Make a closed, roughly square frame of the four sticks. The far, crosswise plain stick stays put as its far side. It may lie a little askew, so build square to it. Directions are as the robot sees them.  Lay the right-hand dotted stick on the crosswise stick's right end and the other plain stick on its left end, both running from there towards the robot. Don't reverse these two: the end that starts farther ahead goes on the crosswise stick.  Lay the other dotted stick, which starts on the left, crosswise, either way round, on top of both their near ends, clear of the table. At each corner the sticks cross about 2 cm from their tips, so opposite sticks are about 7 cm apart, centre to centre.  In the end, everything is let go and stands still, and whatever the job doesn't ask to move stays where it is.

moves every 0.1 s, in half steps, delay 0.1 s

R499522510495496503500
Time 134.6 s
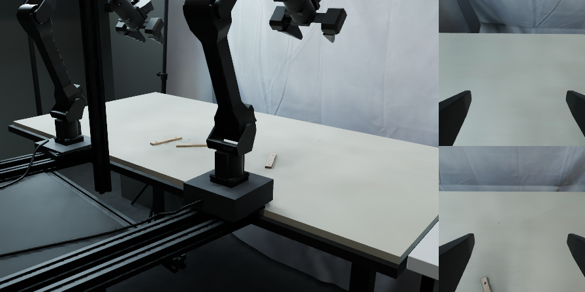C518 R561529557548565559577501436086 L445541654548567557576500435086

R493584533480488511500
R477662554463476521500
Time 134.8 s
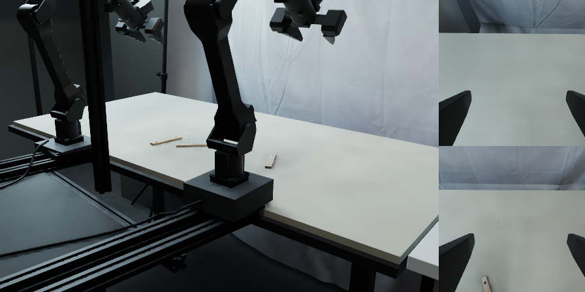C518 R561533559546567558578500437086 L445541654548567557576500435086

R453726558449466528500
R426756538440460529500
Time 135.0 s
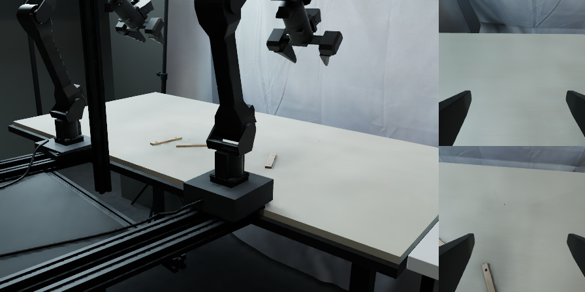C518 R558551564535578551583499445086 L445541654548567557576500435086

R404756503438460529500
R396726472443462526500
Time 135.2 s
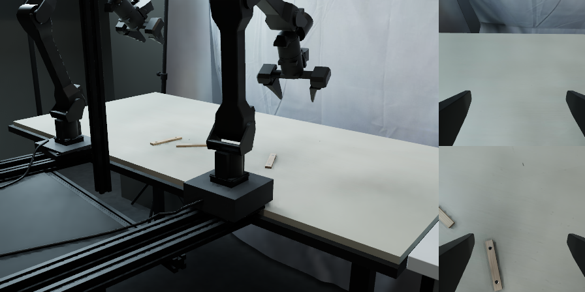C518 R549577566520591537591497458086 L445541654548567557576500435086

R409672455454468523500
R442604462471480515500
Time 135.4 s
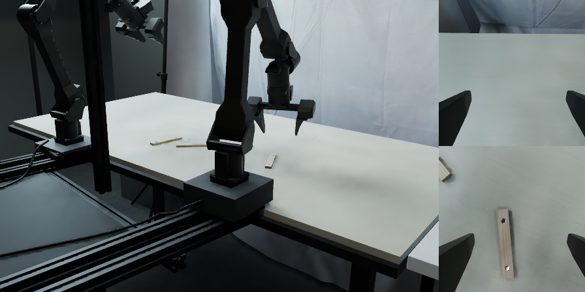C518 R539598562508597521595499470086 L445541654548567557576500435086

R478540484488492505500
R495508497
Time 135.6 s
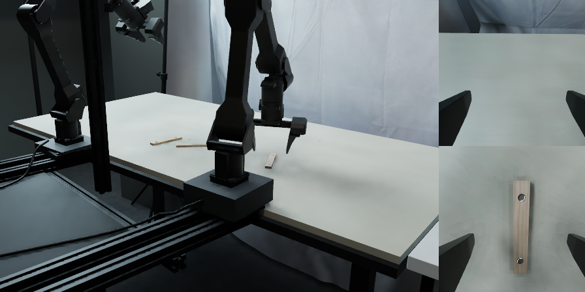C518 R534606558503599513597501476086 L445541654548567557576500435086

hold
hold
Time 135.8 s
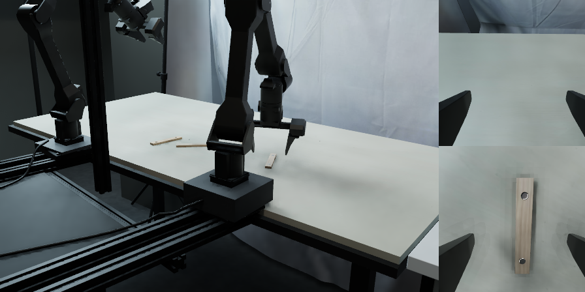C518 R533607558502599513597501476086 L445541654548567557576500435086

hold
R501504502502500501460
R503506505502500501460
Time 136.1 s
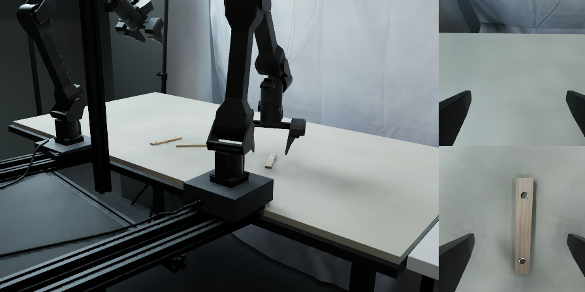C518 R533607558503599513597501476079 L445541654548567557576500435086

R503508503500500500461
R502504501500500500483
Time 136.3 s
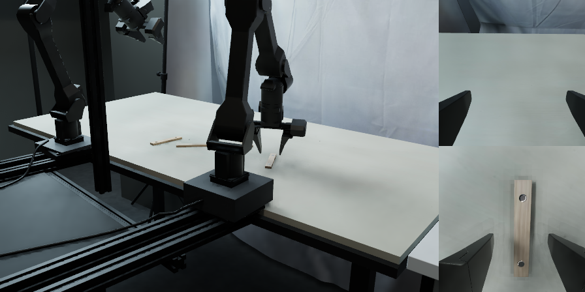C518 R534608558503599513597501476029 L445541654548567557576500435086

R503504503
R503508503
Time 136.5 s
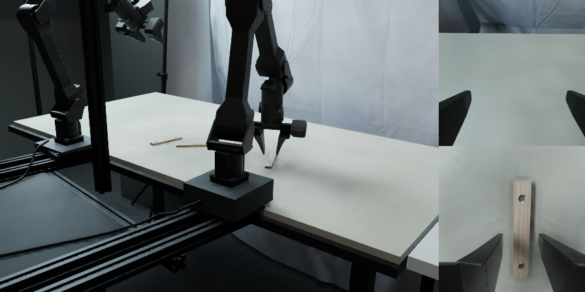C518 R534608558503599513597501476034 L445541654548567557576500435086

R503508503
R503508503
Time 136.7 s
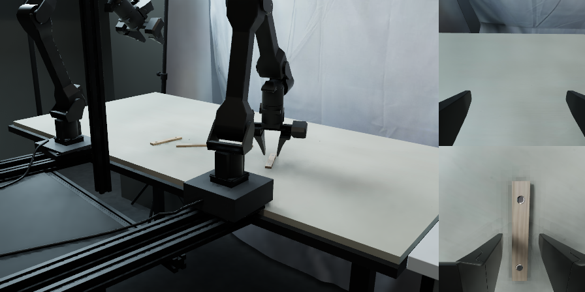C518 R535609559503599513597500476033 L445541654548567557576500435086

R503508503
R501508502
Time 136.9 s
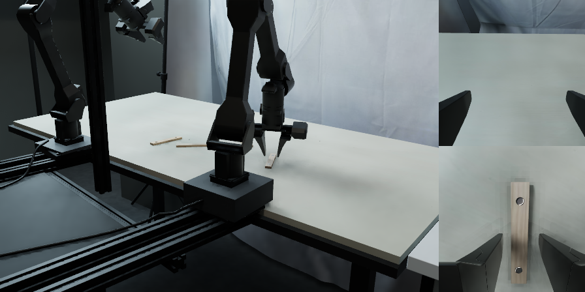C518 R535609559503599513597500476033 L445541654548567557576500435086

R500510500
R498510499
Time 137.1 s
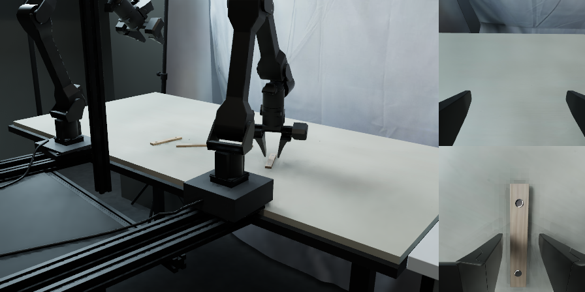C518 R535610559503599513597500476033 L445541654548567557576500435086

R500510500
R500510500
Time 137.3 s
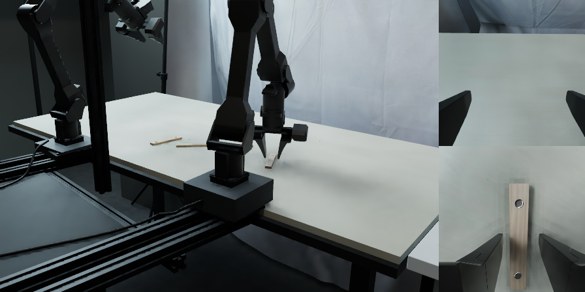C518 R535611559503599513597500476033 L445541654548567557576500435086

R498510499
R498510499
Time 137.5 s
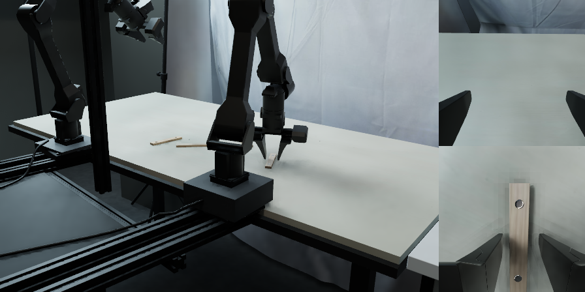C518 R535612559503599513597500476033 L445541654548567557576500435086

R500506500
R499508498
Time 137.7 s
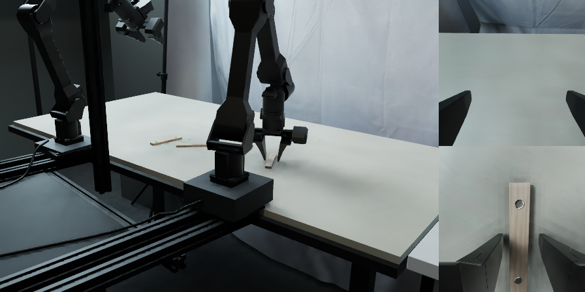C518 R535613559503599513597500476033 L445541654548567557576500435086

R500508500
R500500500
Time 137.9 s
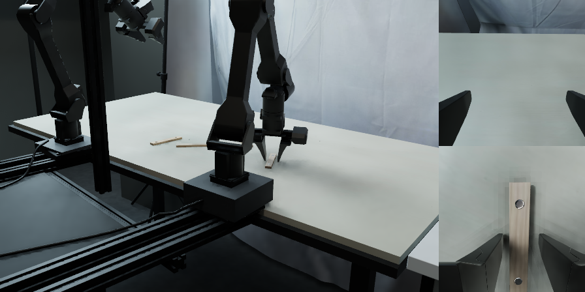C518 R535613559503599514597500475033 L445541654548567557576500435086

R500500500
R500500500
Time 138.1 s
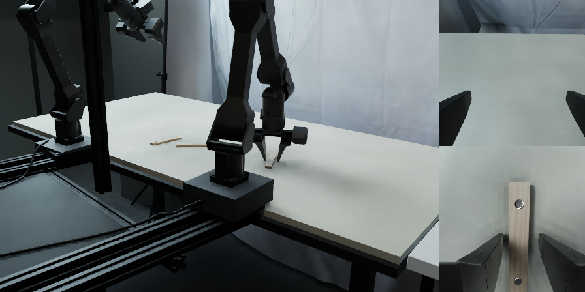C518 R535613559503599513597500475033 L445541654548567557576500435086

hold
hold
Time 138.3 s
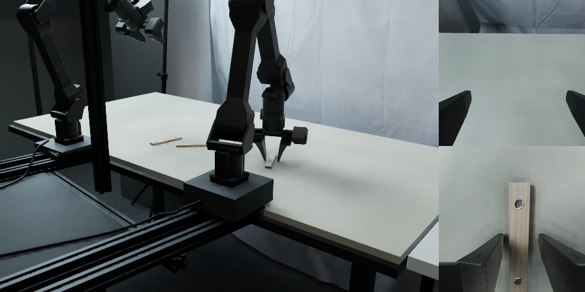C518 R535613559503599513597500475033 L445541654548567557576500435086

R498500499
R498500499500500500476
R500498500502500501476
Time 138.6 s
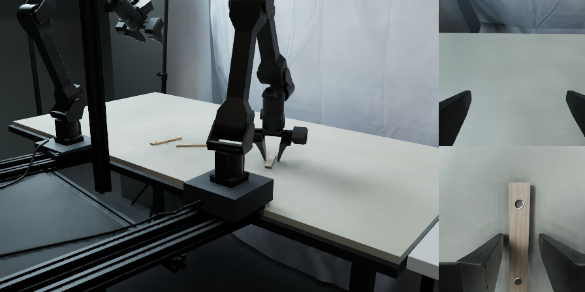C518 R535613559503599513597500476026 L445541654548567557576500435086

R500500500500500500489
hold
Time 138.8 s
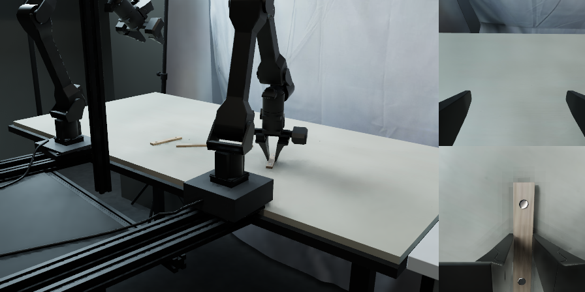C518 R535613559503599514597501476014 L445541654548567557576500435086

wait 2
R500472500500500500505
R500444500
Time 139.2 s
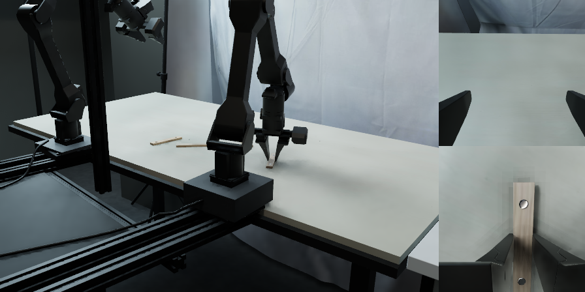C518 R535612559503599514597501476014 L445541654548567557576500435086

R501456502
R500486500
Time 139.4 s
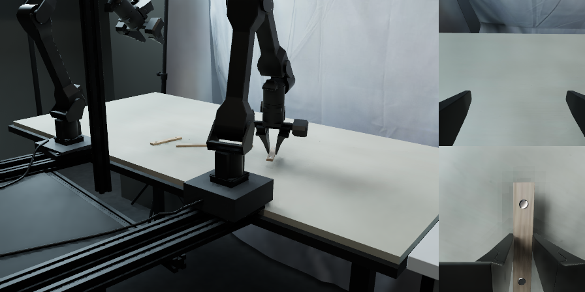C518 R535607559503599513597501476014 L445541654548567557576500435086

hold
hold
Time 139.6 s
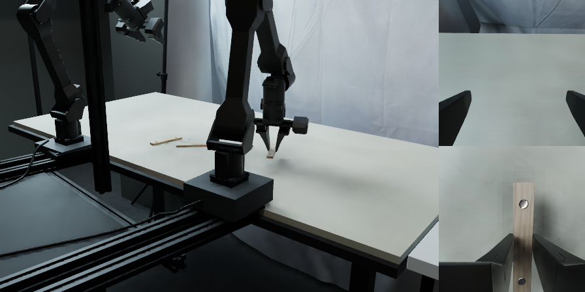C518 R535606559503599514597501476014 L445541654548567557576500435086

hold
R499500502
R497500505500506500500
R496498514500512500500
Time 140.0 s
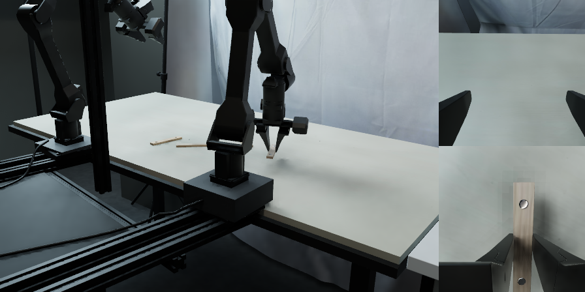C518 R535606560503599513597501475014 L445541654548567557576500435086

R495496519498518499500
R491498527498520501500
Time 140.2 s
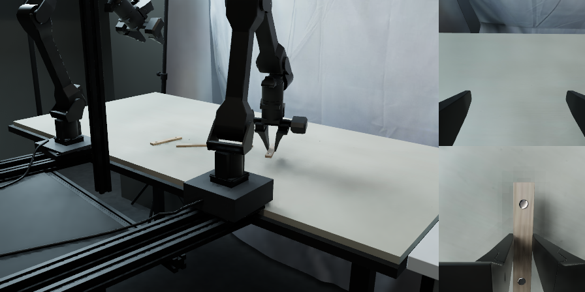C518 R535606561504599513596500471014 L445541654548567557576500435086

R488498530498526499500
R486496536498530499500
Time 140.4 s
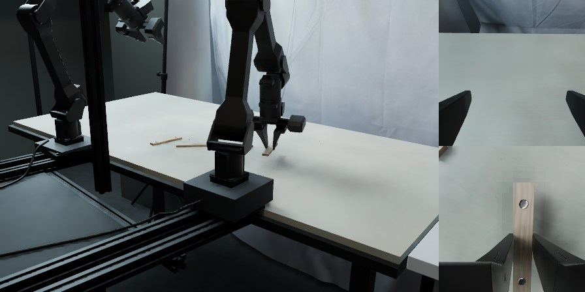C518 R534606564505599512593500464014 L445541654548567557576500435086

R483496539497532497500
R478498542499534498500
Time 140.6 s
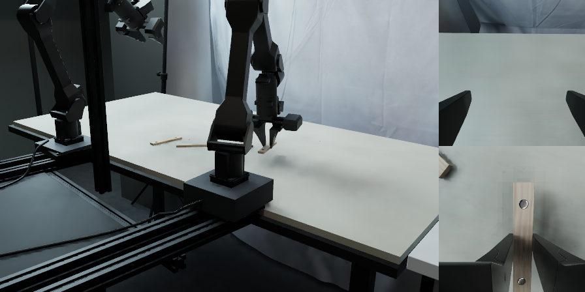C518 R532605567507599510589498454014 L445541654548567557576500435086

R476498543499536498500
R473498547501538496500
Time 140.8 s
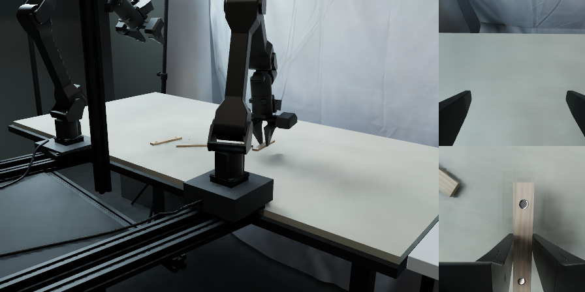C518 R530605572510599508583496444014 L445541654548567557576500435086

R471498544501538496500
R467498545503538495500
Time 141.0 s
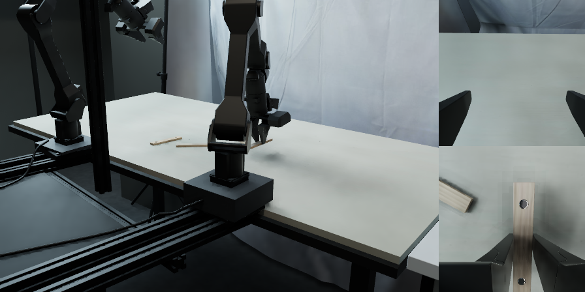C518 R528605576513599506574495433014 L445541654548567557576500435086

R466498543503538495500
R467500539505536495500
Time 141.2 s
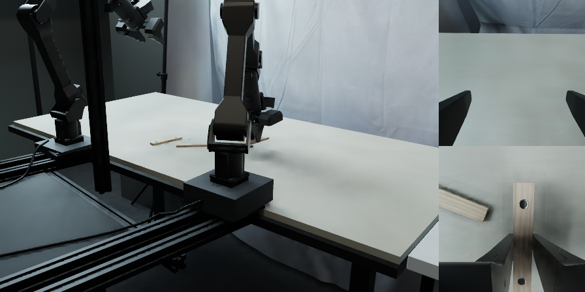C518 R524605580516599505565494424014 L445541654548567557576500435086

R465500536505534495500
R468500533505530495500
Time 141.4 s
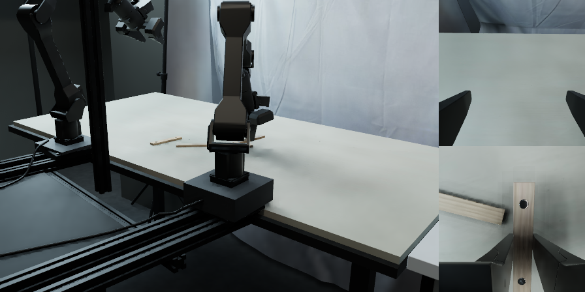C518 R521606584519598505555494416014 L445541654548567557576500435086

R469500529505526495500
R475500524505522495500
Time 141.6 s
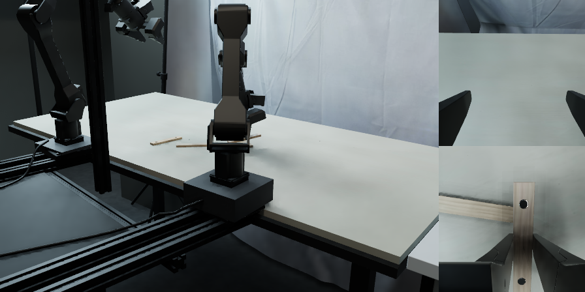C518 R518606587521598505546494411014 L445541654548567557576500435086

R478500519505520495500
R484500514505514497500
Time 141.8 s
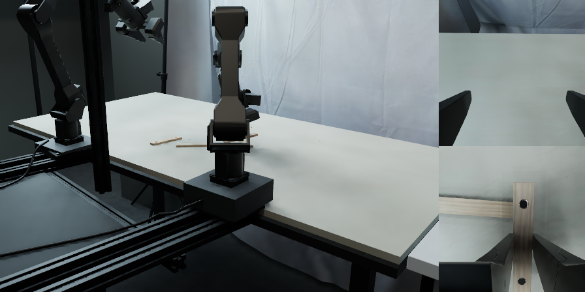C518 R516606590524597505539495408014 L445541654548567557576500435086

R490500508502508499500
R495500503
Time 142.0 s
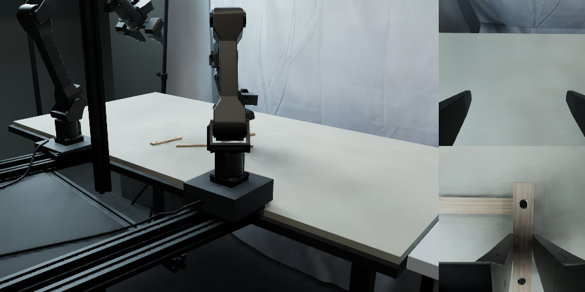C518 R514606591525597505535496406014 L445541654548567557576500435086

R499500502
hold
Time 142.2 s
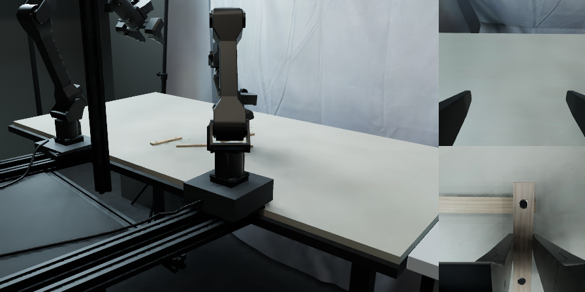C518 R514606591525597505535496406014 L445541654548567557576500435086

hold
hold
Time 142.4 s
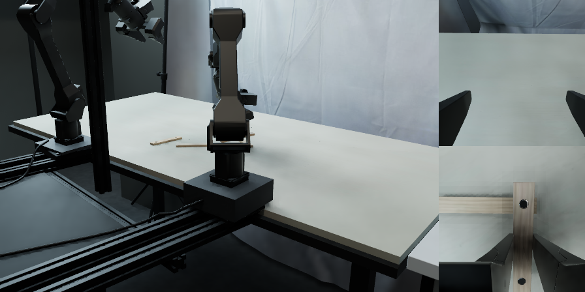C518 R514606591525597505535496406014 L445541654548567557576500435086

hold
R500504500
R499506502
R499508502
R500508500
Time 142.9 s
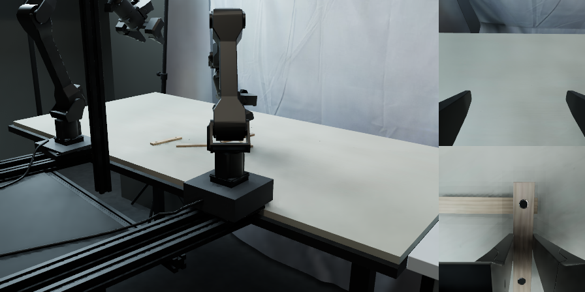C518 R514607591525597505535496406014 L445541654548567557576500435086

R500508500499502502500
R500508500
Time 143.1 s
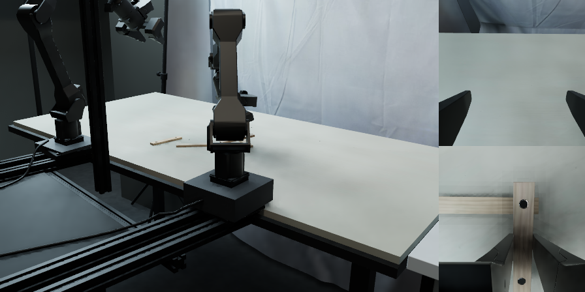C518 R514607591525597505534496406014 L445541654548567557576500435086

R499510502
R500506500
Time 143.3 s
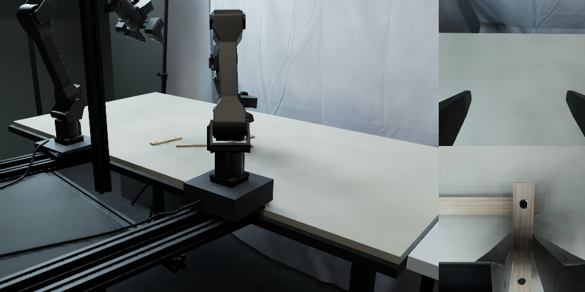C518 R514608591525597504534496406014 L445541654548567557576500435086

R500508500
R500508500
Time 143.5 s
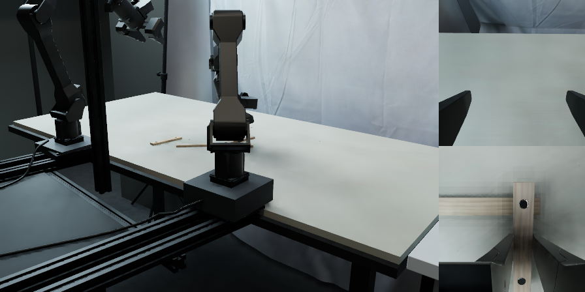C518 R514609591525597504534496406014 L445541654548567557576500435086

R498508499
R500506500
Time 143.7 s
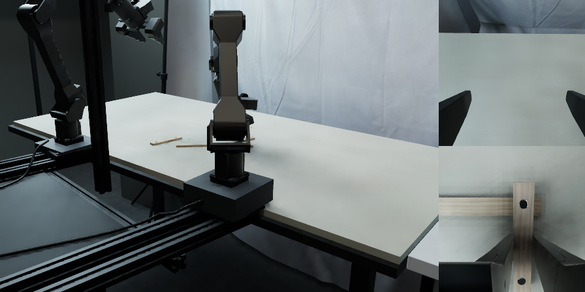C518 R514610591525597504534496406014 L445541654548567557576500435086

R500506500
R499506498
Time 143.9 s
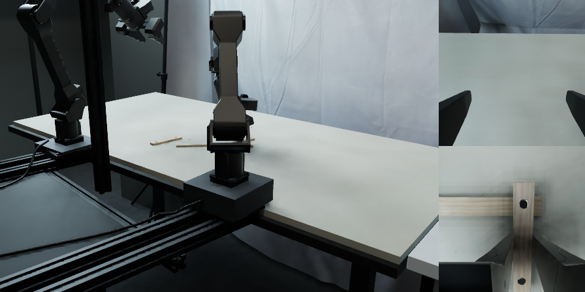C518 R514610591525597504534496406014 L445541654548567557576500435086

R499506498
R498506499
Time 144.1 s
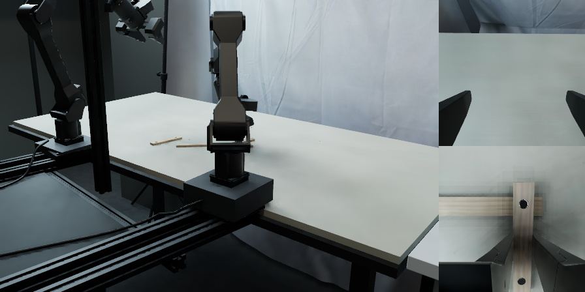C518 R514611591525597504534496406014 L445541654548567557576500435086

R500506500
R501508498
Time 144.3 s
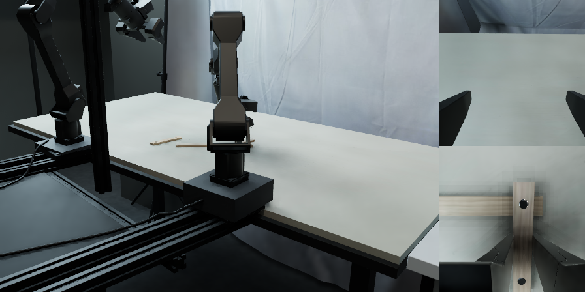C518 R514611591525597504534496406014 L445541654548567557576500435086

R498508499
R500500500
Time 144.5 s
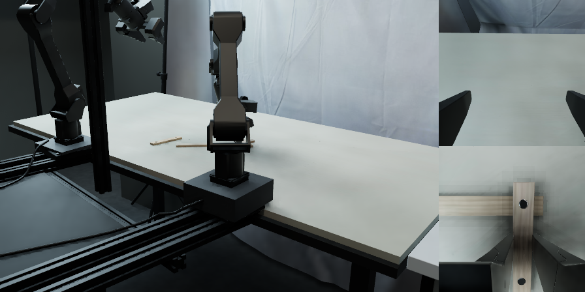C518 R514612591525597505534496406014 L445541654548567557576500435086

R500500500
hold
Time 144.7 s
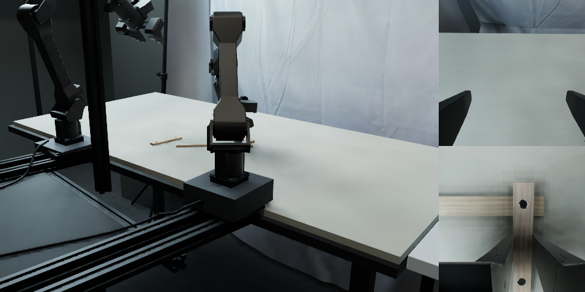C518 R514612591525597505534496406014 L445541654548567557576500435086

hold
R498500499500500500526
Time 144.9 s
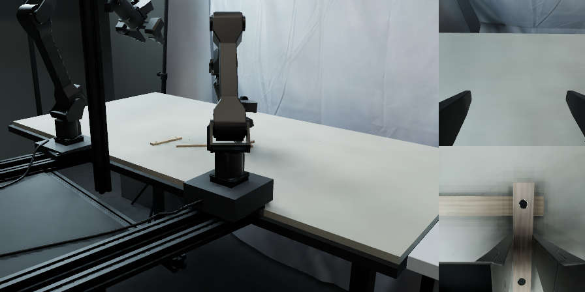C518 R514612592525597504534496406014 L445541654548567557576500435086

R500498500500500500526
R501500498500500500517
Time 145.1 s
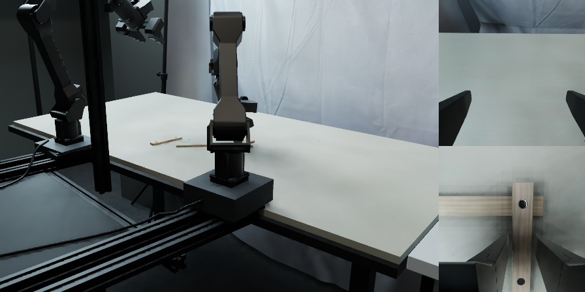C518 R514612591525597504534496406032 L445541654548567557576500435086

hold
hold
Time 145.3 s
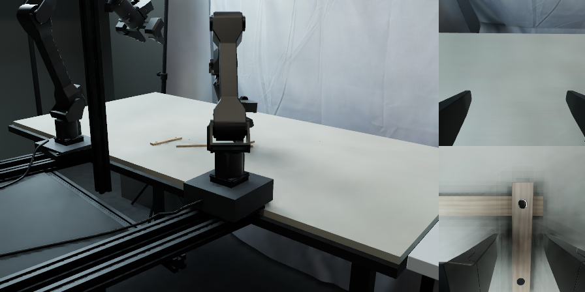C518 R514612591525597504534496406041 L445541654548567557576500435086

R502498501
R502472501
R500446500
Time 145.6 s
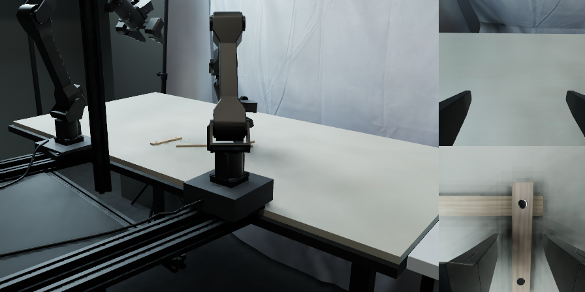C518 R514611592525597505534496406040 L445541654548567557576500435086

R500460500
R500486500
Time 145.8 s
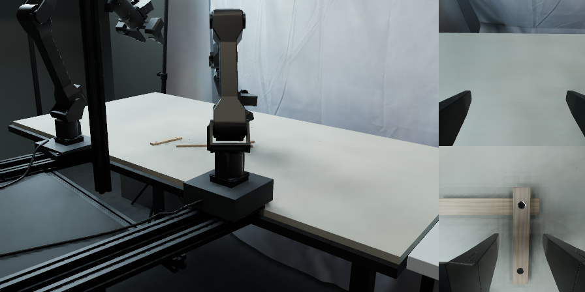C518 R514606592525597505534496406040 L445541654548567557576500435086

hold
hold
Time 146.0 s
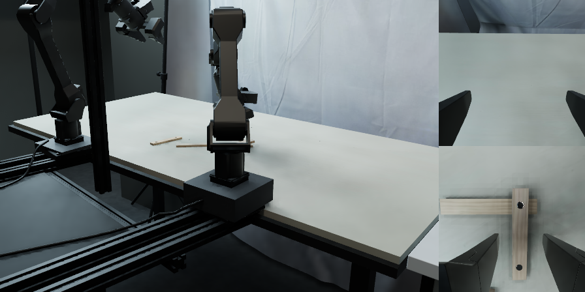C518 R514605592525597505534496406040 L445541654548567557576500435086

hold
R491500502499502502500
R467504508499508504500
R435506511500514506500
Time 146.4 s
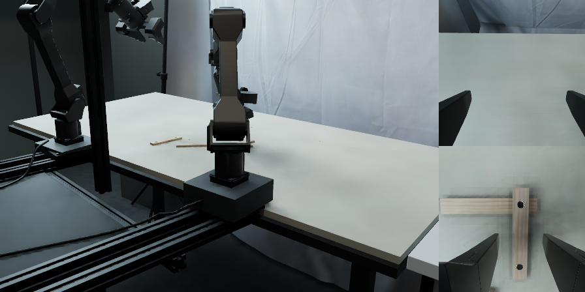C518 R513605592525597504533496406040 L445541654548567557576500435086

R409506515500518508500
R394508511499520510500
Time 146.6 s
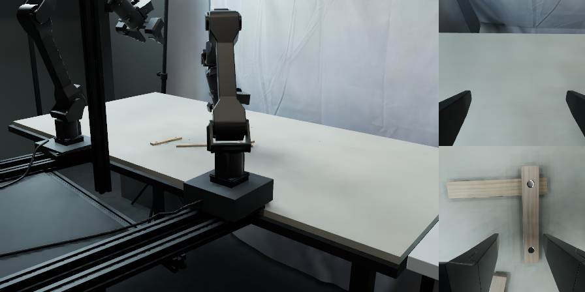C518 R506606593523597503528497404040 L445541654548567557576500435086

R393508506497522510500
R401510498496522507500
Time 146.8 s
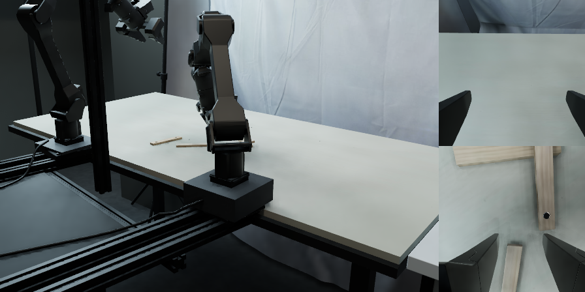C518 R495606594520598501521497402040 L445541654548567557576500435086

R419506495497518505500
R450504495499512504500
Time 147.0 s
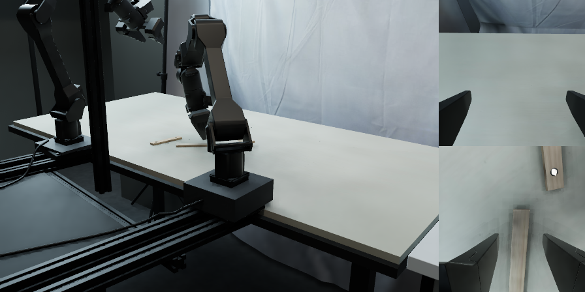C518 R485607594519598498513496401040 L445541654548567557576500435086

R480502497
hold
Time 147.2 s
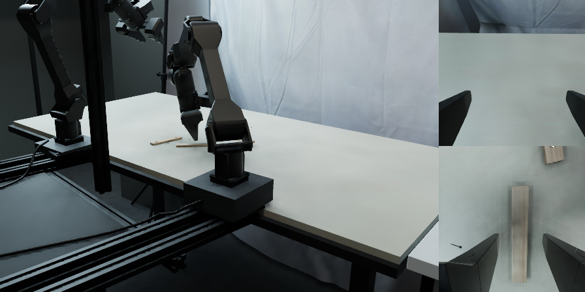C518 R481608593518598498510496401040 L445541654548567557576500435086

hold
hold
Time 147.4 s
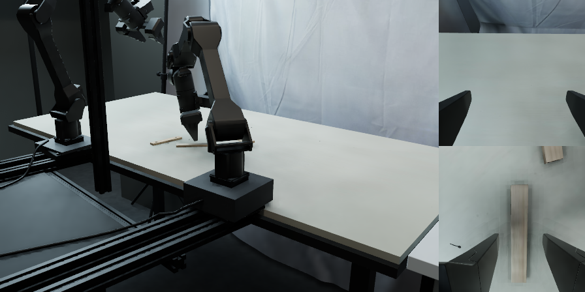C518 R481608593518598497510496401040 L445541654548567557576500435086

hold
R498504499500500500493
R498508499498498499493
R498508499
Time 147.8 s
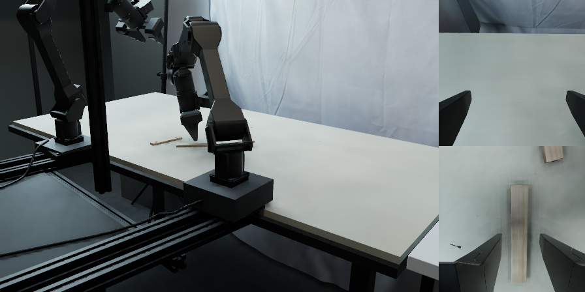C518 R481608593518598497510496401033 L445541654548567557576500435086

R498508499
R498508499
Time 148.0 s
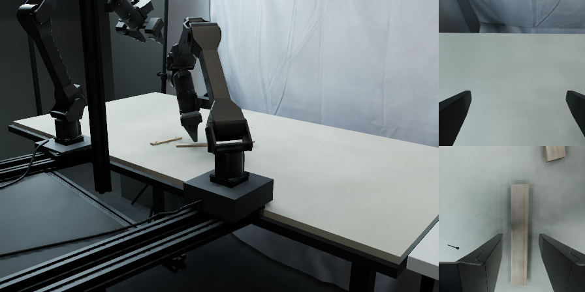C518 R481609593518598497510495401033 L445541654548567557576500435086

R498510499
R500510500
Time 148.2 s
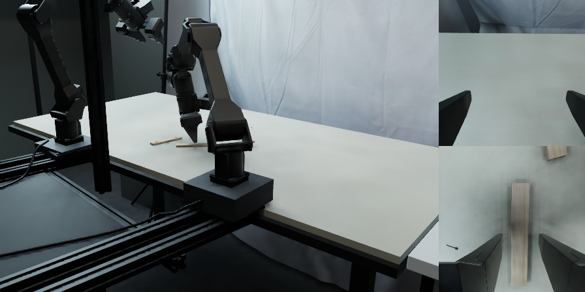C518 R481610593518598497510495401033 L445541654548567557576500435086

R500510500
R500510500
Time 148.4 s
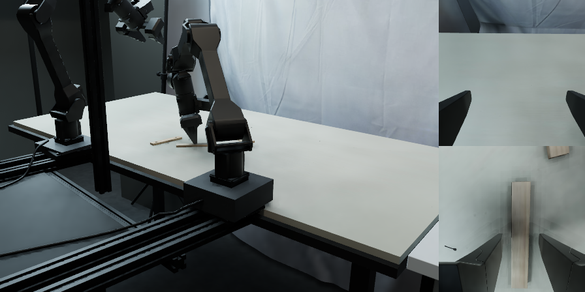C518 R481611593518598497510495401033 L445541654548567557576500435086

R500508500
R502508499
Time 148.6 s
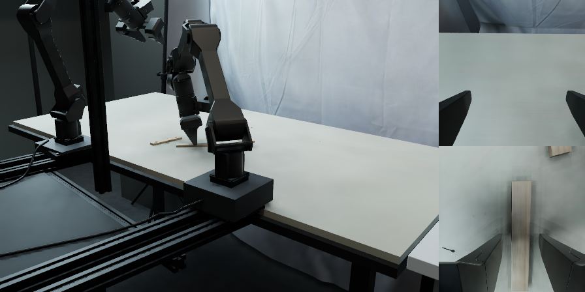C518 R481612593518598497510495401033 L445541654548567557576500435086

R500510500
R500508500
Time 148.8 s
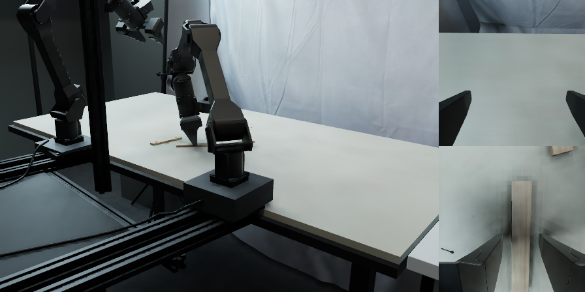C518 R481612593518598497510495401033 L445541654548567557576500435086

R500506500
R501510498
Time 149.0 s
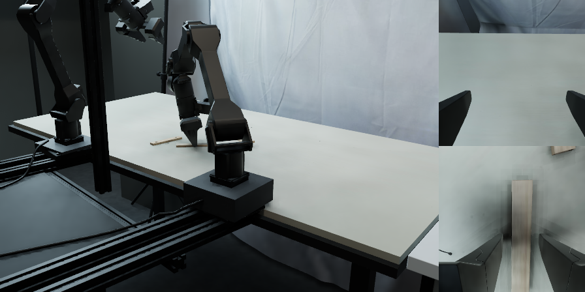C518 R481613593518598497510495401033 L445541654548567557576500435086

R500500500
R500500500
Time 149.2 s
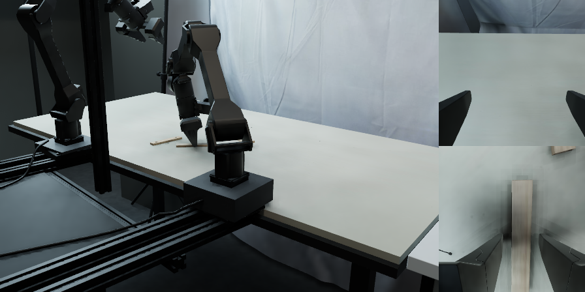C518 R481613593518598497510495401033 L445541654548567557576500435086

hold
hold
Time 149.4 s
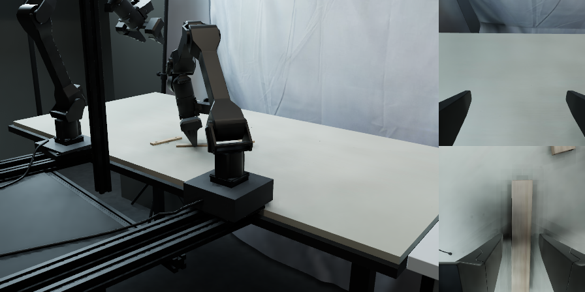C518 R481613593518598497510495401033 L445541654548567557576500435086

hold
R500500500
R500500500500500500476
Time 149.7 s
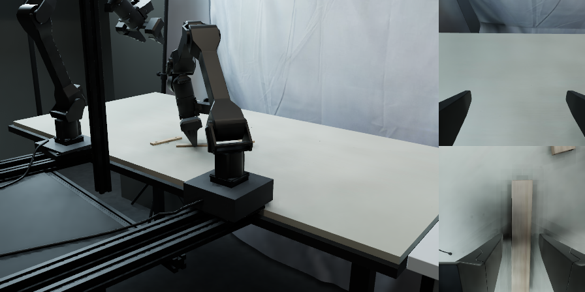C518 R481613593518598497510495401033 L445541654548567557576500435086

R500500500500500500476
R500500500500500500488
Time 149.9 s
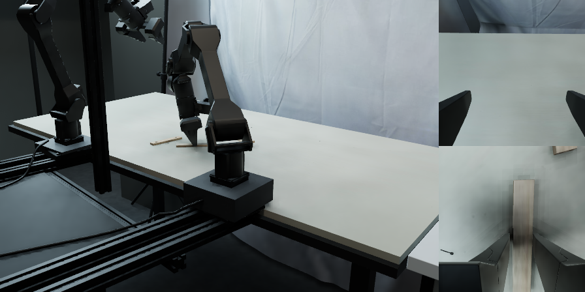C518 R481613593518598497510495401017 L445541654548567557576500435086

R501500498500500500495
R500500500500500500495
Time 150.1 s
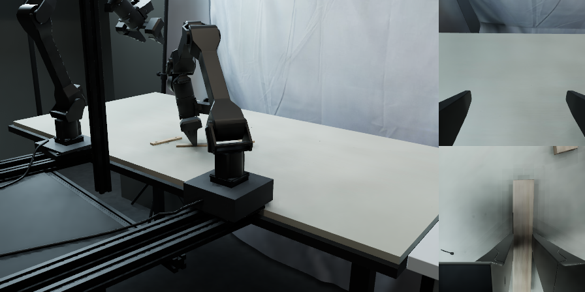C518 R481613593518598497510496401014 L445541654548567557576500435086

R501500498500500500495
R500472500500500500504
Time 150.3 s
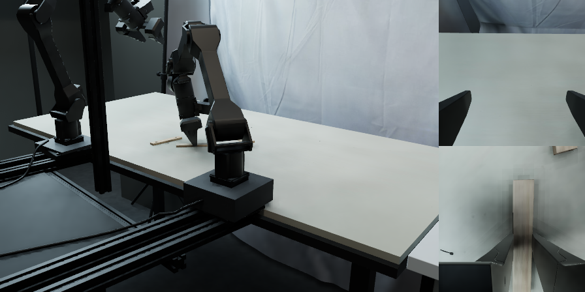C518 R481613593518598497510496401014 L445541654548567557576500435086

R501446498
R500456500
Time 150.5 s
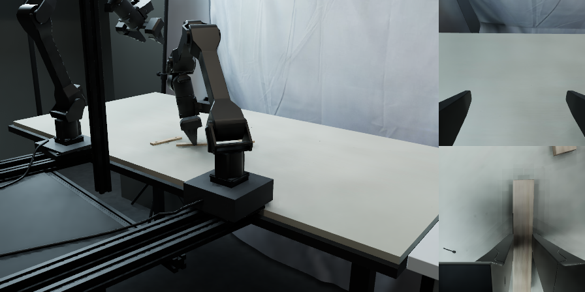C518 R481610594518598497510496401014 L445541654548567557576500435086

R500484500
hold
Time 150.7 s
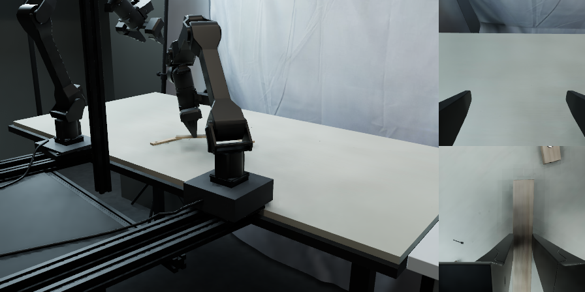C518 R481606593518598497510495401014 L445541654548567557576500435086

hold
hold
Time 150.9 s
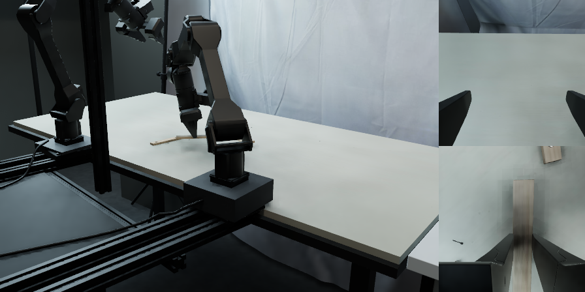C518 R481606593518598497510495401014 L445541654548567557576500435086

R510498509500496500500
R540500529503488497500
R578502548504480493500
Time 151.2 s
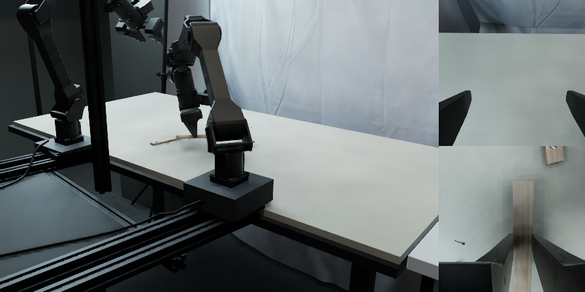C518 R483606596518598498514496401014 L445541654548567557576500435086

R609504558503474490500
R615502558501472488500
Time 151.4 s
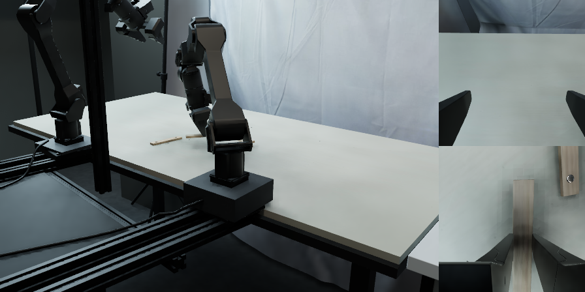C518 R491607600520598500520496402014 L445541654548567557576500435086

R603500547501476490500
R571502528500484492500
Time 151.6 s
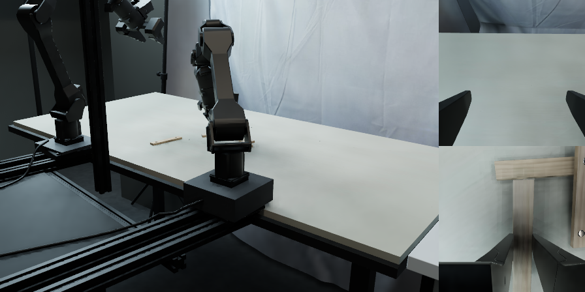C518 R502607606523597503529496404014 L445541654548567557576500435086

R530500510501494496500
R506500502
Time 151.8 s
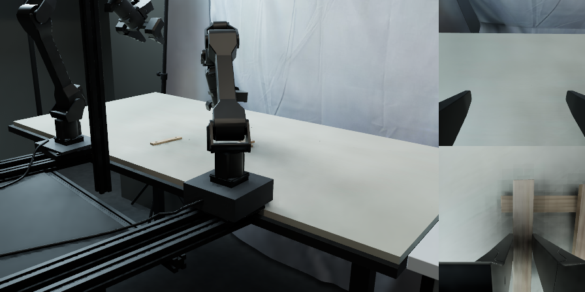C518 R508607608525597504534495406014 L445541654548567557576500435086

hold
hold
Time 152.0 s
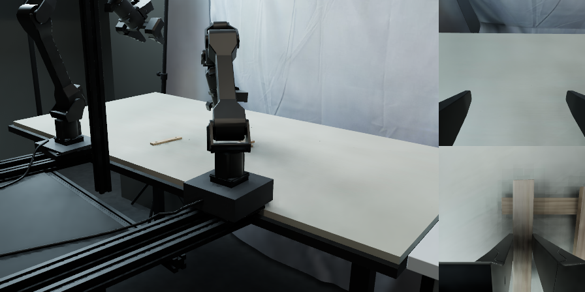C518 R508608608525597504534495406014 L445541654548567557576500435086

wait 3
R500504500
R500508500
R500510500
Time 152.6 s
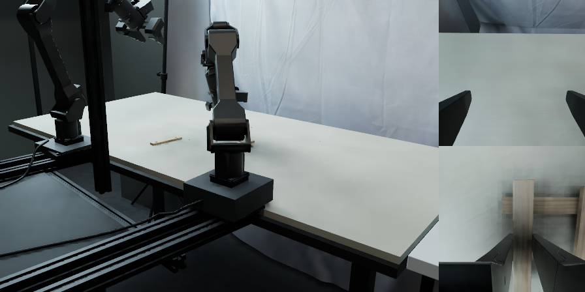C518 R508608608525597504534495406014 L445541654548567557576500435086

R500508500
R500510500
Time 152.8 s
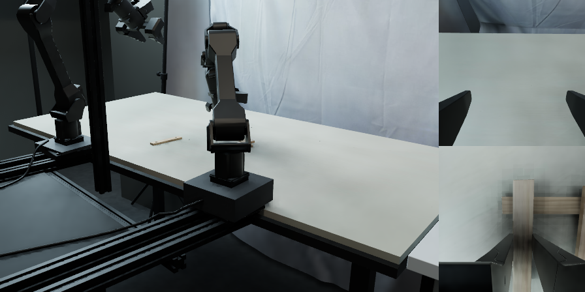C518 R508609608525597504534495406014 L445541654548567557576500435086

R501508498499502502500
R501510498
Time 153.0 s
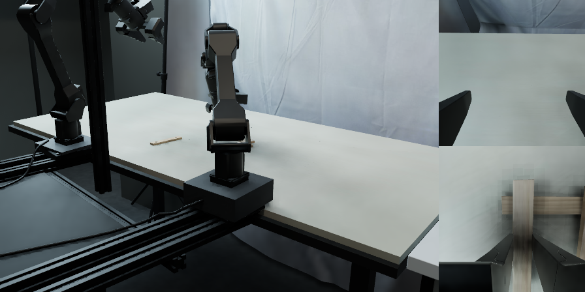C518 R508610608525597504534495406014 L445541654548567557576500435086

R501510498
R500510500
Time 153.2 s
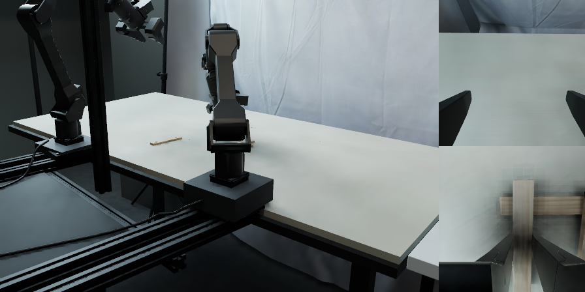C518 R508611608525597504533495406014 L445541654548567557576500435086

R500508500
R500506500
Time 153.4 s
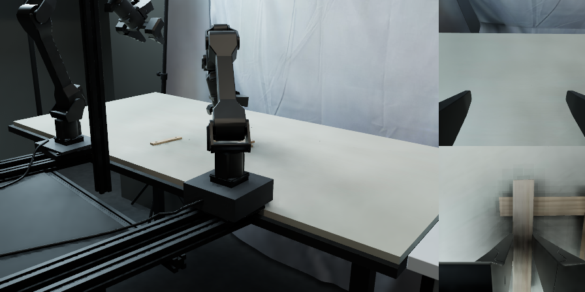C518 R508611608525597504533495406014 L445541654548567557576500435086

R500504500
R500508500
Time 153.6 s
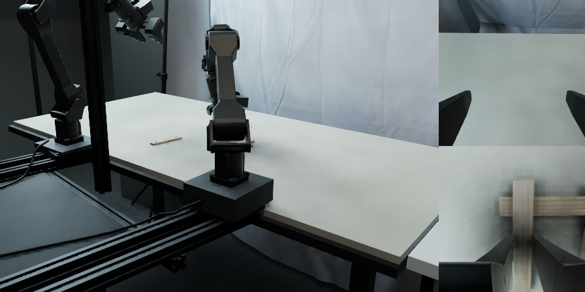C518 R508611608525597504533496406014 L445541654548567557576500435086

R500500500
R500500500
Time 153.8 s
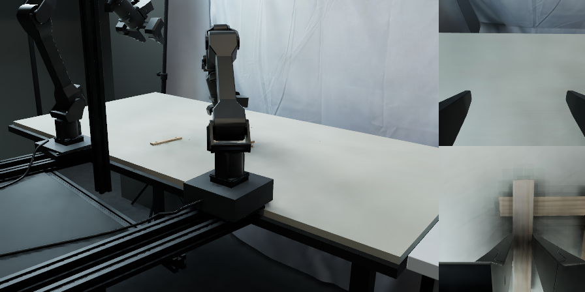C518 R508611608525597504533496406014 L445541654548567557576500435086

hold
hold
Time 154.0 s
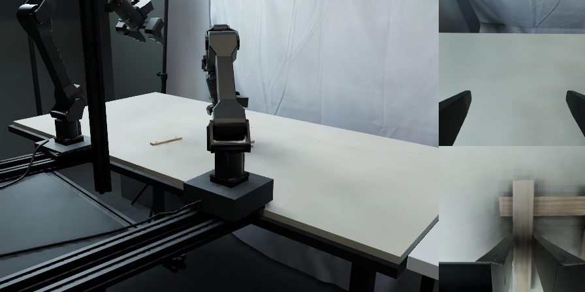C518 R508611608525597504533496406014 L445541654548567557576500435086

hold
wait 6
R500500500500500500526
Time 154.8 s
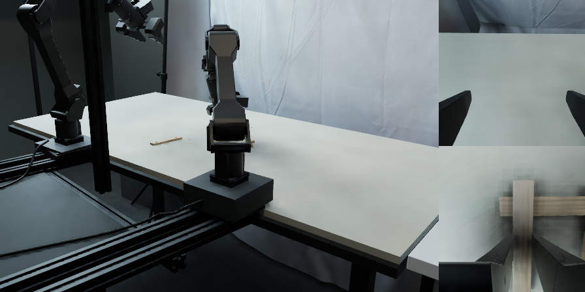C518 R508611608525597504533496406014 L445541654548567557576500435086

R500500500500500500526
R500498500500500500517
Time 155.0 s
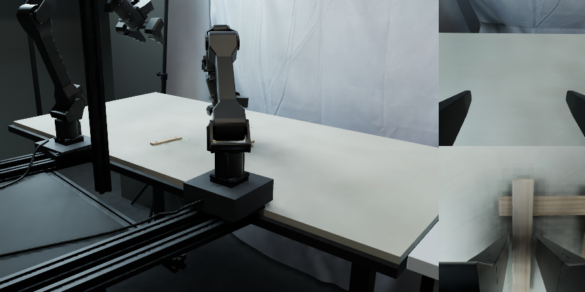C518 R508612608524597504533495406032 L445541654548567557576500435086

R500496500
R502494501
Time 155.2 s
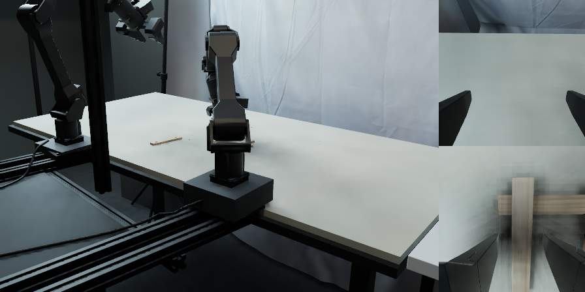C518 R508612608524597503533495406040 L445541654548567557576500435086

R500494500
R499474502
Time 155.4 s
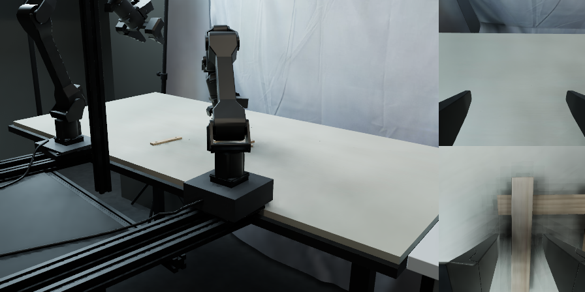C518 R508612608524597503533495406040 L445541654548567557576500435086

R499454502
R527436478505492497500
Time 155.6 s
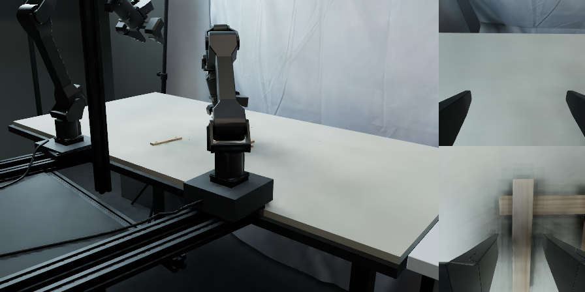C518 R508610608524597504533495406040 L445541654548567557576500435086

R553434448505484495500
R568434433506478493500
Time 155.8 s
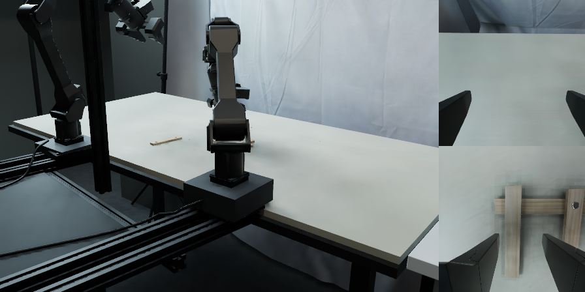C518 R511603605525597505536496407040 L445541654548567557576500435086

R564434430504478493500
R564434432504478493500
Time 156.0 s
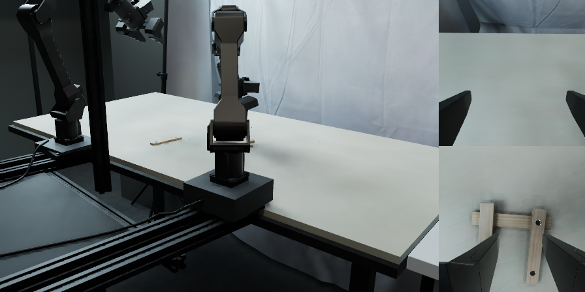C518 R518597598525596509543497410040 L445541654548567557576500435086

R566434433506478493500
R566434433506478493500
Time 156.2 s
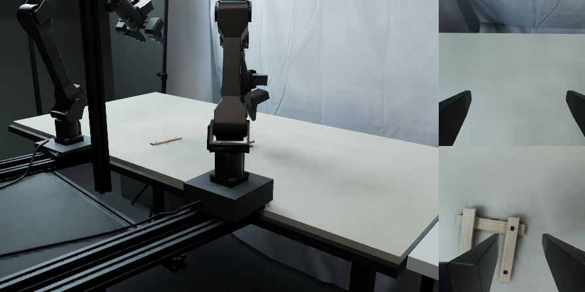C518 R524590592526596512550497413040 L445541654548567557576500435086

R564436432504480493500
R564434430504480493500
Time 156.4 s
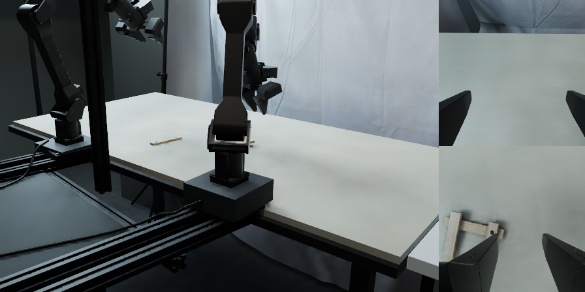C518 R531584585527595516556498417040 L445541654548567557576500435086

R564434430504478493500
R564436432503478495500
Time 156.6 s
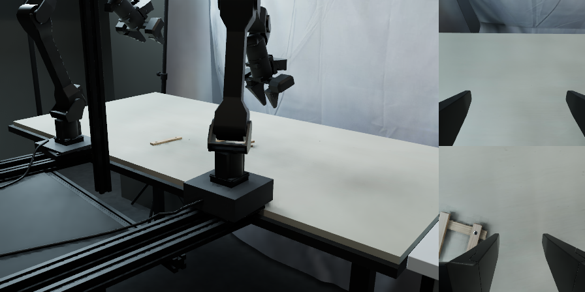C518 R537577579527594519562498421040 L445541654548567557576500435086

R564436432503478495500
R564436430506478493500
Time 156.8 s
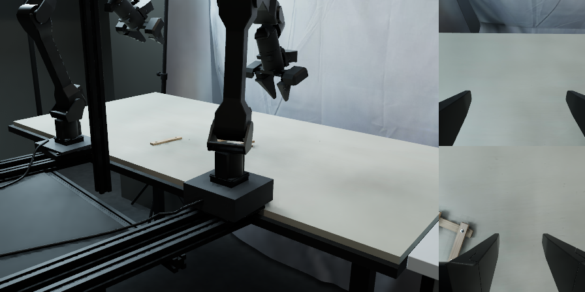C518 R543571572526594523568499426040 L445541654548567557576500435086

R564434430506478493500
R538462459503488497500
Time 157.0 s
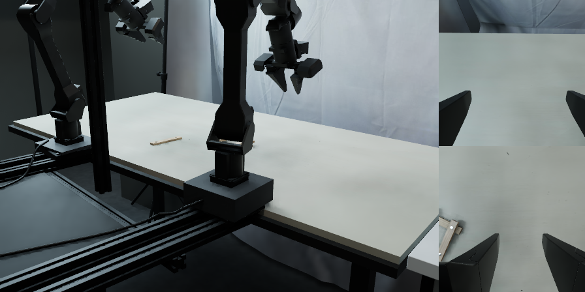C518 R550564565526593527573499432040 L445541654548567557576500435086

R512484487
hold
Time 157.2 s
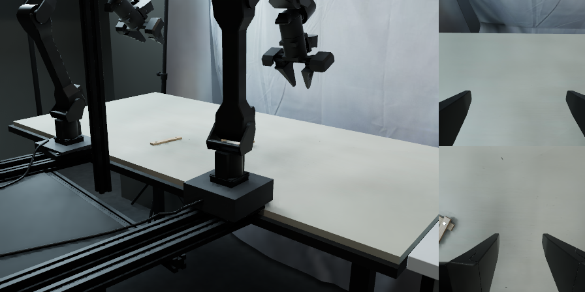C518 R553561562525592529576500435040 L445541654548567557576500435086

hold
hold
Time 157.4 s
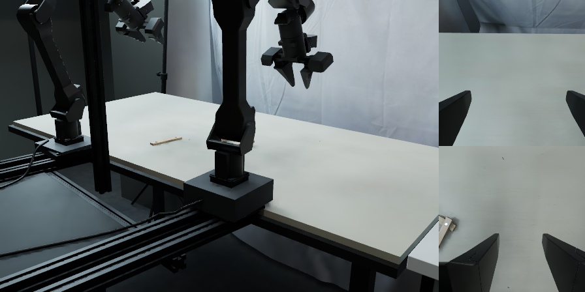C518 R553561562525592529576500434040 L445541654548567557576500435086

L512520493493502502500
L543574470477508508500
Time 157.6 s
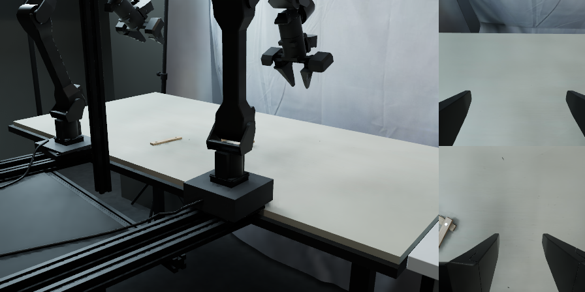C518 R553561562525592529576500434040 L445541653548567556576500435086

L576642434459516520500
L588698389445520535500
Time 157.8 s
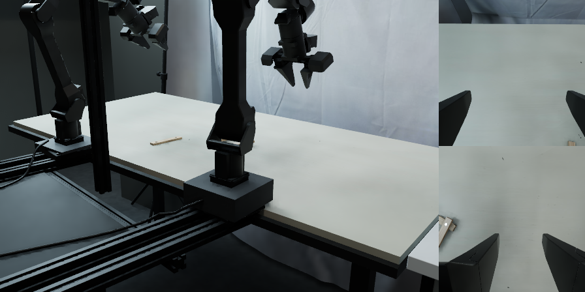C518 R553561562525592529576500434040 L451550649547574548574497432086

L569718351444520547500
L531714332450518555500
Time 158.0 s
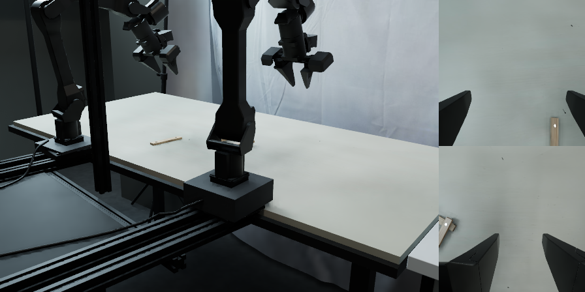C518 R553561562525592529575500434040 L459570636539587529569493428086

L494682339462516556500
L471638370474512549500
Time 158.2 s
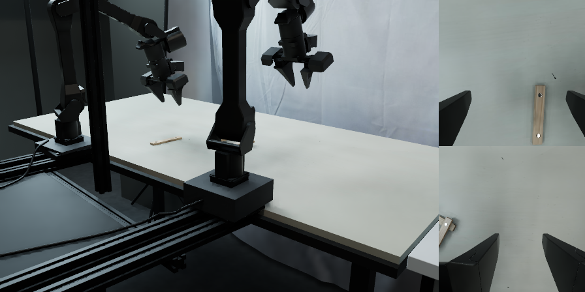C518 R553561562525592529575500434040 L460591619522597512566494425086

L472580420487508532500
L486532469496502514500
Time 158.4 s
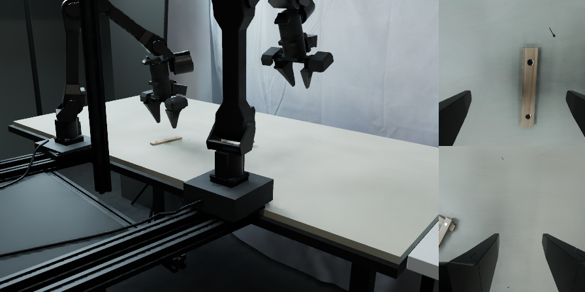C518 R553561562525592529575500434040 L457603607507600504563499423086

L495506495
hold
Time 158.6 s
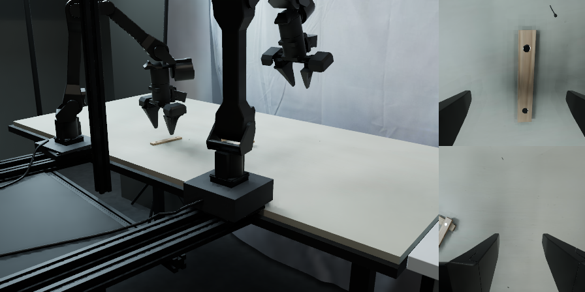C518 R553561562525592529575500434040 L455605605504600504563500422086

hold
hold
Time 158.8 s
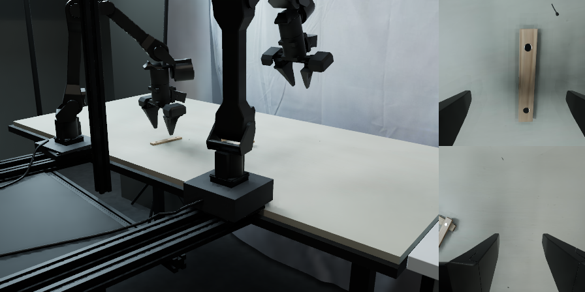C518 R553561562525592529575500434040 L455605605503600504563501422086

hold
L504502501500500500460
L506504500500500500460
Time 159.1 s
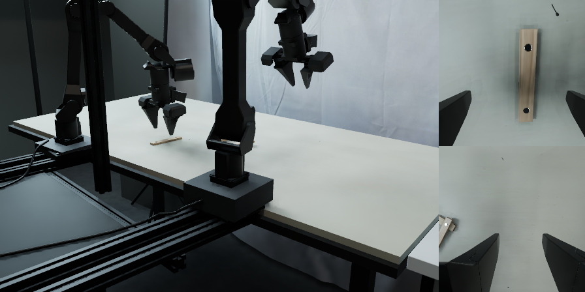C518 R553561562525592529575500434040 L455605605503600504563501422079

L508506500500500500462
L506506500501500498484
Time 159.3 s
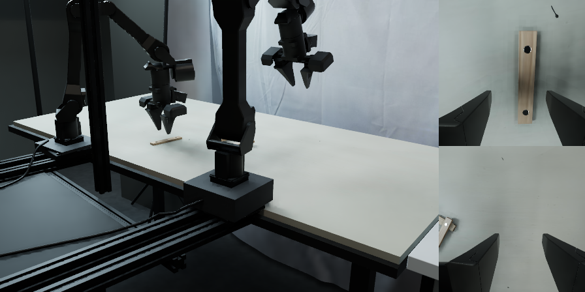C518 R553561562525592529575500434040 L456606605503600504563501422039

L506506500500500500505
L507508498
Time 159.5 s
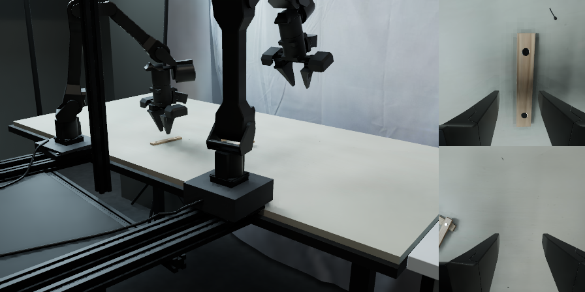C518 R553561562525592529575500434040 L457606605504600504563501422034

L507508498
L504506499
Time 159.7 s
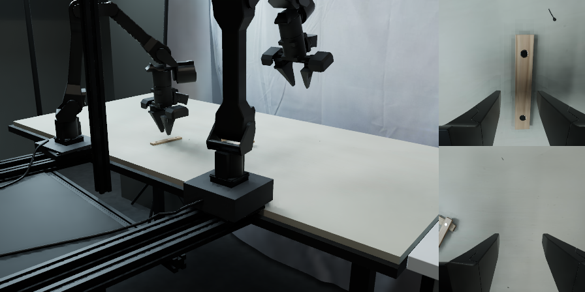C518 R553561562525592529575500434040 L457607605503600504563501422032

L506506500
L506506500
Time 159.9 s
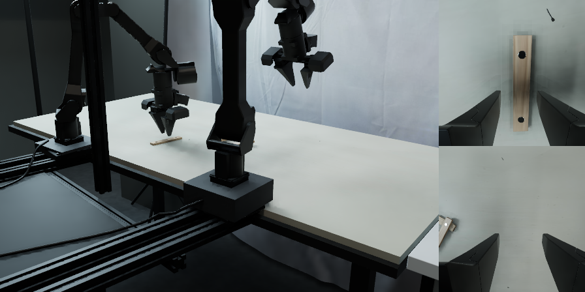C518 R553561562525592529575500434040 L457608605503600504563501422032

L506506500
L504506501
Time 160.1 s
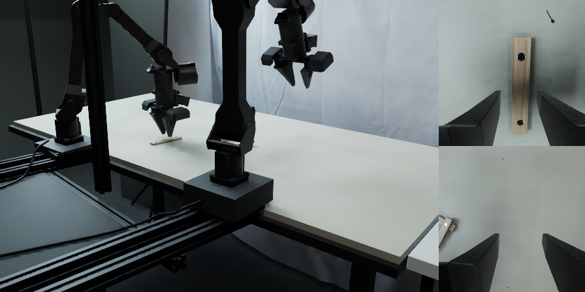C518 R553561562525592529575500434040 L458608605503600504563501422032

L504506499
L504506499
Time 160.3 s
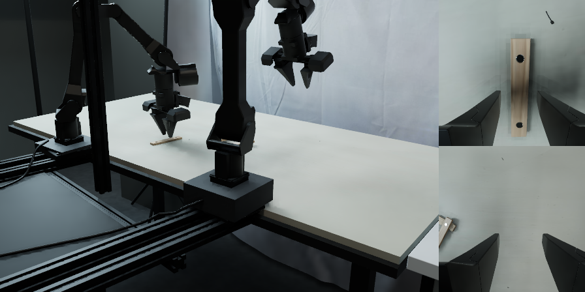C518 R553561562525592529575500434040 L458609605503600504563501422032

L504508499
L502508501
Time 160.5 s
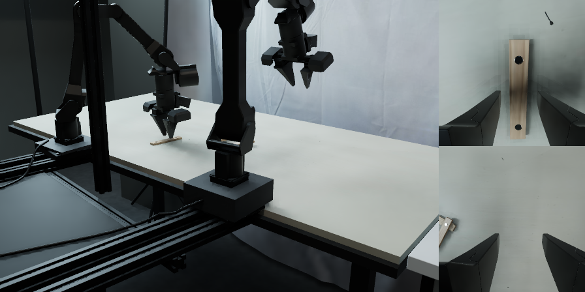C518 R553561562525592529575500434040 L459609605503600504563501422032

L502510501
L500510500
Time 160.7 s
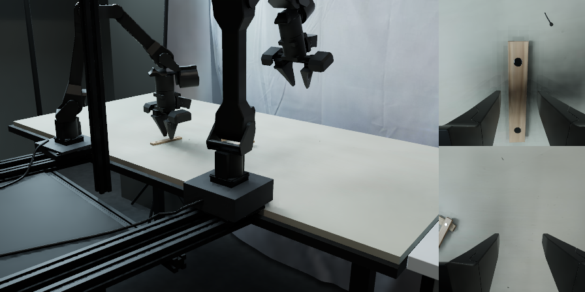C518 R553561562525592529575500434040 L459610605504600504563501422032

L500510500
L500508500
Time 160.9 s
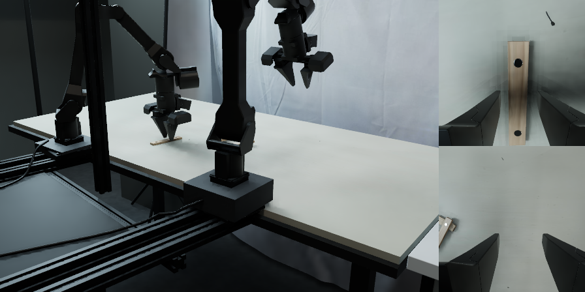C518 R553561562525592529575500434040 L459611605503600504563501422032

L498510499
L498508499
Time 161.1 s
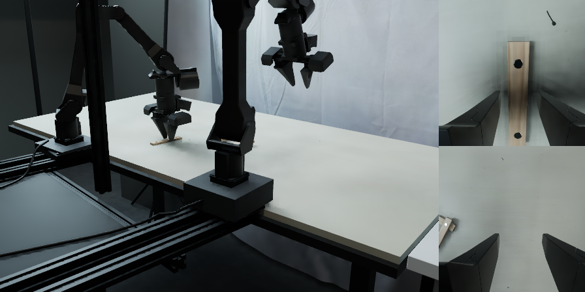C518 R553561562525592529575500434040 L459612605504600504563501422032

L500508500
L500508500
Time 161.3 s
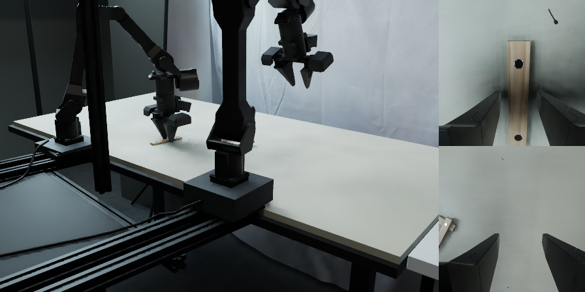C518 R553561562525592529575500434040 L459613605503600504563501422032

L500506500
L500500500
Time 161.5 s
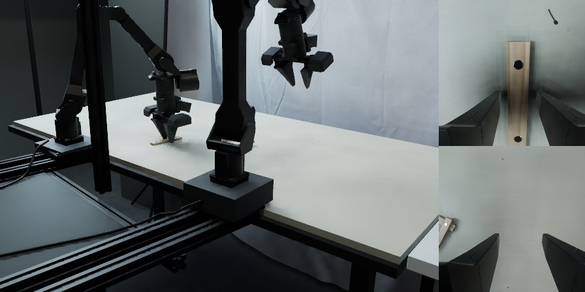C518 R553561562525592529575500434040 L459613605504600504563501422032

L500500500
hold
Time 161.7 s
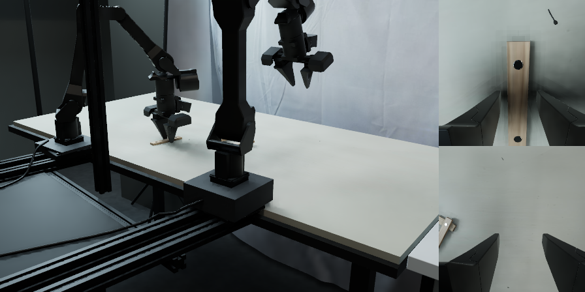C518 R553561562525592529575500434040 L459613605504600504563501422032

hold
hold
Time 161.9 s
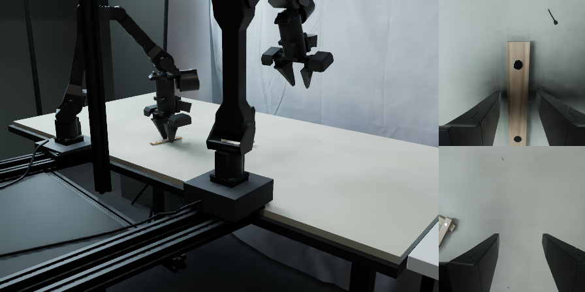C518 R553561562525592529575500434040 L459613605503600504563501422032

L500498500
L502498501501500498476
L502500501501500498476
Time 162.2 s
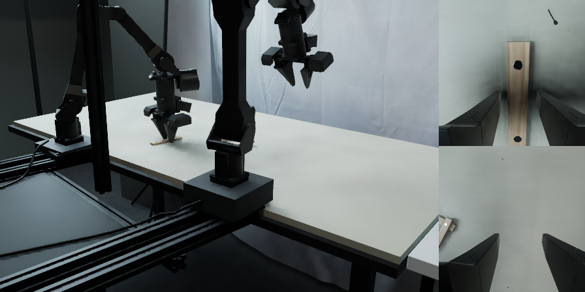C518 R553561562525592529575500434040 L459613605503600504563501422026

L498502499500500500489
hold
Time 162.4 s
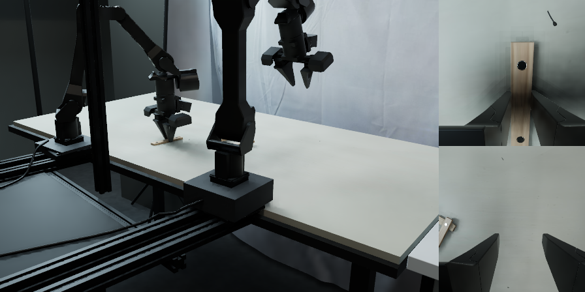C518 R553561562525592529575500434040 L459613605504600504563500422013

hold
hold
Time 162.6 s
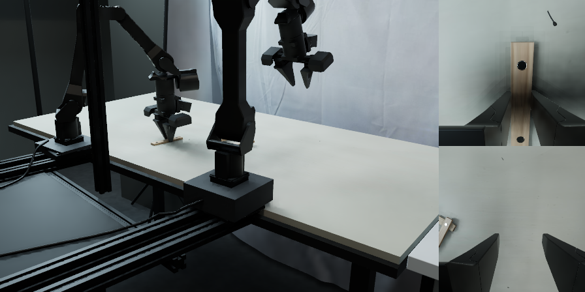C518 R553561562525592529575500434040 L459613605504600504563500422013

L500472500500500500505
L500444500
L502456501
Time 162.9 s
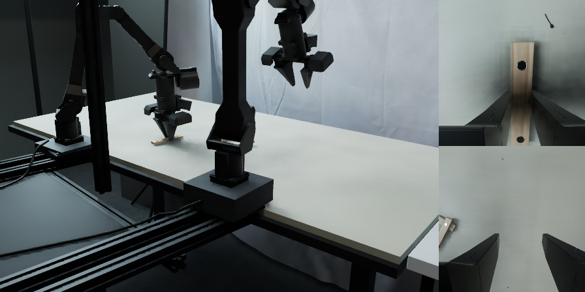C518 R553561562525592529575500434040 L460610605504600504563500422013

L501484502
hold
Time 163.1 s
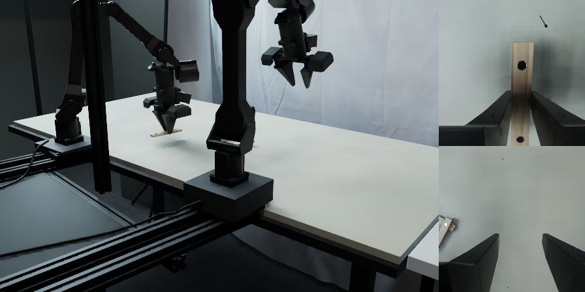C518 R553561562525592529575500434040 L459606605504600504563501422014

hold
hold
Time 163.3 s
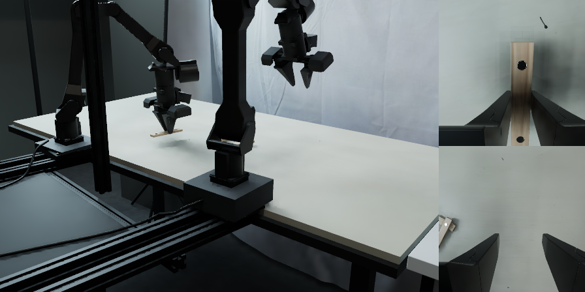C518 R553561562525592529575500434040 L459606605504600504563500422014

L504498501
L510498501500494500500
L521496499500486500500
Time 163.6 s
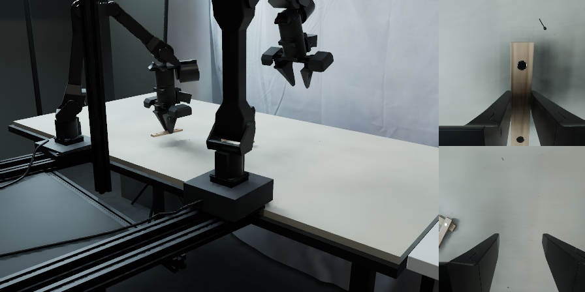C518 R553561562525592529575500434040 L460606605504600504563500423014

L531492500500478500500
L539490500500472500500
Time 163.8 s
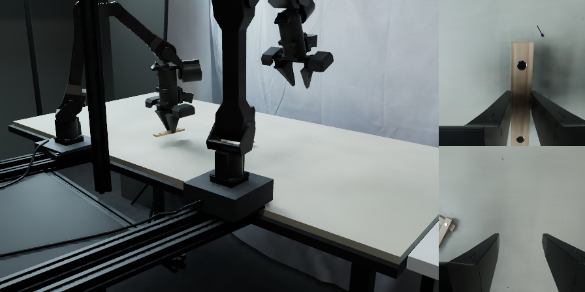C518 R553561562525592529575500434040 L462606605504600504568501426014

L546490500499468498500
L552490500499464498500
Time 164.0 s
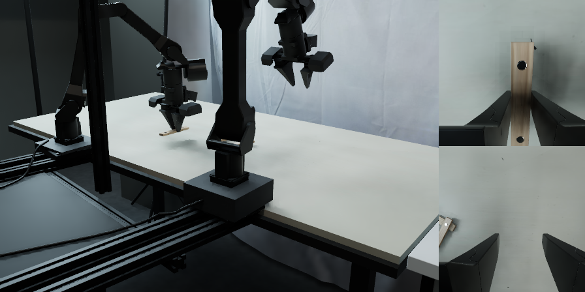C518 R553561562525592529575500434040 L466605605503600505575501434014

L555490496499460498500
L559490495501456498500
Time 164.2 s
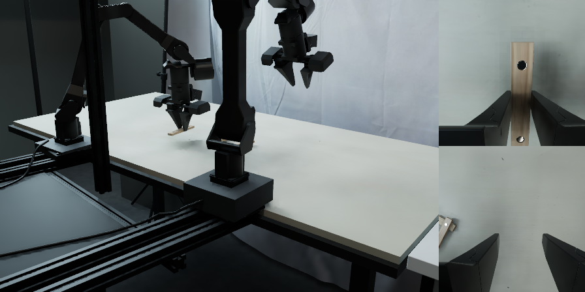C518 R553561562525592529575500434040 L472604605503600505583500444014

L562494494501454498500
L562494492499454498500
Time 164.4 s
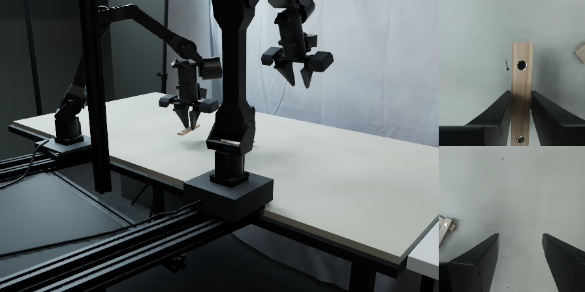C518 R553561562525592529575500434040 L478603604503600507591500458014

L563496490499454496500
L559498487499452496500
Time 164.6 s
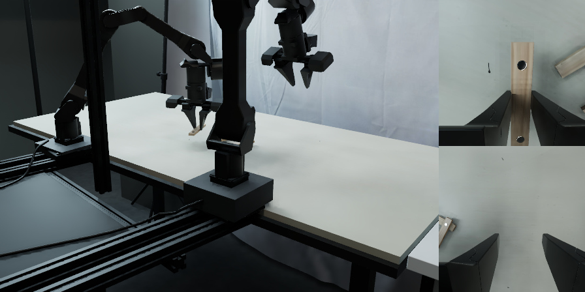C518 R553561562525592529575500434040 L484603603502600507596500473014

L556498486499454496500
L554500486499456496500
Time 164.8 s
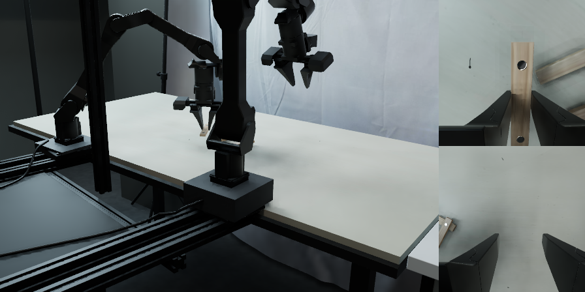C518 R553561562525592529575500434040 L490603602502600508599499489014

L550502484501458496500
L542504484501460498500
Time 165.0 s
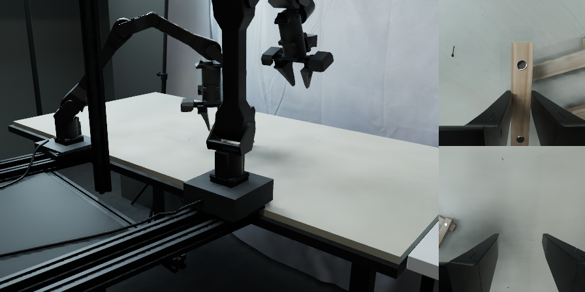C518 R553561562525592529575500434040 L495603601502600509600498504014

L537504485501466498500
L530504487499470498500
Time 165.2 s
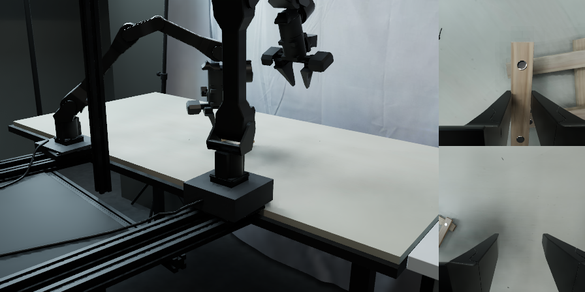C518 R553561562525592529575500434040 L499604599501599510598497518014

L523504490501476496500
L517502492501482498500
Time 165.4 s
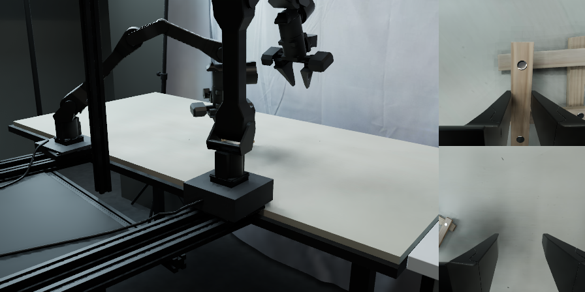C518 R553561562525592529575500434040 L502605598501599511596496529014

L512500495501490498500
L504500499
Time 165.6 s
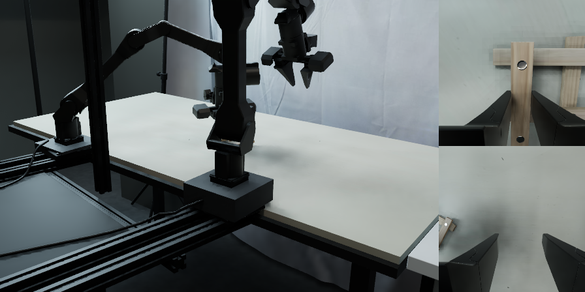C518 R553561562525592529575500434040 L503605597501599511594496532014

hold
hold
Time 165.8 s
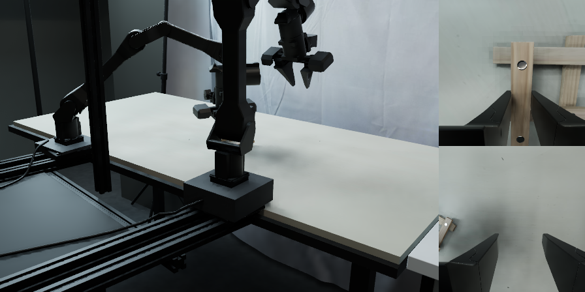C518 R553561562525592529575500434040 L503605597501599511594496533014

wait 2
L497502503
L497504505
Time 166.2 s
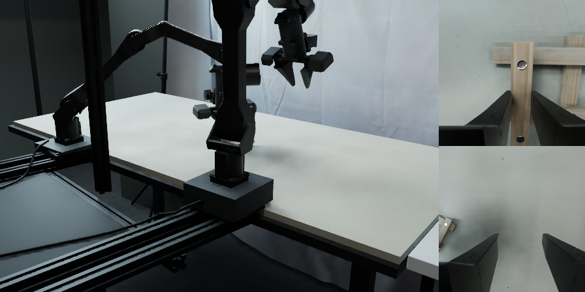C518 R553561562525592529575500434040 L503605597501599511594496533014

L497506505
L495506503
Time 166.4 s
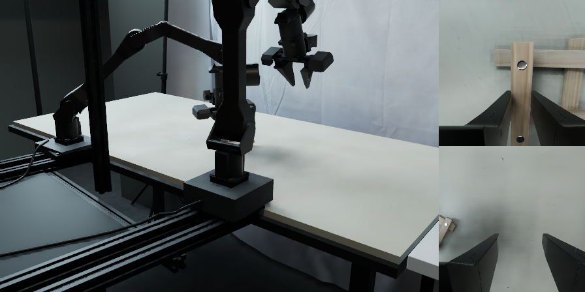C518 R553561562525592529575500434040 L503606597501599511594496533014

L496504501
L498504501
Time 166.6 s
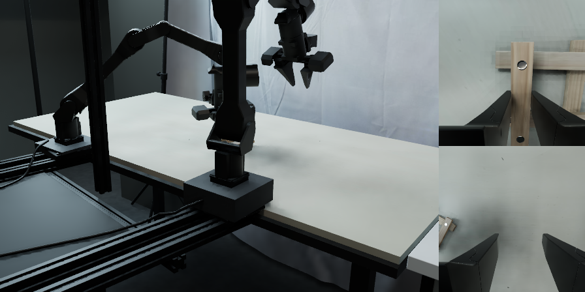C518 R553561562525592529575500434040 L502606598501599511594496533014

L497504503
L497508503498498499500
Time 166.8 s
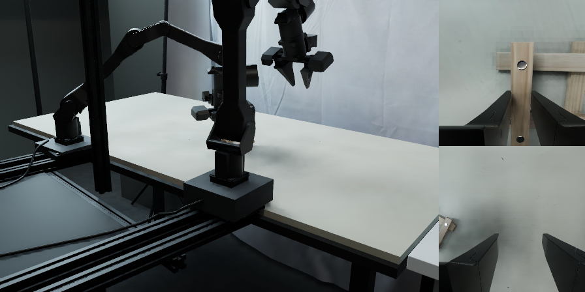C518 R553561562525592529575500434040 L502607598501599511594496533014

L497506503
L500506500
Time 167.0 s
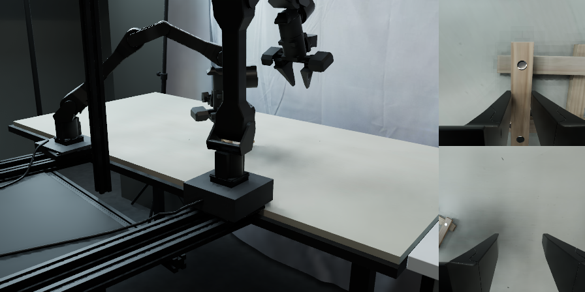C518 R553561562525592529576500434040 L501607599501599511594496534014

L499508498
L501506498
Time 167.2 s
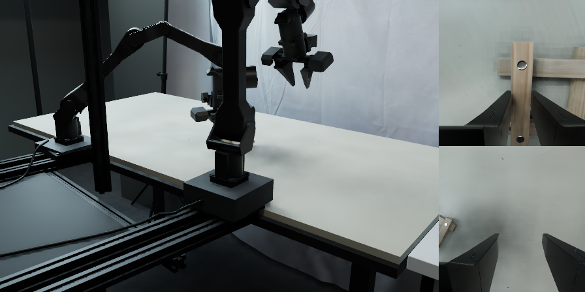C518 R553561562525592529576500434040 L501608599501599511594496534014

L500506500
L502506501
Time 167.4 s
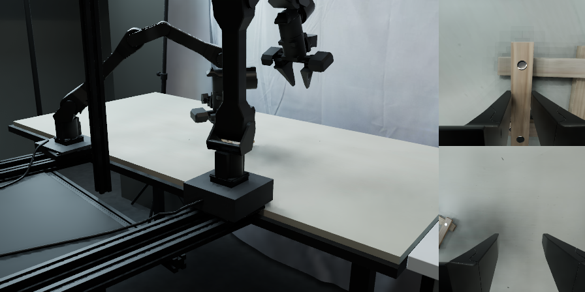C518 R553561562525592529576500434040 L501608599501599511594496534014

L500508500
L501506498
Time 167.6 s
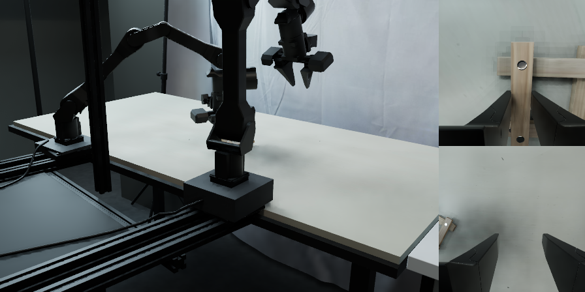C518 R553561562525592529576500434040 L501609599501599511594495534014

L501506498
L500506500
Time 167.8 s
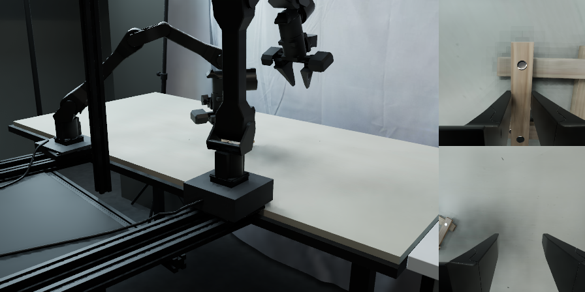C518 R553561562525592529576500434040 L501610599501599511594495534014

L500508500
L500508500
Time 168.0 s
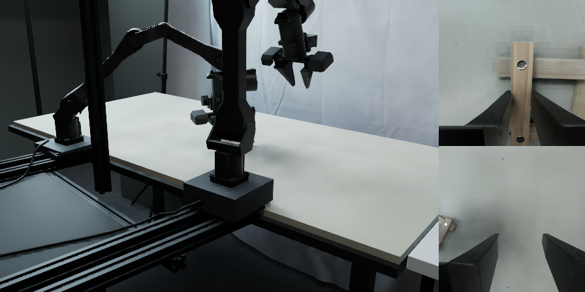C518 R553561562525592529576500434040 L501610599501599511594495534014

L500500500
L500500500
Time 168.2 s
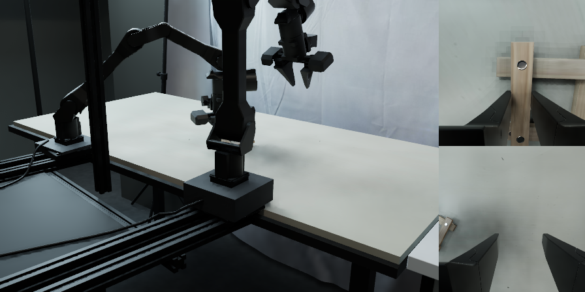C518 R553561562525592529576500434040 L501610599501599511594495534014

hold
hold
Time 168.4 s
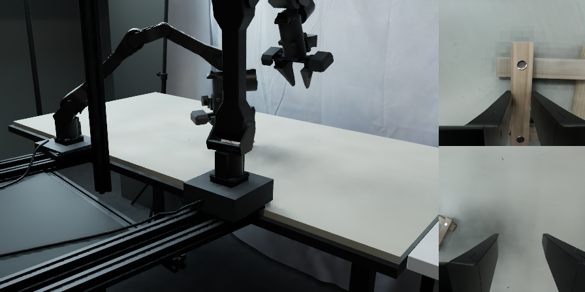C518 R553561562525592529576500434040 L501610599501599511594495534014

hold
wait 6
L500498500500500500527
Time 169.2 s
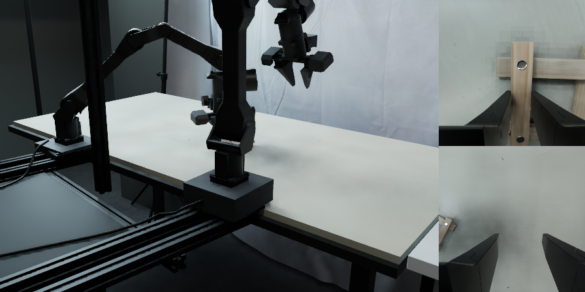C518 R553561562525592529576500434040 L501610599501599511594495534014

L500498500500500500527
L500500500500500500516
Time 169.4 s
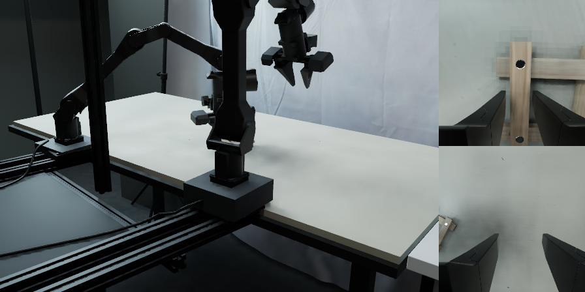C518 R553561562525592529576500434040 L501610599501599511594495534033

hold
L500498500
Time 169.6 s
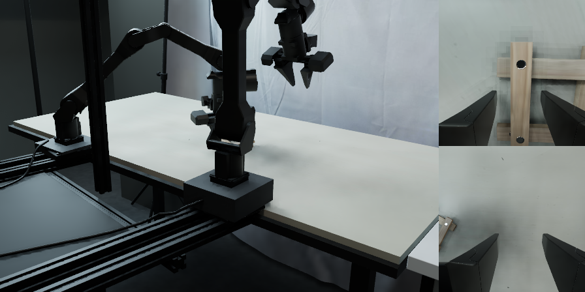C518 R553561562525592529576500434040 L501610599501599511594496534039

hold
L500476500
L500456500
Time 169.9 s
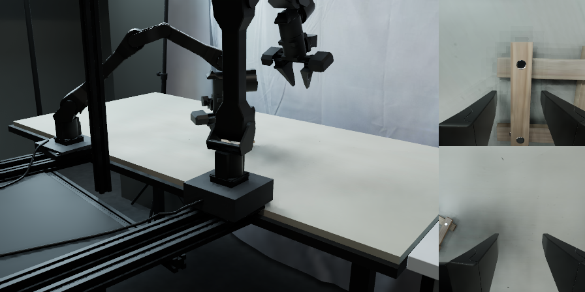C518 R553561562525592529576500434040 L502610599501599511594495534039

L485424486499500504500
L466404472498500508500
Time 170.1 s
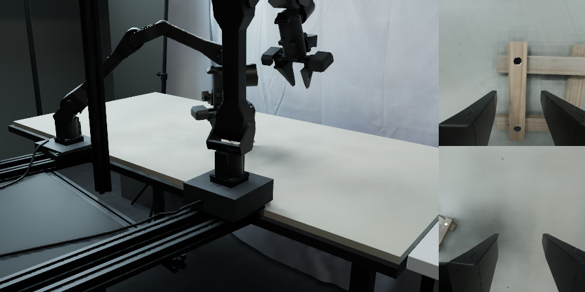C518 R553561562525592529576500434040 L501605598501599511594496534039

L458394464495500511500
L457394466495500511500
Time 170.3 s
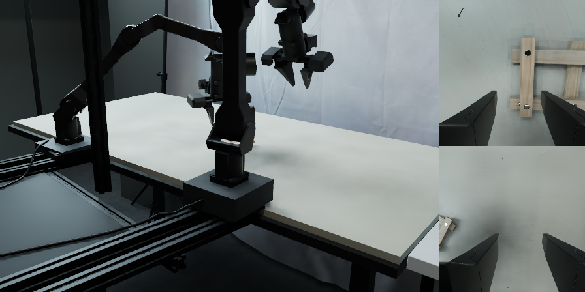C518 R553561562525592529576500434040 L498594595497599510594500534039

L474438481498500508500
L491478494
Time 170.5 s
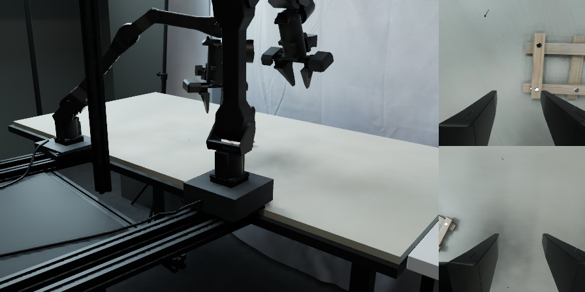C518 R553561562525592529576500434040 L494585592493599508594504534039

L501502498
hold
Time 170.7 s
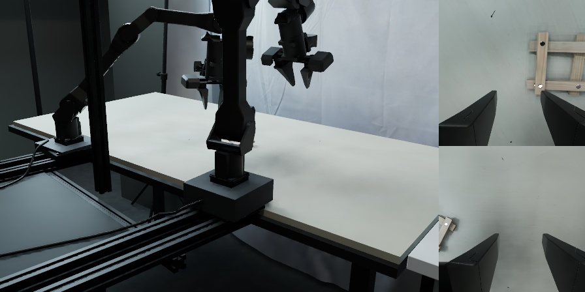C518 R553561562525592529576500434040 L494584592492599508594504534039

hold
hold
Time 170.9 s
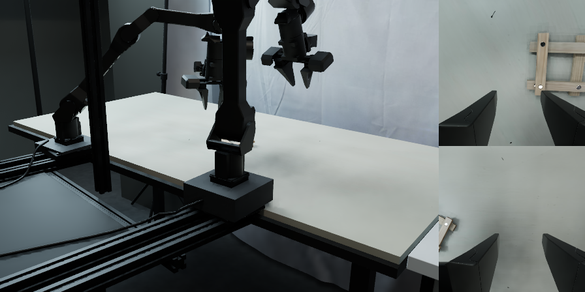C518 R553561562525592529576500434040 L493584592492599508594505534039

hold
hold
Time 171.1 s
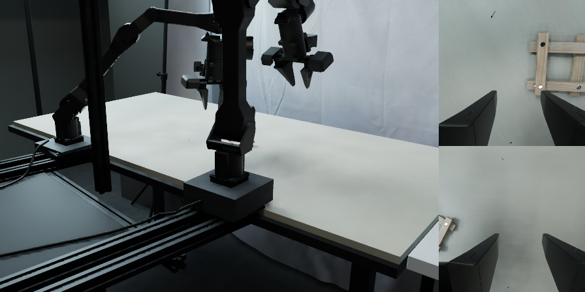C518 R553561562525592529576500434040 L494584592492599508594504534039

hold
hold
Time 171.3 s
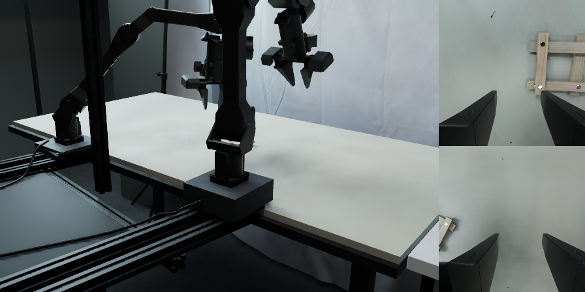C518 R553561562525592529576500434040 L494584592492599508594504534039

hold
hold
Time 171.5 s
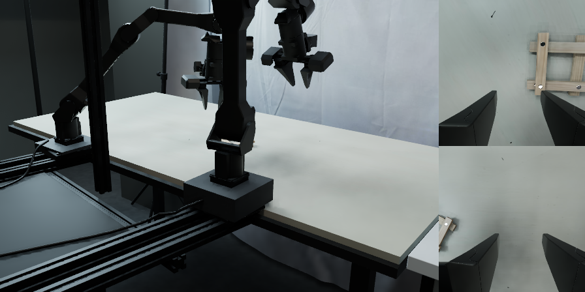C518 R553561562525592529576500434040 L493584592492599508594504534039

hold
hold
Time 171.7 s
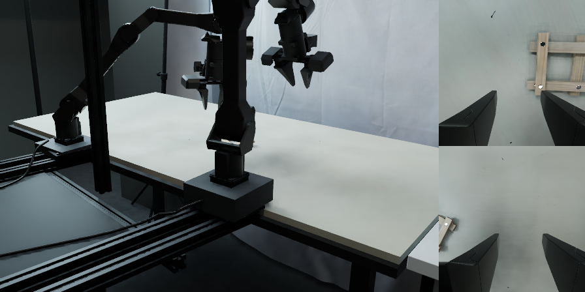C518 R553561562525592529576500434040 L493584592492599508594504534039

hold
hold
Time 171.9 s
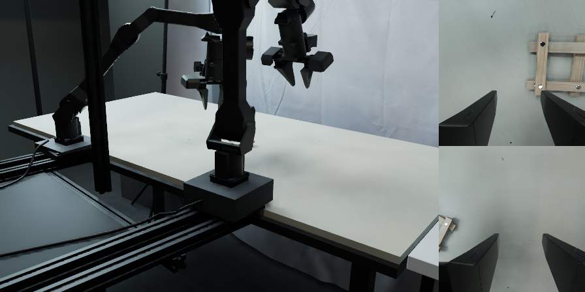C518 R553561562525592529576500434040 L493584592492599508594504534039

done
